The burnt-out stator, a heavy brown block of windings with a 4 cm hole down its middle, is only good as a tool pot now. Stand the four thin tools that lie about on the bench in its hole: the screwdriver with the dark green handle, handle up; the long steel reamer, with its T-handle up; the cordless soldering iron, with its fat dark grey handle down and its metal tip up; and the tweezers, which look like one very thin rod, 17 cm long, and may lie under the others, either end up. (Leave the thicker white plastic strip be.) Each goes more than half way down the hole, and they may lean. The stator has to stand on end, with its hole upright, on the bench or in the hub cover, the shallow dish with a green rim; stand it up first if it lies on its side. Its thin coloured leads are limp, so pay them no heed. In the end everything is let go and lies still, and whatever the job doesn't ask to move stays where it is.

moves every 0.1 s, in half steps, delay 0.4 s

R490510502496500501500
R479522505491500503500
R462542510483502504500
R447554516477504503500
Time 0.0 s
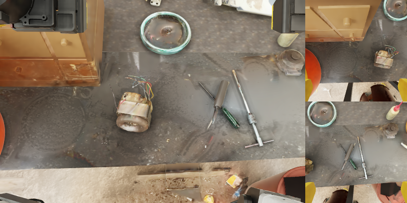C564 R561581327501590544600499500094 L462579325500590543600499501094

R449554517477506503500
R451554515477508503500
R449552515478510501500
R443554514478510501500
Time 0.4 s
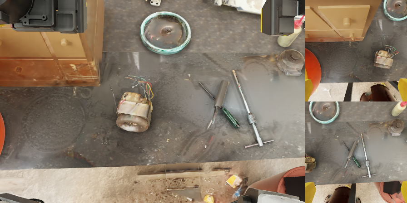C564 R555586328499593537600501501094 L462579325500590543600499501094

R441556513476510500500
R441556513476510500500
R441554515478510501500
R439552515480510501500
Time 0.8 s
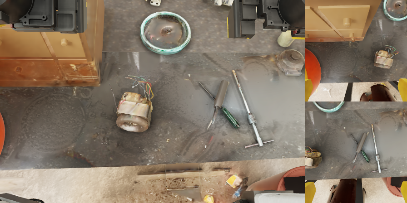C564 R545595331498597524600502500094 L462579325500590543600499501094

R437550515480510501500
R437548517482510501500
R433546518482510501500
R430540522483510504500
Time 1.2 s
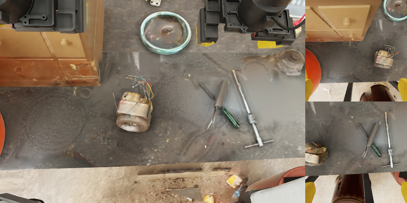C564 R535606332498600510600503498094 L462579325500590543600499501094

R428536521485510506500
R426540519485510506500
R425542517485510506500
R425544515483510506500
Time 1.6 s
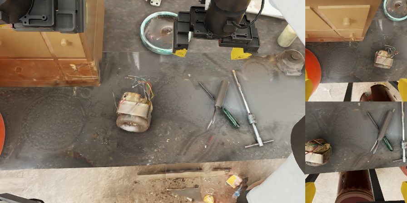C564 R526617334500600496600500494094 L462579325500590543600499501094

R425546513483510508500
R426550511481510507500
R428550509483510508500
R428554505481510507500
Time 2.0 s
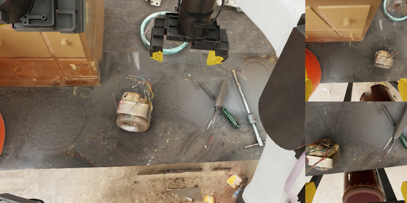C564 R516626336500599485600499490094 L462579325500590543600499501094

R431554502481510507500
R437550503483510508500
R451534501489508506500
R457528502491506505500
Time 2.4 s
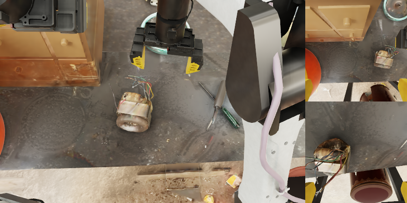C564 R506637336498596473599498486094 L462579325500590543600499501094

R461524502495504505500
R463526503495504505500
R467524501495504505500
R471520504497502506500
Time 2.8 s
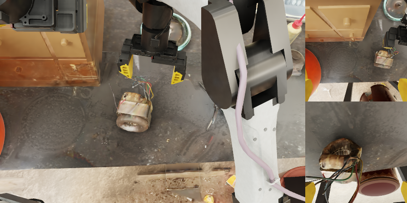C564 R500645335497593464598497482094 L462579325500590543600499501094

R471518506497502506500
R473512506499502506500
R475512506501502506500
R475512504501500506500
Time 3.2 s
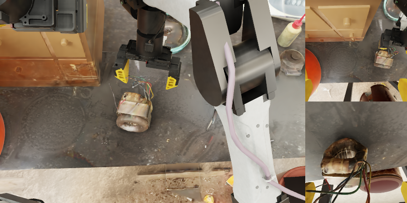C564 R498649333496591460598495480094 L462579325500590543600499501094

R478516501
R480514499
R484512498
R486510498
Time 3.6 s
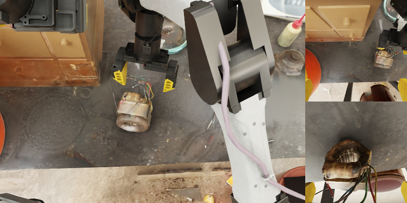C564 R497651334495591459598496479094 L462579325500590543600499501094

R488508498
R488508498
R488508498
R488508498
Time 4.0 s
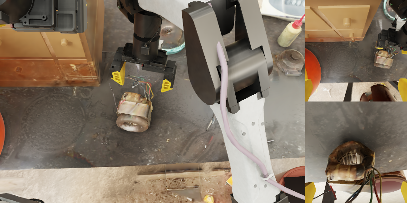C564 R496652334494591459598497479094 L462579325500590543600499501094

R492504501
R496500501
R497498504
R497496504
R499496504
R499498504
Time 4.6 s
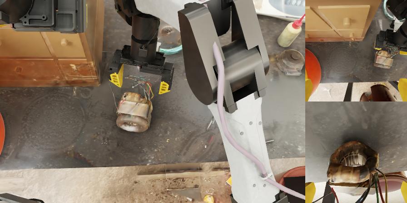C564 R495653333494591458598497480094 L462579325500590543600499501094

R499498504
R499496504
R499496504
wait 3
R498508498
R499518494
R498536484
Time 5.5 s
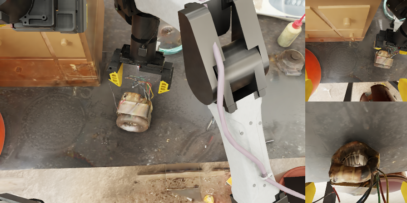C564 R494653333493591459598498480094 L462579325500590543600499501094

R501550470
R503540466492500497500
R505536466492500497500
R505536468494502497500
R505534468494502497500
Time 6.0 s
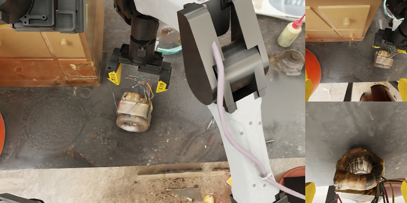C564 R493657334492592462598500480094 L462579325500590543600499501094

R504524470494500497500
R506520475494500497500
R506520475494500497500
R506522475494500497500
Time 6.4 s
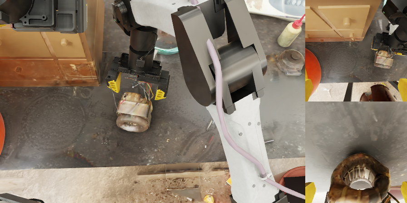C564 R492662332492592462598500479094 L462579325500590543600499501094

R506520475494500497500
R506520475492500497500
R508522473492500497500
R508520475492500497500
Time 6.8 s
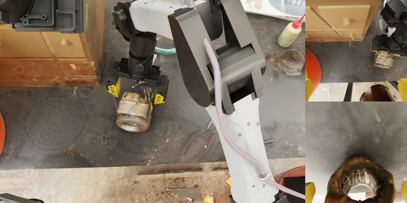C564 R492665331492592462598501479094 L462579325500590543600499501094

R510516475492500497500
R508512477492500497500
R507512479492500497500
R507512479494500497500
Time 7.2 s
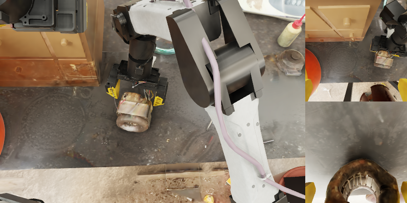C564 R492666331491592463598501479094 L462579325500590543600499501094

R509512479495500495500
R507510483494500497500
R503504490
R503502496
R503502496
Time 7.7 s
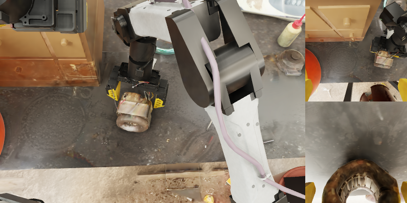C564 R492667329492592461598500479094 L462579325500590543600499501094

hold
hold
hold
hold
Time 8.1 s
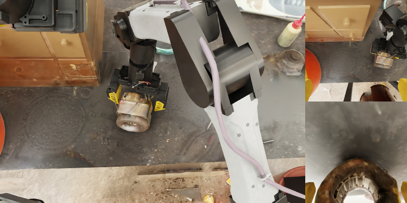C564 R493668328492591460598499479094 L462579325500590543600499501094

R500500502500500500460
R500500502500500500460
R500500502500500500460
R500500502500500500460
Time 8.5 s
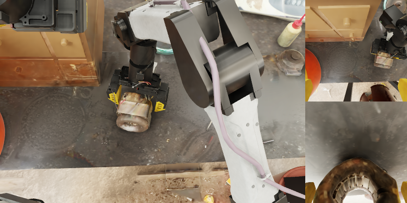C564 R493668328492591460598499479094 L462579325500590543600499501094

R500500502500500500460
hold
hold
hold
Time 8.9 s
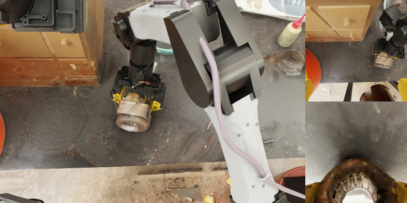C564 R493668328492591460598499479077 L462579325500590543600499501094

hold
R500490502
R500480502502500500490
R499464504512500502490
R501446506520498501490
R503434507536498501490
R502422510550496504490
R504416513558494503490
R507412519562496503490
R511410524564498506490
R509408524564498506490
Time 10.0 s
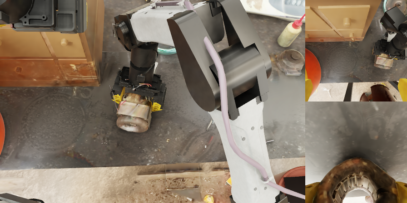C564 R493666327492595470598502480077 L462579325500590543600499501094

R505408523566498508490
R500408524565498510490
R498408526567498510490
R500408528569500510490
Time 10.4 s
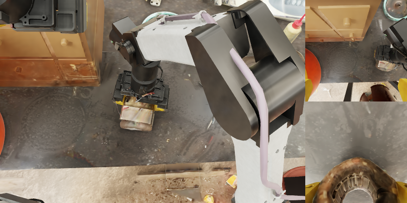C564 R496663327494600495599505485077 L462579325500590543600499501094

R501412531571500509490
R503414531572502507490
R505416533572504505490
R507418535574504503490
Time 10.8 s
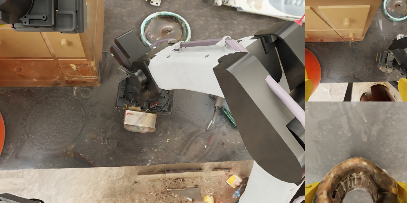C564 R497660326491598520599510492077 L462579325500590543600499501094

R508422538577506501490
R513426536575508497490
R517432535574510491490
R521436534574514489490
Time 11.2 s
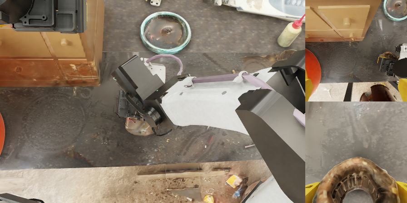C564 R497658325488588545599514498077 L462579325500590543600499501094

R521442536573516485490
R523448534572518480490
R526458530562520479490
R528464527550522479490
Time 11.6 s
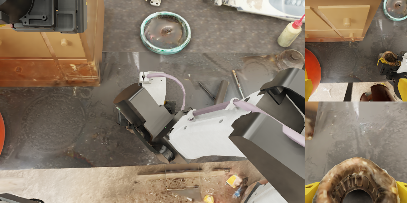C564 R497657326486572568599514506077 L462579325500590543600499501094

R531466523539522484490
R532472519528520488490
R530478517522518489490
R528482514518518491490
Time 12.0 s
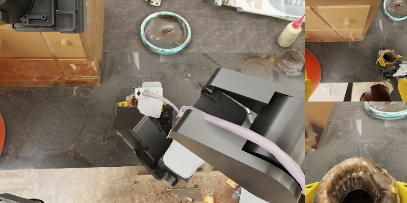C564 R496657328488552584599507510077 L462579325500590543600499501094

R526488512514516490490
R525488512511514492490
R523490511509512491490
R523494511509512491490
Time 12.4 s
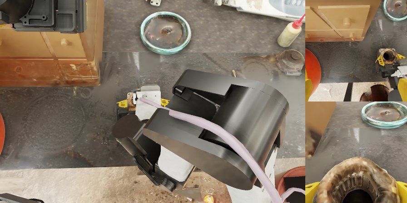C564 R496658329491546588600505508077 L462579325500590543600499501094

R523494511507512491490
R523492510507510491490
R521492509505510491490
R521492509505510491490
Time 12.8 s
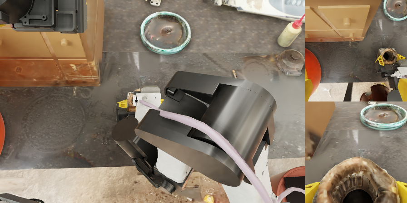C564 R496658329492544590600505506077 L462579325500590543600499501094

R521492509505510491490
R521492509505510491490
R521492509505510491490
R519492507505508491490
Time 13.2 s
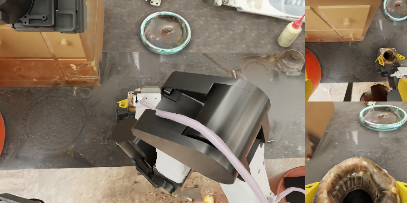C564 R496658329492543590600505506077 L462579325500590543600499501094

R519492507505508493490
R517492507505508497490
R514494504502506498490
R508494503
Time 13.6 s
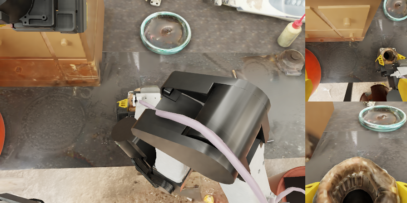C564 R497658329494543590600503505077 L462579325500590543600499501094

R502494500
R500494500
R500494500
R500494500
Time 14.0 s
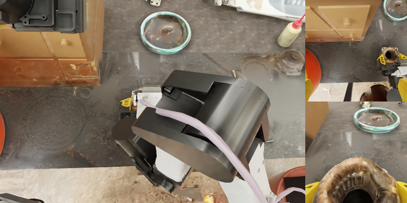C564 R499658330498542591600500503077 L462579325500590543600499501094

R500494500
R500494500
R500494500
R498494500
R498494500
R496494499
R494496501
R494496501
R494496501
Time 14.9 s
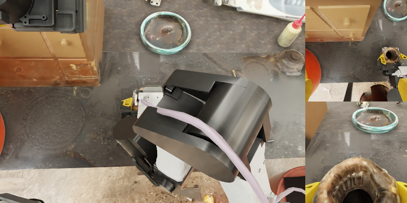C564 R499658330498542591600499502077 L462579325500590543600499501094

R494496501502498502519
R494496501502498502519
R494490501502498502516
R490498497496494501500
R489486492494492499500
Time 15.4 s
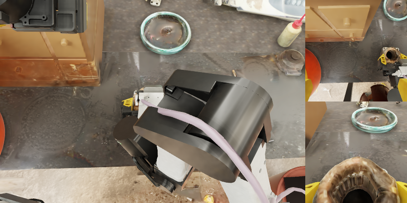C564 R500657330499542591600499502078 L462579325500590543600499501094

R490474488492492499500
R500462486490494502500
R511460481489496506500
R536476489482502511493
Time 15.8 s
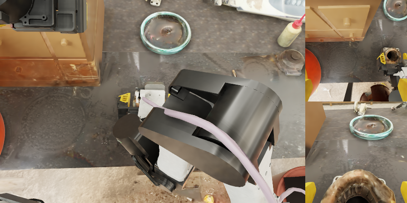C564 R500653331501539592600500499094 L462579325500590543600499501094

R557496500476508515493
R554512504473506516500
R549520499473504518488
R549526495469502518488
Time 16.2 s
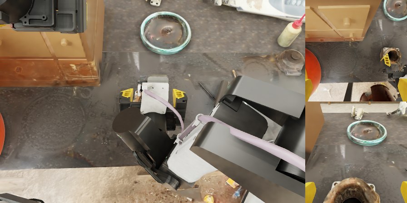C564 R505643330504541591600498496091 L462579325500590543600499501094

R557528495467504517494
R527526494475498516500
R526530492475498516487
R539536486469500516487
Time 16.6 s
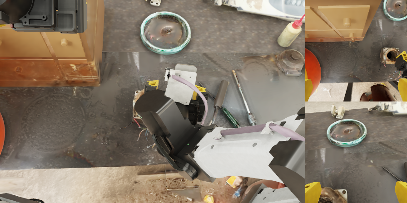C564 R520641332514550585599500484076 L462579325500590543600499501094

R555534486467506515494
R548536487465504517490
R536540487465502517490
R519534493469500518495
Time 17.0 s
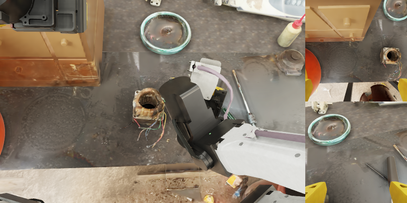C564 R532642332520558579597501475063 L462579325500590543600499501094

R499520504479496517500
R488518510483494518500
R486524510483494516500
R485530508482494513500
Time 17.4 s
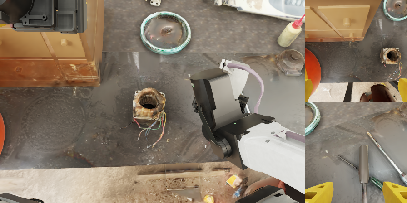C564 R546647329527571565593498463054 L462579325500590543600499501094

R483532508482492513500
R483530508482492513500
R481524507484492512500
R476526509486492512500
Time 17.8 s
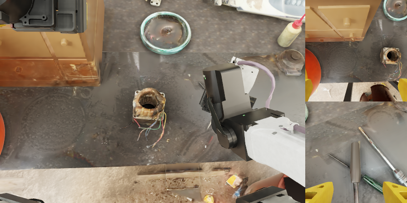C564 R549648329528574561592499460054 L462579325500590543600499501094

R476528509488492512500
R476528509490492513500
R474522510492492513500
R474518508492490511500
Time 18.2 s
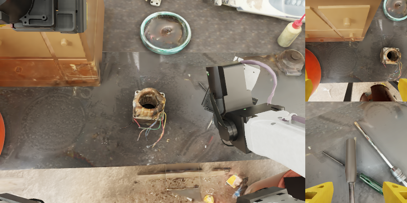C564 R550650329528577557591497459054 L462579325500590543600499501094

R475516506492490511500
R475514506494492511500
R473514506494492513500
R473516506494492513500
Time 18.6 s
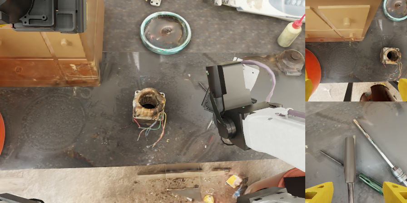C564 R550652329528578556591497458054 L462579325500590543600499501094

R475512506494492511500
R481506505497494510500
R487502504499496506500
R494502501
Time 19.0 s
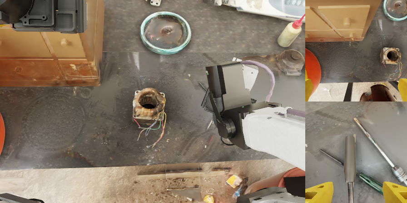C564 R550653329526579555591497460054 L462579325500590543600499501094

hold
hold
hold
hold
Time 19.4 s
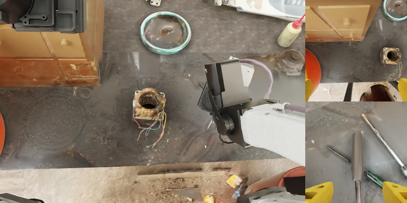C564 R547654330522581554593500462054 L462579325500590543600499501094

R503516505498502500500
R504532511
R508548511496500501500
R511552506494500501500
R510550498492498499500
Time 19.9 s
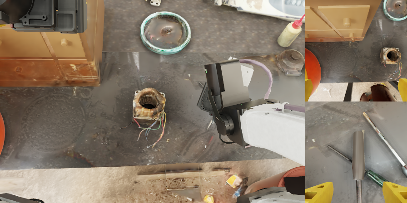C564 R547654331521581555593501462054 L462579325500590543600499501094

R507544493490496499500
R507538491492498499500
R507532491494498499500
R507528491
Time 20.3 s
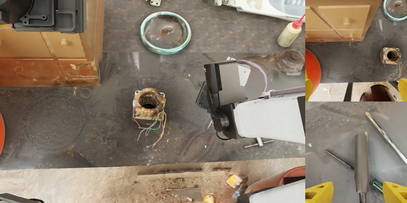C564 R547661334521581555592503461054 L462579325500590543600499501094

R508526489494498497500
R508526487494498497500
R508524487494498497500
R508524487494498497500
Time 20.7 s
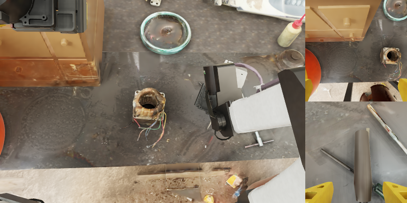C564 R548665335520582554592503462054 L462579325500590543600499501094

R508520485494498497500
R507514483494498497500
R507510483494500497500
R507510483
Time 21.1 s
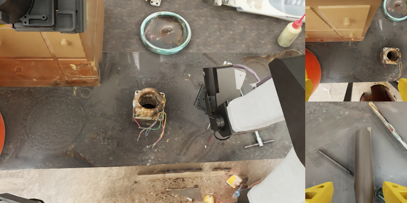C564 R548668336520582554592503462054 L462579325500590543600499501094

R507510483
R507510483
R507510483
R506508485
R506506487
R505504493
R503504494
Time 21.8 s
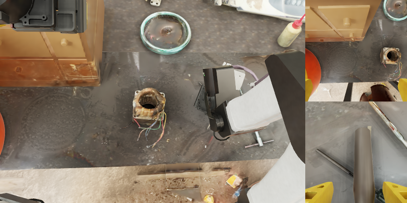C564 R548669336520582554592502462054 L462579325500590543600499501094

hold
hold
R502500498500500500460
R502500498500500500460
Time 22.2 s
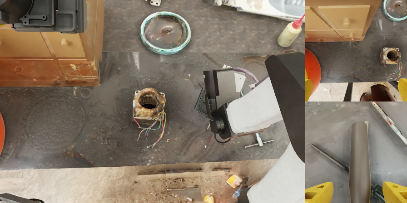C564 R549669334521583553593501462054 L462579325500590543600499501094

R500500500500500500468
R500500500500500500479
R500500500500500500479
R500500500500500500479
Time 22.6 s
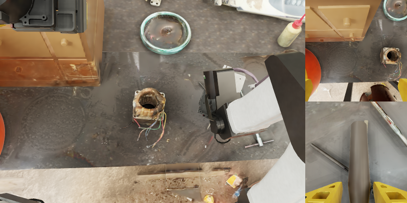C564 R549670334521583552593501462022 L462579325500590543600499501094

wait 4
R500488500
R500478500
R498458502495502507490
R495440509494504515490
R482430524494508527490
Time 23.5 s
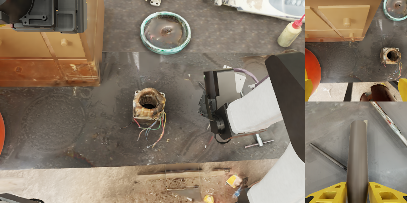C564 R549670334521583552593500462022 L462579325500590543600499501094

R468426540494510538490
R454424548493514544490
R445422544491516545490
R435420541489516545490
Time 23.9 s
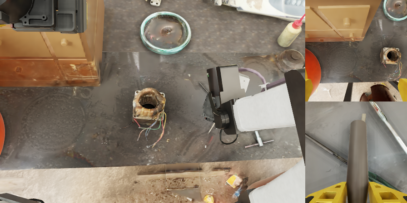C564 R551667327521590538592496461022 L462579325500590543600499501094

R429418540487518545490
R423418539485518544490
R416422532481518544490
R409430525477518543490
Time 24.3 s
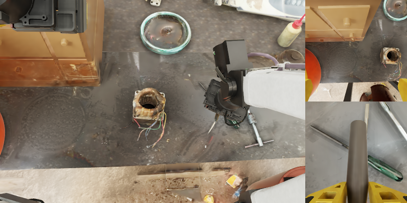C564 R546659327508598521589503454022 L462579325500590543600499501094

R404430520476518541490
R396430519474516541490
R392428516472516540490
R390430516470516540490
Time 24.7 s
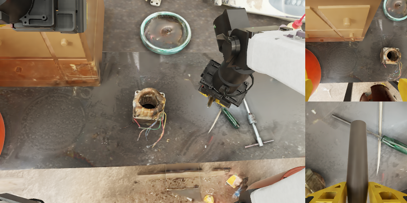C564 R538649328493600504583508444022 L462579325500590543600499501094

R389432512470518538490
R389436510468518538490
R392438506466518537490
R398444507464518537490
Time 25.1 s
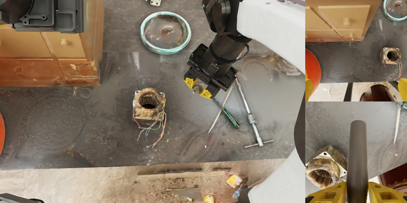C564 R525640328478596485577508437022 L462579325500590543600499501094

R402450505464516537490
R424462507475512529490
R435472504477512529490
R441476503473512528490
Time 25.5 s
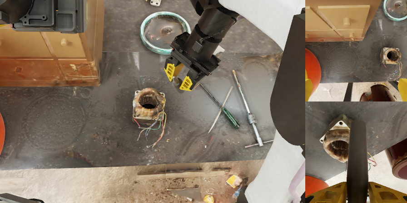C564 R513633328464588468571503430022 L462579325500590543600499501094

R449492504476510527490
R456504508482510524490
R466498509491508519490
R473498508496506514490
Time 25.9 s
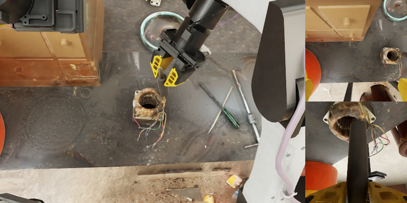C564 R505631327454577456567498426022 L462579325500590543600499501094

R476500509500504512490
R479506507500504510490
R479508503499502510490
R482508499497502508490
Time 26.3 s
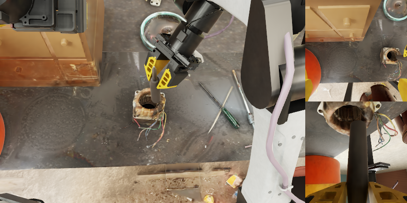C564 R502633326449571452565496424022 L462579325500590543600499501094

R482508499497502508490
R482508499497502508490
R484506500497502508490
R484502498497504508490
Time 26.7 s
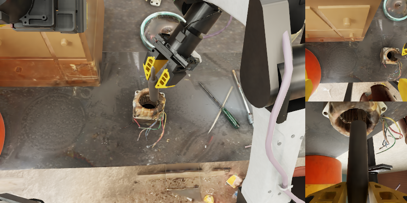C564 R502635328448571453565497424022 L462579325500590543600499501094

R484498498497504508490
R482494499497502508490
R482492501497502508490
R482492501497502508490
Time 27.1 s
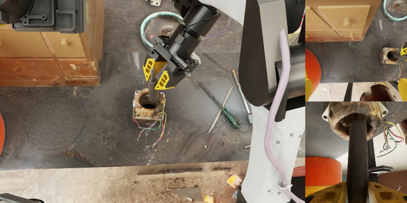C564 R502637328448571453565497424022 L462579325500590543600499501094

R486492502499502508490
R488492502499502506490
R491494503
R493496503
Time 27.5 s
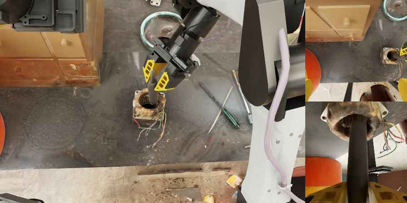C564 R501638327447570452564497424022 L462579325500590543600499501094

R496498501
R498498502
hold
hold
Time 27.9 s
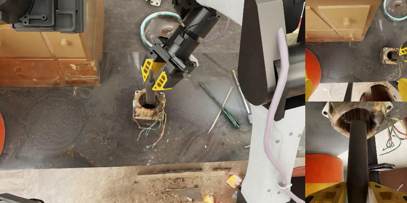C564 R500637327444568452564498423022 L462579325500590543600499501094

hold
hold
hold
R502510500496500497490
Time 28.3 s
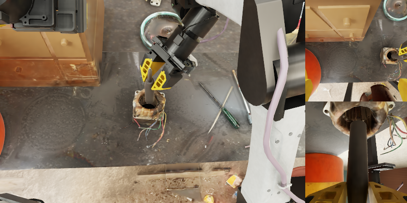C564 R500637327444568453564499423022 L462579325500590543600499501094

R500520498494500497490
R503530494490500497490
R503536492486500496490
R504534499494500499490
R503530507500500502490
R502528510505500505490
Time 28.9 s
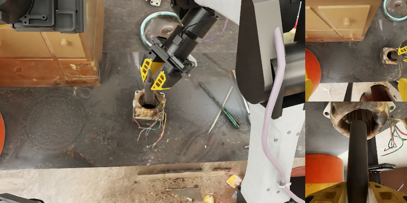C564 R500639328445568451564496423022 L462579325500590543600499501094

R505530507505500505490
R508532503
R509530497499500504490
R507526495
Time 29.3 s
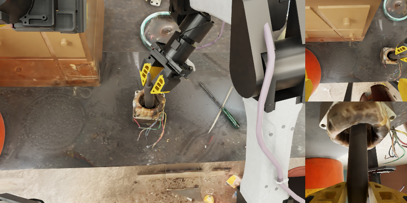C564 R499643329445567450564495423022 L462579325500590543600499501094

R507526495
R509526497
R509528495
R509528497
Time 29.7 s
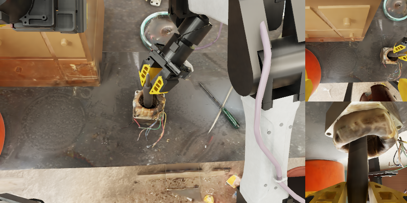C564 R499647329445567451564496423022 L462579325500590543600499501094

R509522497
R509516497
R509512497
R509512497
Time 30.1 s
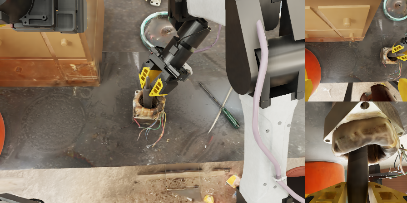C564 R499649329444567451564496423022 L462579325500590543600499501094

R509508497
R507506497
R505502497
R503502496
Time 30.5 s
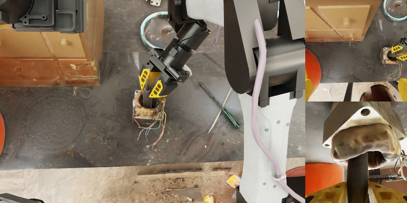C564 R499651329444567451564497423022 L462579325500590543600499501094

hold
hold
hold
hold
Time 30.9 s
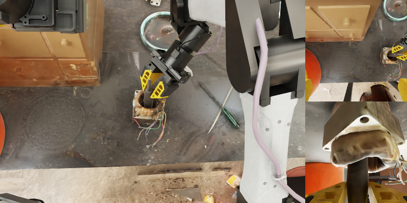C564 R500651329443567451564499423022 L462579325500590543600499501094

R500500498500500500518
R500500500500500500518
R505492505500500500515
R511486510
R529470523504496499500
R541456537510494500500
R553466538522484499500
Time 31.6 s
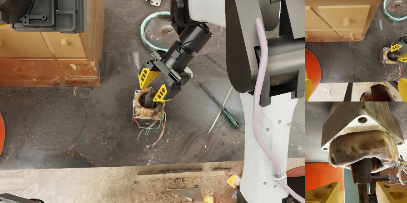C564 R500651329443566451564498423039 L462579325500590543600499501094

R560482529531474497500
R563498512537464494500
R564502504544458492500
R569502496548456491500
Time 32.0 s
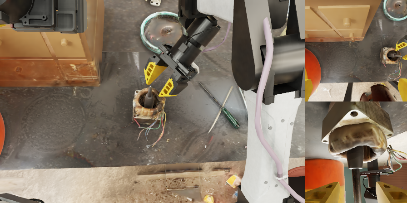C564 R505646332442565451563499423039 L462579325500590543600499501094

R574496491550456491500
R576494491550456489500
R578494492550454489500
R578496490548454487500
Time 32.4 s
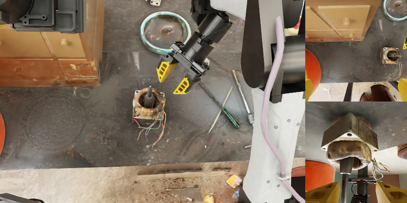C564 R514649332450573453575509434039 L462579325500590543600499501094

R579496488546454487500
R579494488546456487500
R579494488547456485500
R578492490547456485505
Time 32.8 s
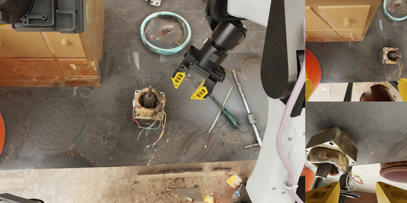C564 R524650329459583462585521453039 L462579325500590543600499501094

R576492489545454485505
R572494489545454485500
R569494488543454482500
R565494487543454482500
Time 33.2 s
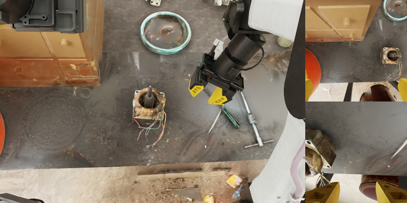C564 R535651326467591475593527474041 L462579325500590543600499501094

R562494489543456482500
R558494491541456482500
R554496490541456482500
R546498493541454484500
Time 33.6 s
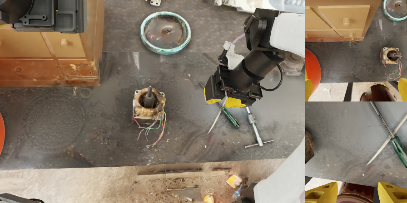C564 R544652324474596490596526499043 L462579325500590543600499501094

R540498492539454484500
R531498497539454484500
R522498499541454486500
R512500502534460491500
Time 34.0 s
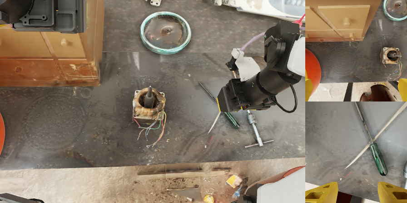C564 R552654321479597507596519522043 L462579325500590543600499501094

R504502503525468494500
R499504506521474495500
R499498506517482494500
R499500504513488496500
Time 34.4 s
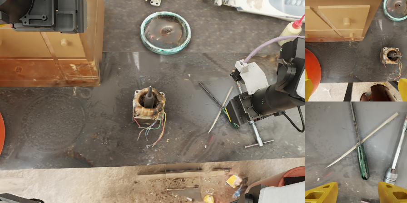C564 R557656320481596522590508543043 L462579325500590543600499501094

R501500506510492498500
R501498508509494497500
R501496506504496499500
R501496504
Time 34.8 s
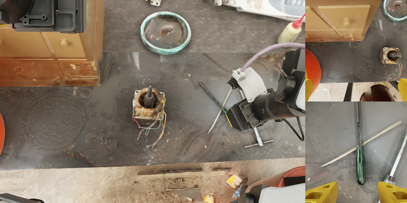C564 R556659320480594527585503552043 L462579325500590543600499501094

R502496502
R502496502
R501496504
R501496504
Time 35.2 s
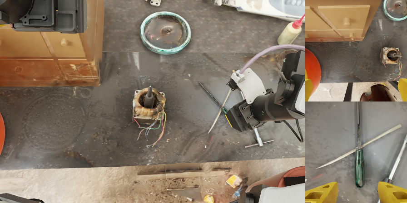C564 R556659321480594529584502554043 L462579325500590543600499501094

R501496504
R501496504
R501496504
R502496502
R501496504
R502496502
R502496502
R501512506
R501530508
R497548506500500498495
R491558493494500501495
R489558482491500503500
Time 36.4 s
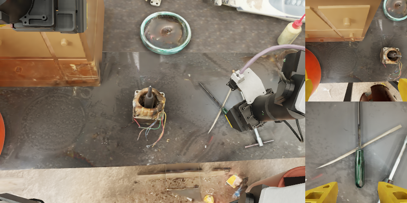C564 R556659321480593529584501554043 L462579325500590543600499501094

R491552482491500503500
R488544484492500501500
R488536484492500501500
R488534484492500501500
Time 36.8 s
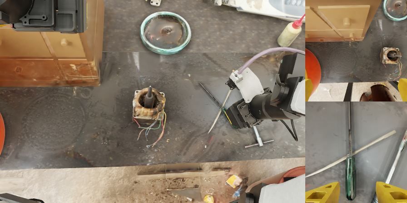C564 R558665324481593533584498554039 L462579325500590543600499501094

R488532484494500501500
R488530484492500501500
R489528482492500501500
R488528484494500501500
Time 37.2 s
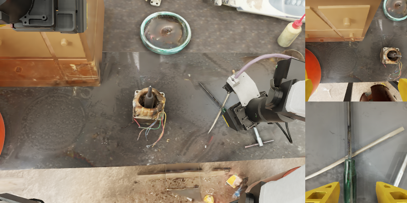C564 R557669325481593532584498555039 L462579325500590543600499501094

R490524484494502501500
R489520480492502501500
R489516482492502501500
R489516482494502501500
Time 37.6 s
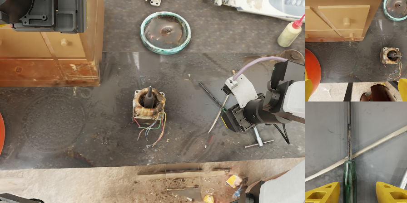C564 R557671325481593533584498555039 L462579325500590543600499501094

R491514482494502501500
R491514482494502501500
R494512487494500501500
R497508491
R499504496
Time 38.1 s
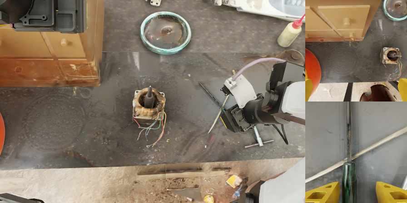C564 R557672325480593532584499555039 L462579325500590543600499501094

hold
hold
hold
R500500500500500500462
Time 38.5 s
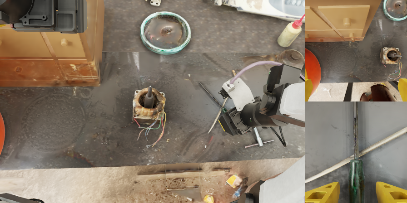C564 R556674323480593530584501555039 L462579325500590543600499501094

R500500500500500500462
R500500500500500500484
R500500500500500500484
R500500500500500500484
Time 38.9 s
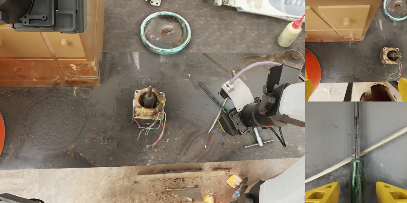C564 R556674323480593530584501555018 L462579325500590543600499501094

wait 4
R500488500
R500478500
R496454501494506501490
R495434509490510500490
R492418527488520502490
R491412543488528502490
R479412543483534504490
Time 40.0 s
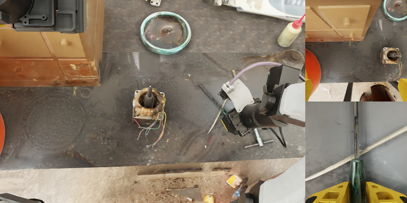C564 R554673319479595524584505554017 L462579325500590543600499501094

R471412542481538505490
R461410543480540509490
R455406544482542511490
R445404544482544513490
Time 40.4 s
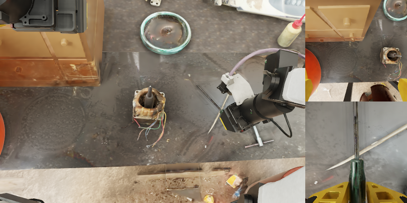C564 R550663318477597509588516545017 L462579325500590543600499501094

R435404543481544517490
R425406541481544521490
R419410538476544525490
R414412536474544526490
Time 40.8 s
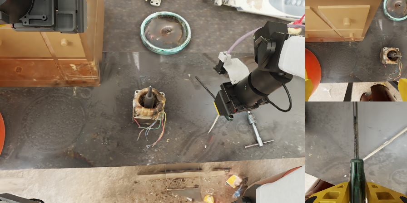C564 R543650321475597496593525525017 L462579325500590543600499501094

R412414535473542528490
R410414533473542528490
R408416531471540528490
R409420527469540530490
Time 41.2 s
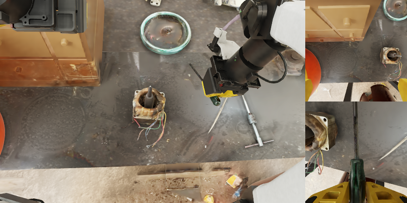C564 R532637325466593487594534503017 L462579325500590543600499501094

R409422525467538529490
R414428521466538527490
R416430520464536527490
R423436515462536527490
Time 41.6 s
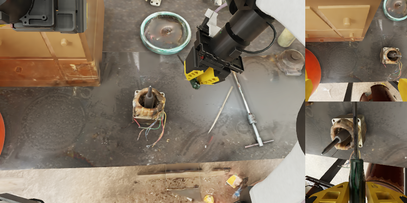C564 R519626328454586479588542479017 L462579325500590543600499501094

R427442513460534524490
R436448509458534522490
R438452507458532522490
R447458504457532520490
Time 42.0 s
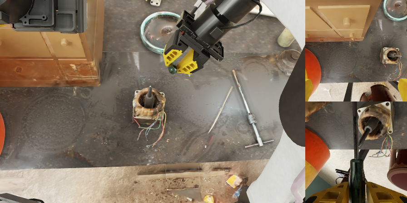C564 R507618330442577472579543456017 L462579325500590543600499501094

R451462503457532518490
R460468500455530514490
R464472497455530514490
R470480496456530512490
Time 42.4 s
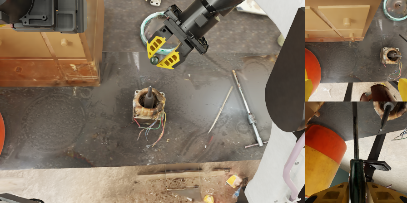C564 R499615330433566466568536436017 L462579325500590543600499501094

R475486492454530509490
R484500485452528507490
R488506486453526505490
R493514493465520505490
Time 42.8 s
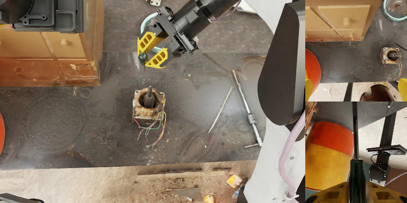C564 R495613329426556463556522420017 L462579325500590543600499501094

R498518500475516504490
R499514504483512506490
R501510506489508506490
R501508508495506507490
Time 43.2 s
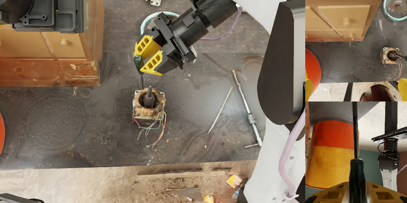C564 R494616326422548460547502412017 L462579325500590543600499501094

R503510509497506508490
R505510509497506508490
R505506509497506508490
R504504511499506508490
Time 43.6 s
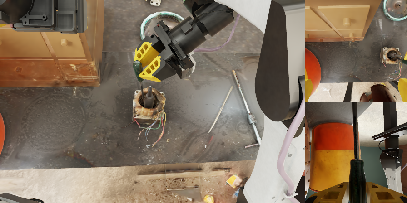C564 R494620325421546459545497411017 L462579325500590543600499501094

R506506513501506508490
R504502511501506506490
R504498511499504506490
R505494509499504506490
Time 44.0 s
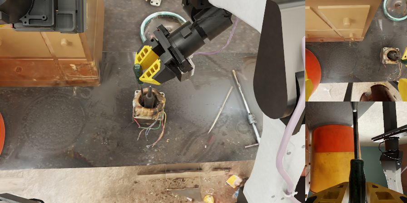C564 R494622325421546459545496411017 L462579325500590543600499501094

R504494511499504506490
R502492510501504508490
R502490510501504508490
R503490509501504506490
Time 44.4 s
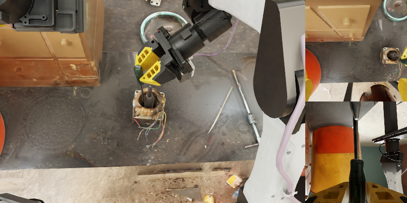C564 R494624325421546459544496410017 L462579325500590543600499501094

R501492506
R499494504
R498496502
R500496502
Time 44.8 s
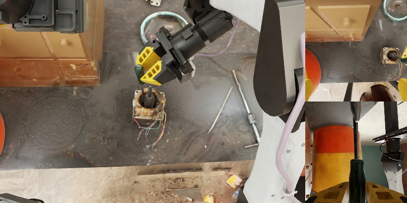C564 R495623326420544460543497410017 L462579325500590543600499501094

hold
hold
R500508502498500500490
R501518504494500499490
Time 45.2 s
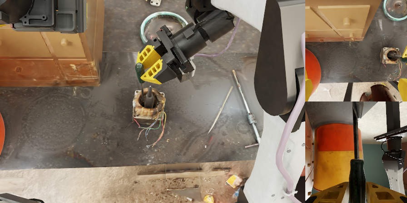C564 R495623326419543461543497410017 L462579325500590543600499501094

R501528504490500497490
R503534505488502496490
R501534504492504497490
R502534502496506497490
R502540498494508497490
R503542490490508497490
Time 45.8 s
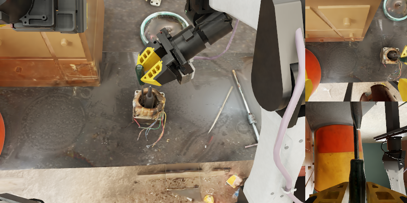C564 R495626326419542459542493410017 L462579325500590543600499501094

R503538490490508499490
R503534490488508498490
R503530492488508498490
R501528492490508497490
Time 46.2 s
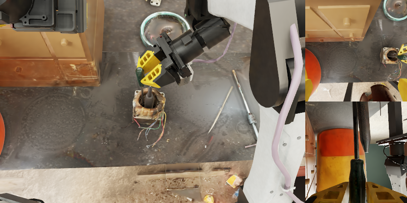C564 R495631328418543462540496409017 L462579325500590543600499501094

R501528490490506497490
R502526488488506496490
R501524490490506497490
R501520490490506497490
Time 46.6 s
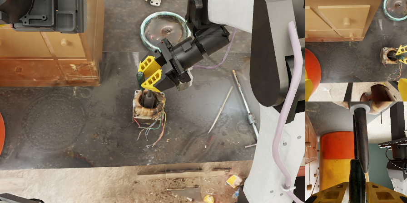C564 R495635328417542464538496407017 L462579325500590543600499501094

R501514490490504499490
R501510490492504499490
R501508492492502499490
R501508492492502497490
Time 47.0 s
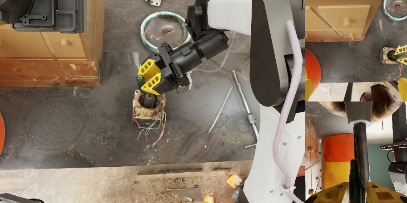C564 R495638328416543466536495407017 L462579325500590543600499501094

R501508494494502497490
R503508492494502497490
R503506494
R500504498
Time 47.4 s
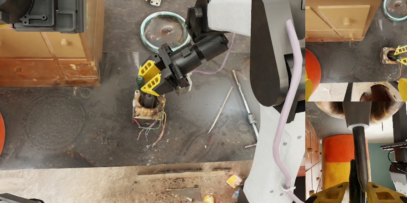C564 R495638328416542466535495407017 L462579325500590543600499501094

hold
hold
hold
hold
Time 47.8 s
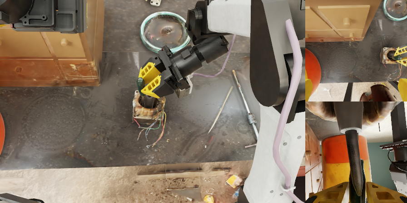C564 R495639327416542465534492406017 L462579325500590543600499501094

R500502500500500500519
R500500500500500500519
R510496503500500500515
R517492507
R540484516502498498500
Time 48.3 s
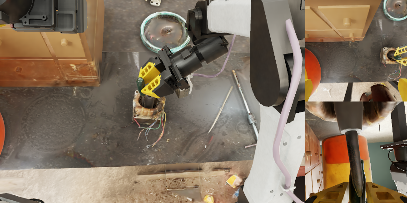C564 R495639327416542466534491406020 L462579325500590543600499501094

R558478529509494497500
R573492539524484491500
R579508538534476487500
R583528529539466480500
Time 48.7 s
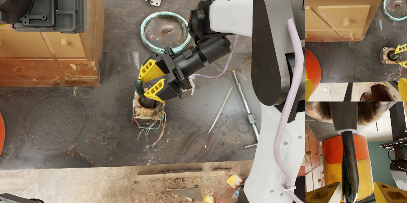C564 R498638326416540465532486407035 L462579325500590543600499501094

R588536521542460474500
R592538520541458472500
R597534517539458469500
R575526513530466476500
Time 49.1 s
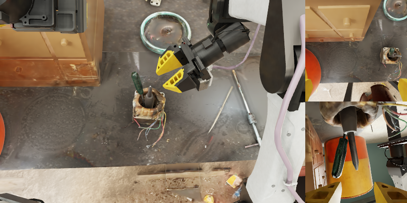C564 R510637331419546464536490407035 L462579325500590543600499501094

R577522512528466476500
R583520515526464476500
R573516513524468477500
R581518514524466475500
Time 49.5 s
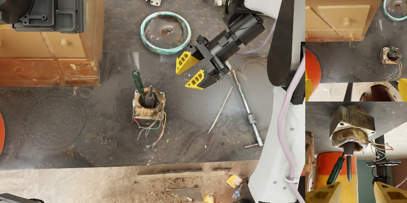C564 R522641334431562461549501413035 L462579325500590543600499501094

R587518515526464474500
R575514515524468477500
R580520516524466475500
R584526519527462472500
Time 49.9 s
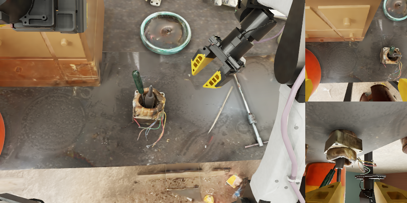C564 R532644335442571460560504420035 L462579325500590543600499501094

R568520518524468477500
R563524512520468475500
R557528509518468474500
R552528502516470476500
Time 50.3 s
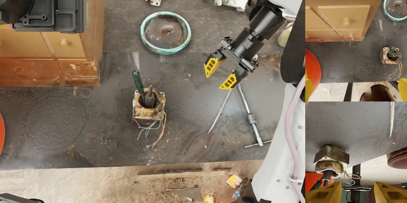C564 R543648337454580461570505429035 L462579325500590543600499501094

R545526495511474477500
R537522495509478481500
R529516496509480483500
R525510498508482485500
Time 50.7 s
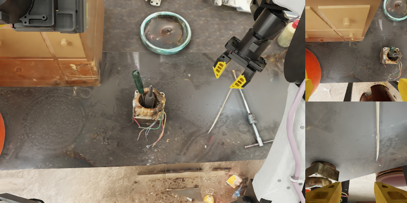C564 R550653339467588465578505438035 L462579325500590543600499501094

R523506497506484487500
R520500501506486489500
R516502502506488489500
R514504502505488491500
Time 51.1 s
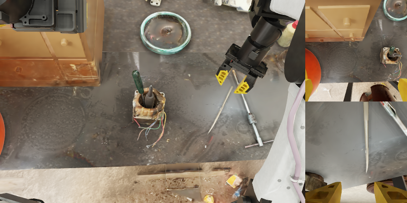C564 R553659338474590466583502444035 L462579325500590543600499501094

R512506500505490491500
R510500500503490492500
R508496499503490492500
R508494501503492492500
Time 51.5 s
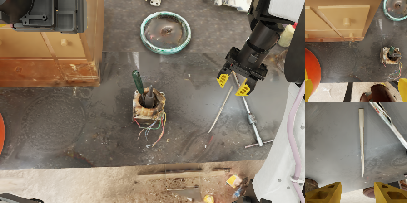C564 R554660337477591466584501446035 L462579325500590543600499501094

R508492501503492492500
R510492503503492494500
R510492503503492494500
R507492505505494495500
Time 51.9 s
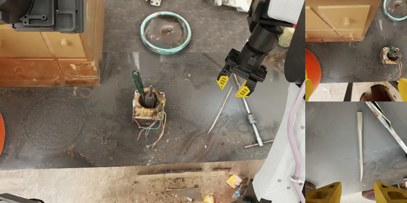C564 R554662337478591466584501446035 L462579325500590543600499501094

R505492507505496497500
R503492505
R501490504
R501490506
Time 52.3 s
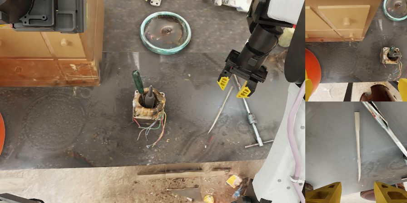C564 R555662337480592466585499448035 L462579325500590543600499501094

R499492506
R499496504
hold
hold
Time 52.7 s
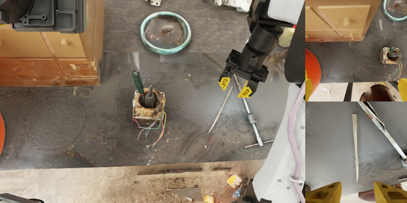C564 R556661337481592466586499449035 L462579325500590543600499501094

hold
R498516500
R496532499
R495548491
R493556481492500501500
R492558474490498500500
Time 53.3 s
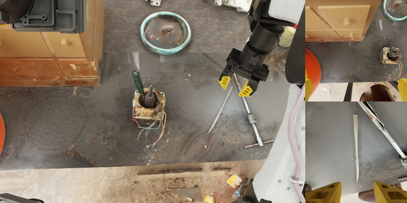C564 R556661338481593468586500449035 L462579325500590543600499501094

R492560473488498502500
R491558468486498502500
R490554470486498502500
R490550472486500502500
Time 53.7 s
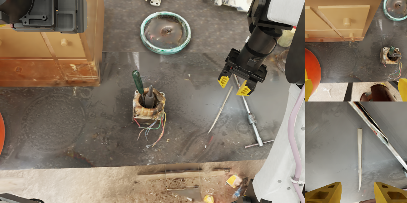C564 R556665340482595473586502449035 L462579325500590543600499501094

R490550472486498502500
R490548472486498502500
R490546470486498502500
R490544472486498502500
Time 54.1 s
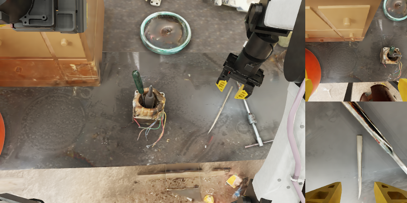C564 R556669340482595473586502449035 L462579325500590543600499501094

R490540472486498502500
R490538472488498502500
R490534474488498502500
R490532472488498502500
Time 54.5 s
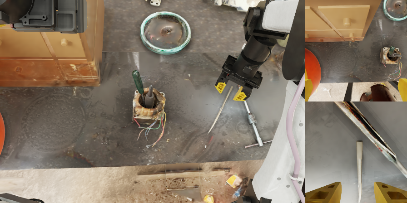C564 R556671339482594473586502449035 L462579325500590543600499501094

R490530472488500502500
R490530472488500502500
R491526478490500500500
R494516489494500501500
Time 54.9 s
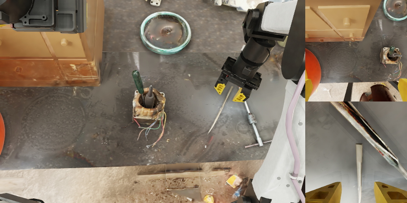C564 R556672339482594472586502449035 L462579325500590543600499501094

R499506496
R498504498
R498504498
R498504498
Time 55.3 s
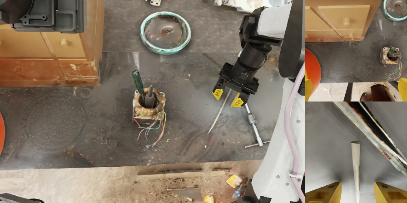C564 R555675336482593468586500450035 L462579325500590543600499501094

R498504498
R498504498
hold
R498504498
R498504498
R498504498
R498504498
R498504498498500500471
R500504498498500500471
R500504500498500500488
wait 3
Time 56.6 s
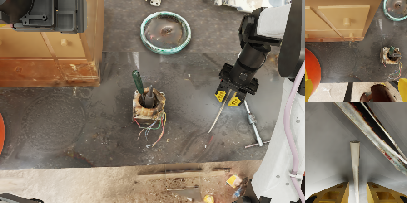C564 R555675336482593467587499450005 L462579325500590543600499501094

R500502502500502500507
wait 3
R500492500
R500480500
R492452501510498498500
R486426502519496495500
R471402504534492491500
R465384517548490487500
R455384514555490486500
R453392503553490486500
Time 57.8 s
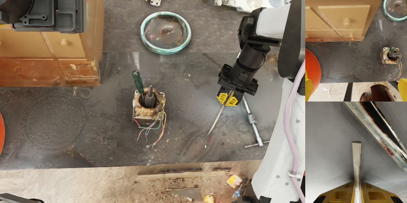C564 R553674333482592466587499451005 L462579325500590543600499501094

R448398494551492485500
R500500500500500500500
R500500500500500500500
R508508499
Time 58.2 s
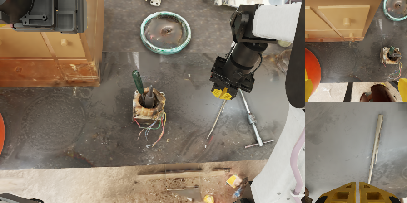C564 R545659334489599489591506459002 L462579325500590543600499501094

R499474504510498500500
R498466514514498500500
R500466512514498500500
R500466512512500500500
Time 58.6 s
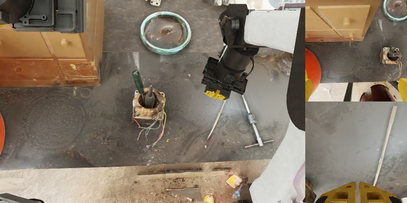C564 R542660332491599489592504461002 L462579325500590543600499501094

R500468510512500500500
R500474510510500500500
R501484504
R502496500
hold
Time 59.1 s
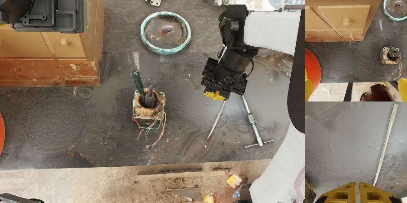C564 R542658333491599493592506461002 L462579325500590543600499501094

hold
hold
hold
R503500494505500497514
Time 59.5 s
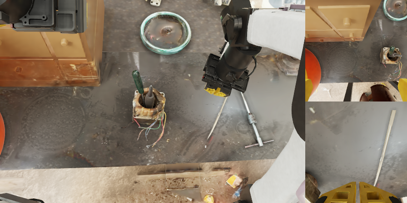C564 R542656334490599495592507462002 L462579325500590543600499501094

R501498490509502495507
R504496476518504489512
R505496468527508484509
R511498457531512480518
R513502453530516478512
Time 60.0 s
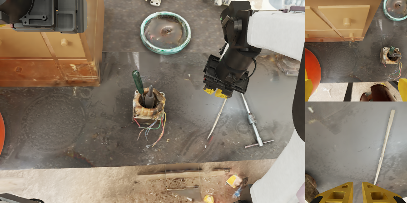C564 R542656333492600497592507462012 L462579325500590543600499501094

R516504464519516483506
R515508470514514486500
R516510476514514488500
R512512474512512488500
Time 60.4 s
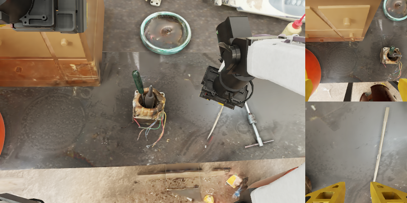C564 R542656327500599517592507462032 L462579325500590543600499501094

R511510479510510489500
R511508483509510491500
R510506489507508493500
R508506489507508495500
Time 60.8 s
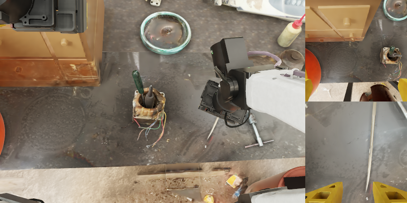C564 R543657322507597525591504459032 L462579325500590543600499501094

R508506489507508495500
R508508485507508493500
R508506489505506495500
R507504495503506496500
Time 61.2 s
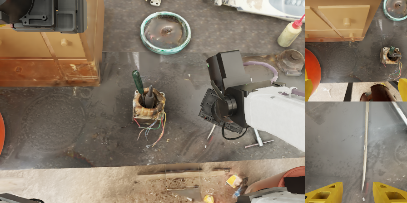C564 R544658320510595530591503458032 L462579325500590543600499501094

R506502501500506498500
hold
hold
R504520501498504498500
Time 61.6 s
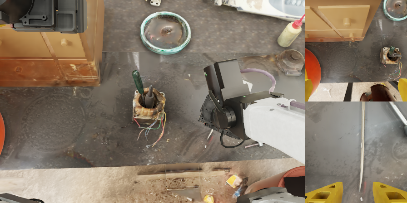C564 R544658318513594532590503457032 L462579325500590543600499501094

R504536499494506499500
R507558491488506498500
R508562485486504498500
R508556487488504498500
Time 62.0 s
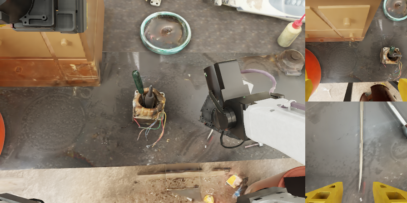C564 R544658319513593534590504456032 L462579325500590543600499501094

R508546489490504500500
R507540491492504501500
R507534491492504501500
R507532491492504501500
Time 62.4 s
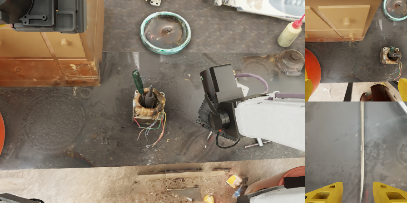C564 R544666319514594531589502455032 L462579325500590543600499501094

R509528491494504501500
R509526491494502501500
R507526491494502501500
R507526491494502501500
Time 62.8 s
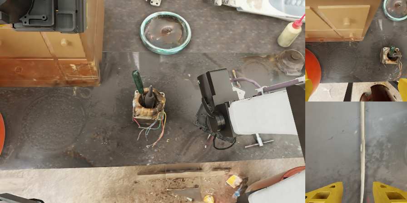C564 R544671319515594530589501454032 L462579325500590543600499501094

R507522491494502501500
R508516489494502501500
R506512489494502501500
R505512491494502501500
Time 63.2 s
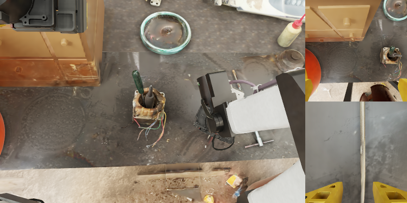C564 R545673320515594530589501454032 L462579325500590543600499501094

R505512491494502501500
R505510491494502501500
R503508494
R501506496
R500504498
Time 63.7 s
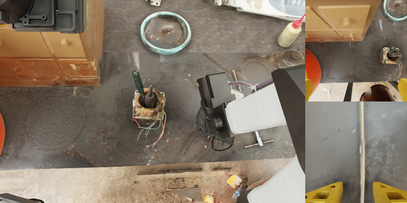C564 R545674319515595529589500453032 L462579325500590543600499501094

R500502498
R498502498
hold
hold
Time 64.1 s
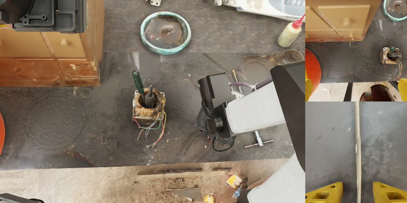C564 R546675319515595528588500453032 L462579325500590543600499501094

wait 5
R500502498498500500474
R500502498498500502474
R498502498498498502489
R498502498
R498502498
R498502498
R498502498
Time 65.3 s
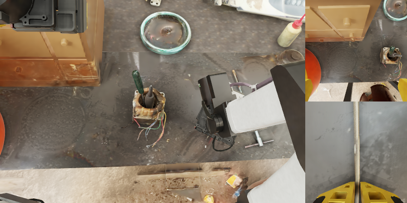C564 R546675319515595528588500453005 L462579325500590543600499501094

R498504498
R499504496
R499504496
R499504496
R499502496
R499502496
R498504498
R498502498
R499502496
R498504498
R498502498
R498502498
R498492498
R498480498
R494458499495502509500
R488438510496506516500
R479426531498512528500
R471422544499518536500
R463424543495520544500
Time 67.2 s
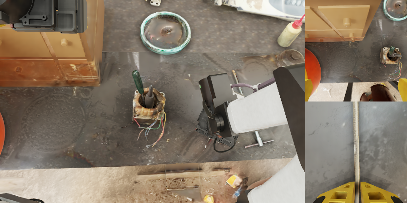C564 R547674314516596521588496452005 L462579325500590543600499501094

R458422538493520545500
R450418539491520547500
R448412539491520547500
R443408540491520547500
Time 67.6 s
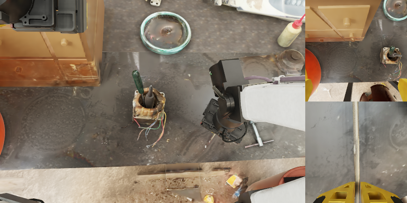C564 R545665314504599510583502445005 L462579325500590543600499501094

R442410538489522547500
R436410535485520548500
R435412531481520548500
R433410530481520548500
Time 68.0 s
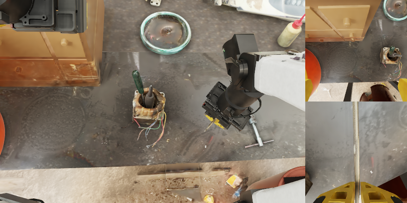C564 R540654317484599499575511435005 L462579325500590543600499501094

R433408530481520548500
R431410530479520547500
R431412530479520547500
R431416528477520545500
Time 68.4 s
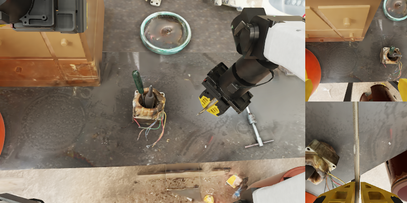C564 R532641319463592488564516425005 L462579325500590543600499501094

R434416524477520547500
R436424525475520547500
R438428523475520547500
R442436522475520547500
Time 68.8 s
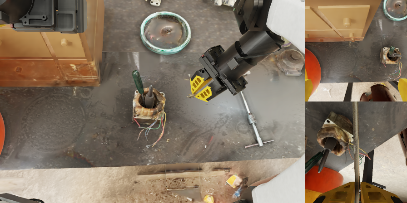C564 R523630321444580479553516417005 L462579325500590543600499501094

R446442520474520549500
R453450519476518549500
R459458520476520549500
R466468521479520547500
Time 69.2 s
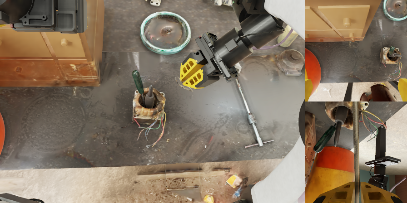C564 R515622323427563474541511410005 L462579325500590543600499501094

R473476518481518548500
R478494515486514538500
R482506513493512531500
R486504510499508522500
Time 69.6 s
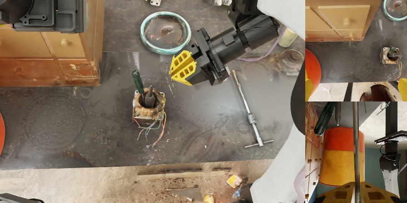C564 R510618324413542473531503405005 L462579325500590543600499501094

R488506510504506515500
R490506511504504511500
R491508507503504509500
R491512505501502506500
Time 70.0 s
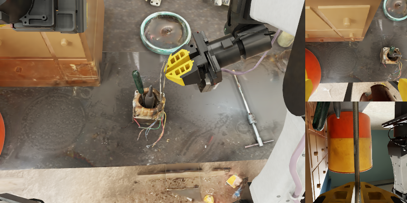C564 R507620325407527475526498403005 L462579325500590543600499501094

R491508503499502506500
R490508502
R490508502
R490504502
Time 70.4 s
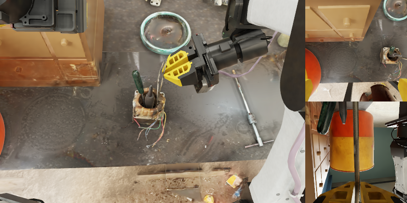C564 R507622326406526476525501403005 L462579325500590543600499501094

R490500500
R492496501
R492496501
R492496501
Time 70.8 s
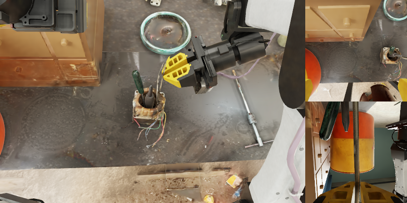C564 R507624326406526477524501403005 L462579325500590543600499501094

R492496501
R494496501
R494496499
R494498499
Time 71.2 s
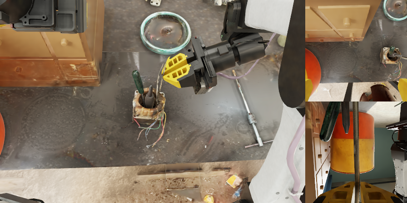C564 R507624327406525477524501403005 L462579325500590543600499501094

R496500497
hold
hold
hold
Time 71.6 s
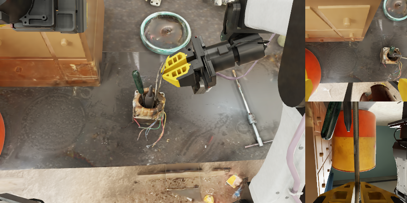C564 R506623327405523478523501403005 L462579325500590543600499501094

hold
R500508500498500500500
R498514500494500499500
R498520500492500499500
R498522498490500499500
R500524498
R502526500498500500500
R502538500502500500500
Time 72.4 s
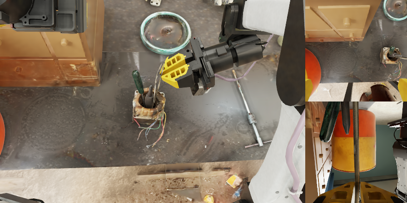C564 R506625327405523477523498403005 L462579325500590543600499501094

R502544500504500501500
R502534498
R502528500504500501500
R504524503506500501500
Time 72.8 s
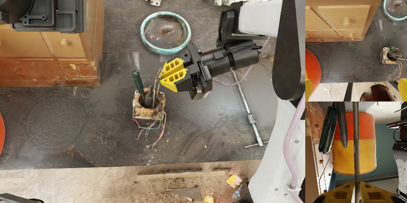C564 R506630327405522477523497403005 L462579325500590543600499501094

R504524501
R504522501504500501500
R504518503506500501500
R504516503506500501500
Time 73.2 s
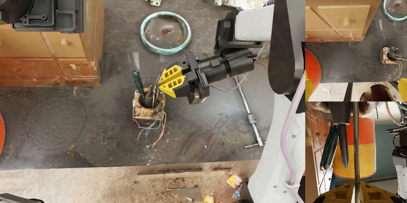C564 R506636326405523477523497403005 L462579325500590543600499501094

R504516501506500501500
R504518501506500501500
R504512503506500501500
R504506503
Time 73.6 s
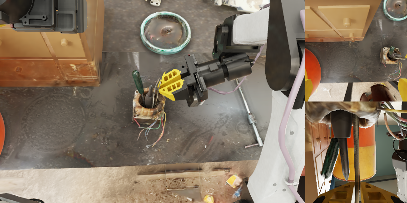C564 R506639326405523477523498403005 L462579325500590543600499501094

R504502503
R504502503
R506502503
R504502503
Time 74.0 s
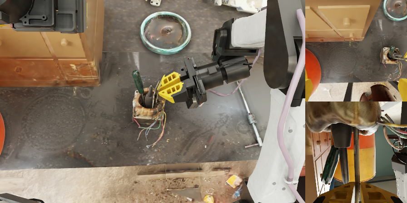C564 R506641326405523477523498403005 L462579325500590543600499501094

hold
hold
hold
R502500500500500500518
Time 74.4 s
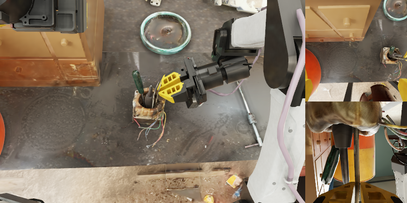C564 R505641326405523477524500403005 L462579325500590543600499501094

R502500500500500500518
R512498504500500500510
R519496505
R545490513504500499500
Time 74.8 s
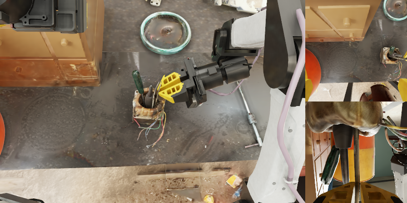C564 R505642326405523477524501403012 L462579325500590543600499501094

R565486522511496496500
R573494523526490490500
R569506514537482483500
R559514501542474478500
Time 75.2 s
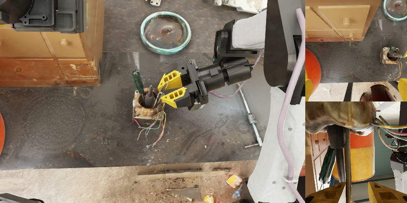C564 R508641325405520477523496403022 L462579325500590543600499501094

R554516494540470474500
R555514494543468470500
R559510497547468469500
R565502500551470467507
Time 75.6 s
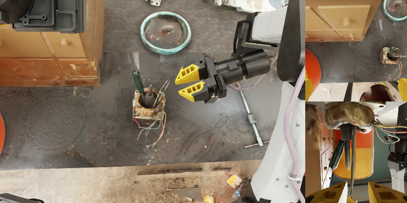C564 R518641328407527477526506404022 L462579325500590543600499501094

R567498500551470467507
R567498496549470467506
R568502490546470466500
R569504486544472466500
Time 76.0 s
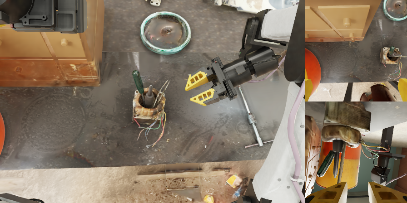C564 R525645326414542471540519410025 L462579325500590543600499501094

R571504484542472466500
R571502484542472466505
R571502484542470466505
R571502484542470464505
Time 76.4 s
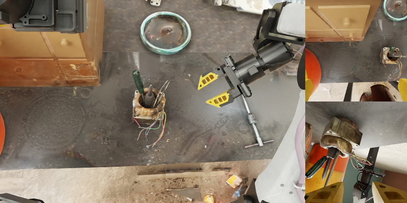C564 R534646326425560473554533422031 L462579325500590543600499501094

R571500484540472464500
R571500484540472464500
R571500486538472465500
R569500486538470465506
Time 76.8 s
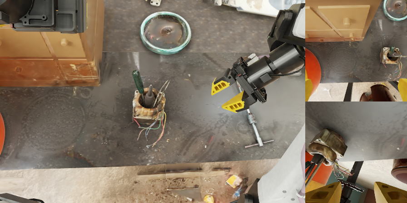C564 R543648324437575479568539438037 L462579325500590543600499501094

R567500486538470465506
R563498487538470463505
R561498487536470463500
R558498489536472465500
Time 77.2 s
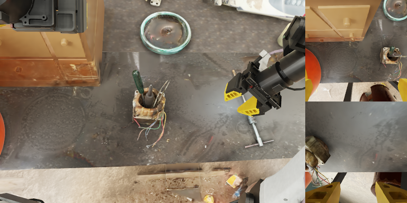C564 R552650322451586488580539454041 L462579325500590543600499501094

R556498488536472465500
R550498489534472465505
R546498491534470465505
R542500492533470467500
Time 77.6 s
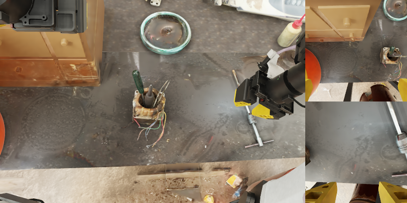C564 R560652321465594501590534474045 L462579325500590543600499501094

R538500492533470467500
R531500493531470466500
R527500494531470466500
R521504497527476472500
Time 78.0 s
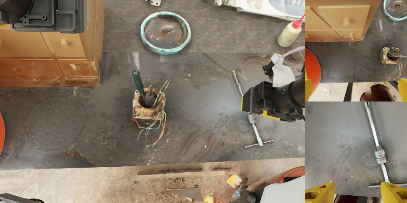C564 R566654320478596517597523492050 L462579325500590543600499501094

R517506496519482479500
R512506498515486482500
R510500500510492487500
R510498503508494489500
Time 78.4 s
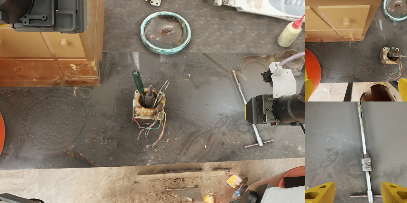C564 R569656320488594532599509510050 L462579325500590543600499501094

R509500505507498491500
R510500503505500493500
R506500499
R506498499
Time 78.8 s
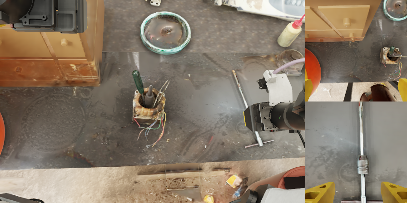C564 R570658319490593536598503517050 L462579325500590543600499501094

R508496501
R506496499
R508496501
R508496501
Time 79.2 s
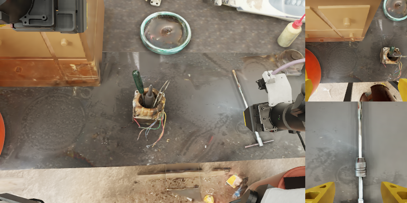C564 R570659320492592537598502518050 L462579325500590543600499501094

R506496501
R506496501
R504496501
R502496502
R502496500
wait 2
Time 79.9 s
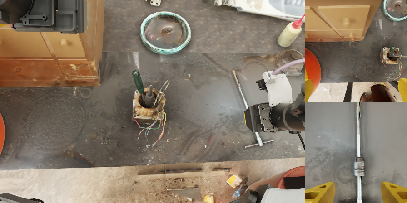C564 R570659320493593537598500518050 L462579325500590543600499501094

hold
hold
R500516502
R499534506
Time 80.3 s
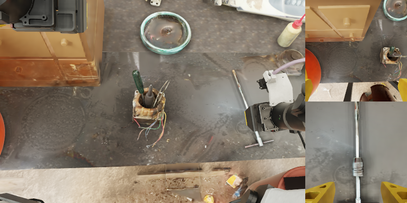C564 R571658320494592538598500518050 L462579325500590543600499501094

R495550503
R490560497493500505500
R488554496493500505500
R490546497493500505500
R490538497493500505500
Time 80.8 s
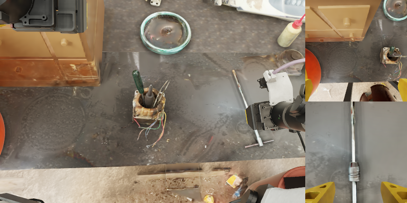C564 R572661322495591541598497517050 L462579325500590543600499501094

R490534497493500505500
R490530499495500503500
R488528498
R488526496495500503500
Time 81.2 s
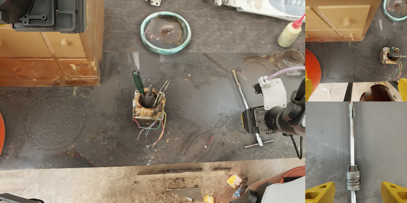C564 R572668322495592540598498517050 L462579325500590543600499501094

R486526496493500505500
R486526496493500503500
R488520498495498503500
R488514496
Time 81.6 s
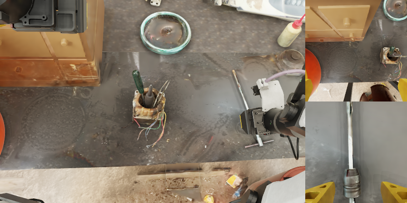C564 R572671322495591540599498517050 L462579325500590543600499501094

R488512496495498503500
R488512496
R488512496
R488512496
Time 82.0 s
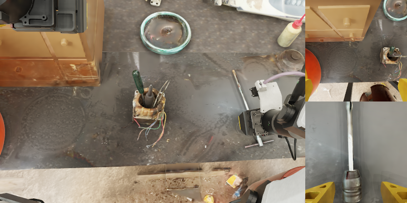C564 R572672322495592540599498516050 L462579325500590543600499501094

R490508499
R494504499
hold
hold
hold
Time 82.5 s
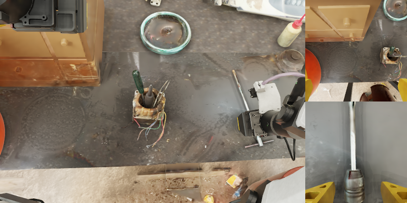C564 R571673322494592538599499517050 L462579325500590543600499501094

R498500502500500500460
R500500502500500500460
R500500502500500500472
R500500502500500500480
R500500502500500500480
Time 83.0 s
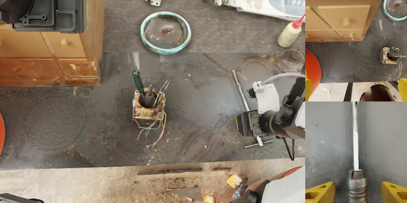C564 R571674322494592538599500517029 L462579325500590543600499501094

R502500502500500500480
R500488502
R500476502500502502490
R491452505495506505490
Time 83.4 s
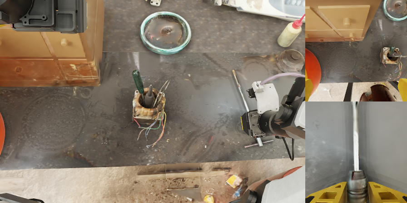C564 R571674322493592538599500517021 L462579325500590543600499501094

R488428512493512507490
R485406532495520507490
R484400542493528509490
R472404536488534512490
R467406529485538516490
R462406523483538516490
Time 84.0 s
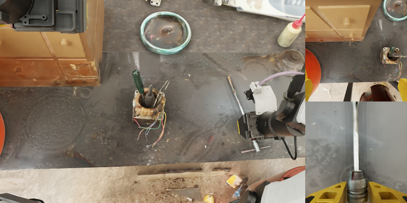C564 R565668317487596526599510513021 L462579325500590543600499501094

R459406520483538516490
R453406515483538518490
R450406511483538520490
R442406507483538522490
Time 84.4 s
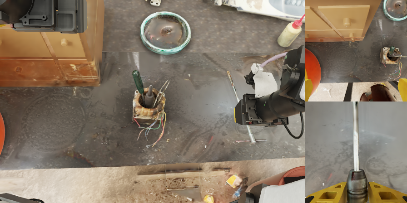C564 R558656317481598511598520496021 L462579325500590543600499501094

R436406507483536522490
R433406504482536524490
R429408501480536525490
R427410499478536525490
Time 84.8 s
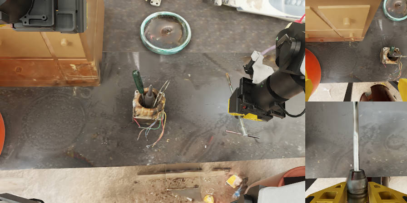C564 R550645315473596496594525476021 L462579325500590543600499501094

R424414497478536527490
R422418496476536527490
R420420494471534528490
R420424496469534530490
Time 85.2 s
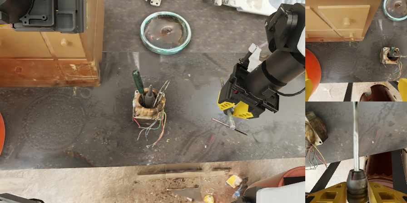C564 R539633312463592484586527457021 L462579325500590543600499501094

R419428498467534529490
R417430502467534529490
R416430506467534529490
R417434512465534531490
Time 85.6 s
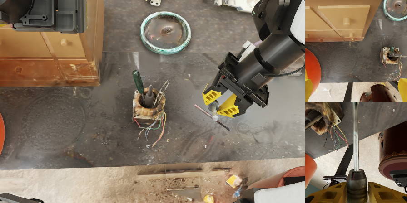C564 R528622309451584475575526440021 L462579325500590543600499501094

R419436516463534531490
R421442529461534533490
R424446537461534533490
R430456550463532531490
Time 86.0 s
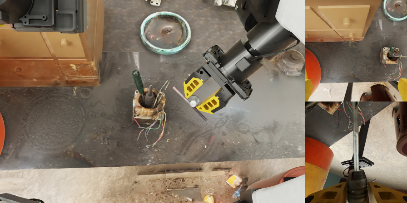C564 R517615309439573469563521425021 L462579325500590543600499501094

R439464556467528529490
R454468548476522525490
R465478541485518520490
R473484534491514517490
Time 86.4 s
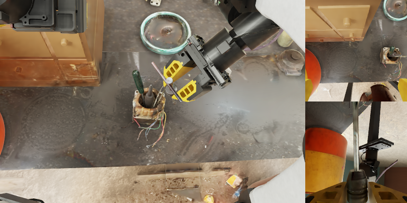C564 R506612313427558465549510414021 L462579325500590543600499501094

R477488531494510515490
R482492524498508514490
R485492520502506512490
R488492512502504510490
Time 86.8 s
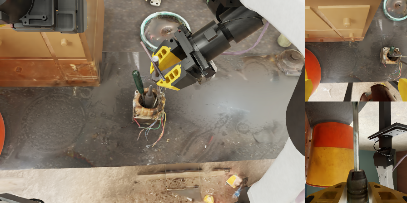C564 R501613319420549466541502409021 L462579325500590543600499501094

R491496509499504510490
R491496507499502510490
R491498505499502510490
R493498503501502508490
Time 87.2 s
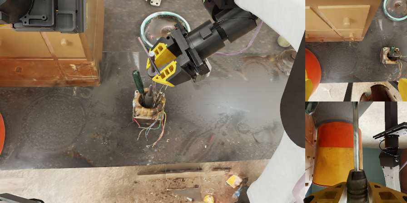C564 R500615322419548467539502408021 L462579325500590543600499501094

R494494501501502508490
R494492499499502508490
R494490499499502508490
R494490499499502508490
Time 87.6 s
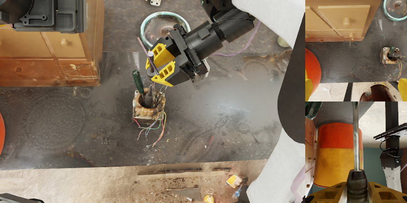C564 R500617323418547467538502408021 L462579325500590543600499501094

R494490499499502508490
R494490499499502508490
R494492499499502508490
R496492499499502506490
R498494500
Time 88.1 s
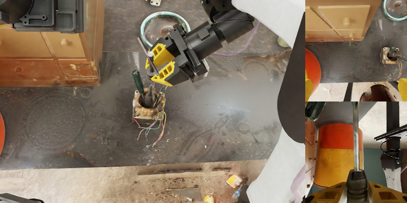C564 R500617323418547467538503408021 L462579325500590543600499501094

R498496502
hold
hold
hold
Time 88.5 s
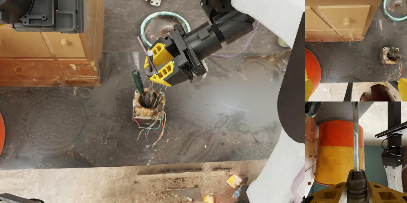C564 R499616323416544468537503407022 L462579325500590543600499501094

R500508500498500500490
R500516502494500499490
R500524502490500497490
R500530502488500496490
R502530502492500499490
R502530498
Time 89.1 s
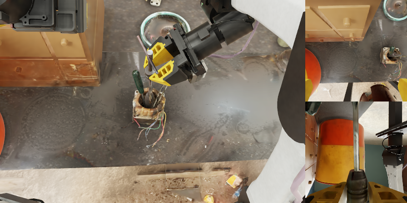C564 R499616323416544468537502407022 L462579325500590543600499501094

R503538496500500500490
R503542496
R503532494500500500490
R503528494500500500490
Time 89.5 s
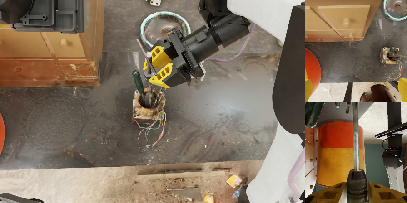C564 R499620323416543466537499407022 L462579325500590543600499501094

R503526496
R503526496502500500490
R502524498
R502520498
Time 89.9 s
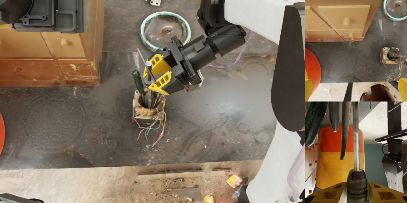C564 R499626322416543467537500407022 L462579325500590543600499501094

R502518498
R502520498500500500490
R502520498
R502516498
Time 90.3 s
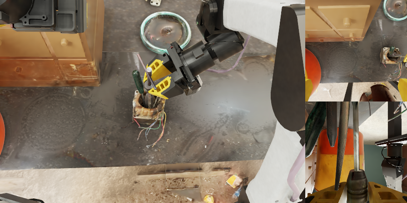C564 R499629322416544467537502407022 L462579325500590543600499501094

R502510498
R502506500
R502506500
R502506500
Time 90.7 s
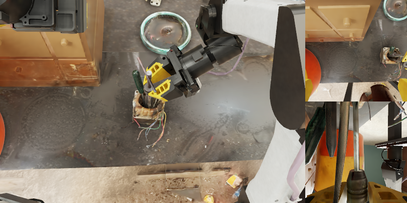C564 R499631322416544468537502407022 L462579325500590543600499501094

R502506500
R502504500
hold
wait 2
R502502500502500500518
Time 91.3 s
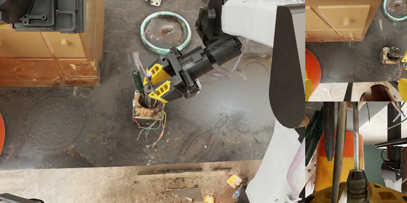C564 R499632321416543467537502407022 L462579325500590543600499501094

R500502500502500500518
R508496501500500500514
R516494504
R536484514
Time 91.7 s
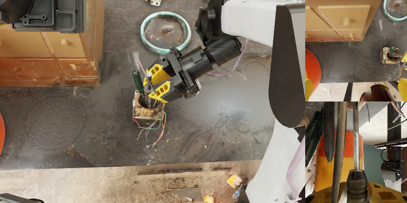C564 R499632321416543467537502407023 L462579325500590543600499501094

R556474529
R570466543516504498500
R576466544523506495500
R570472533521504493500
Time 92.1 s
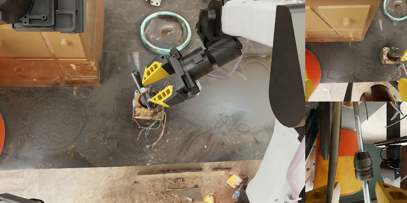C564 R500631320416541466537499407038 L462579325500590543600499501094

R561472527519504493500
R553474522520504491500
R548474519520504491500
R542474516518502491500
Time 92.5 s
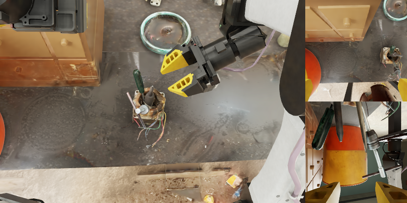C564 R511625326413540472531501405038 L462579325500590543600499501094

R536472514518502491500
R530472513516500490500
R527474510513500492500
R527474510515500492500
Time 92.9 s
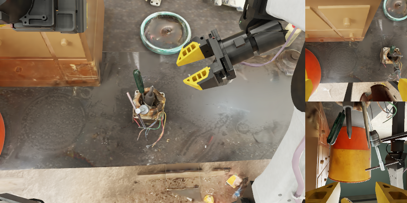C564 R517623329412541478526505404038 L462579325500590543600499501094

R527476508515502492500
R527476508514502490500
R523474508514500490500
R518476505512498490500
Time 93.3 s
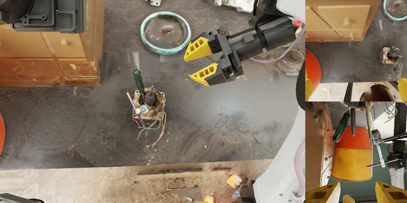C564 R520621330411542481524507403038 L462579325500590543600499501094

R516480502511498492500
R514482502509498491500
R514482502509498491500
R512482502509498491500
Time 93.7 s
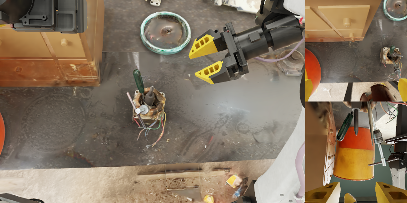C564 R522620331411542483523509403038 L462579325500590543600499501094

R512482502511498492500
R510486501509498491500
R508492501505498495500
R504498501
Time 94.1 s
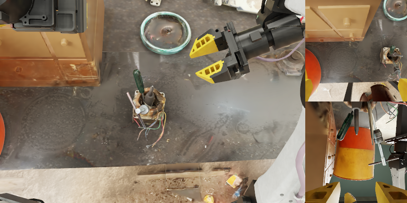C564 R523620331411542483523509403038 L462579325500590543600499501094

hold
hold
hold
hold
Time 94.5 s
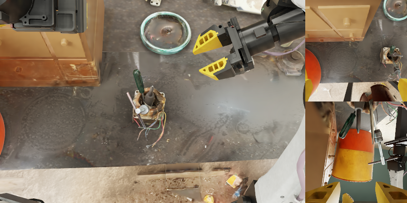C564 R524617332413546484524512404038 L462579325500590543600499501094

hold
hold
hold
hold
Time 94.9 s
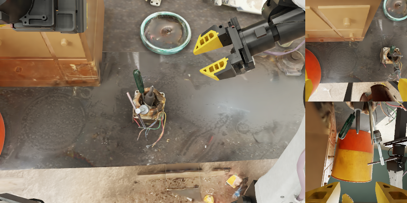C564 R524617332413546484524512404038 L462579325500590543600499501094

hold
hold
hold
hold
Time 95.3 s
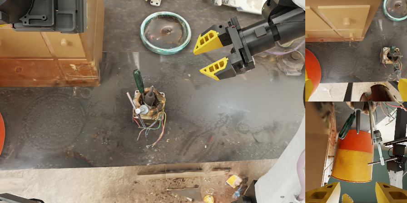C564 R524617332413546484524513404038 L462579325500590543600499501094

hold
hold
hold
hold
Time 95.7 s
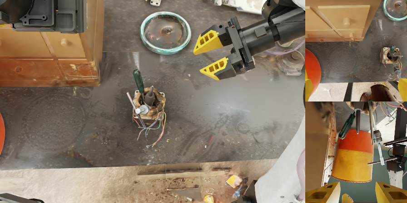C564 R524617332413546484524512404038 L462579325500590543600499501094

done
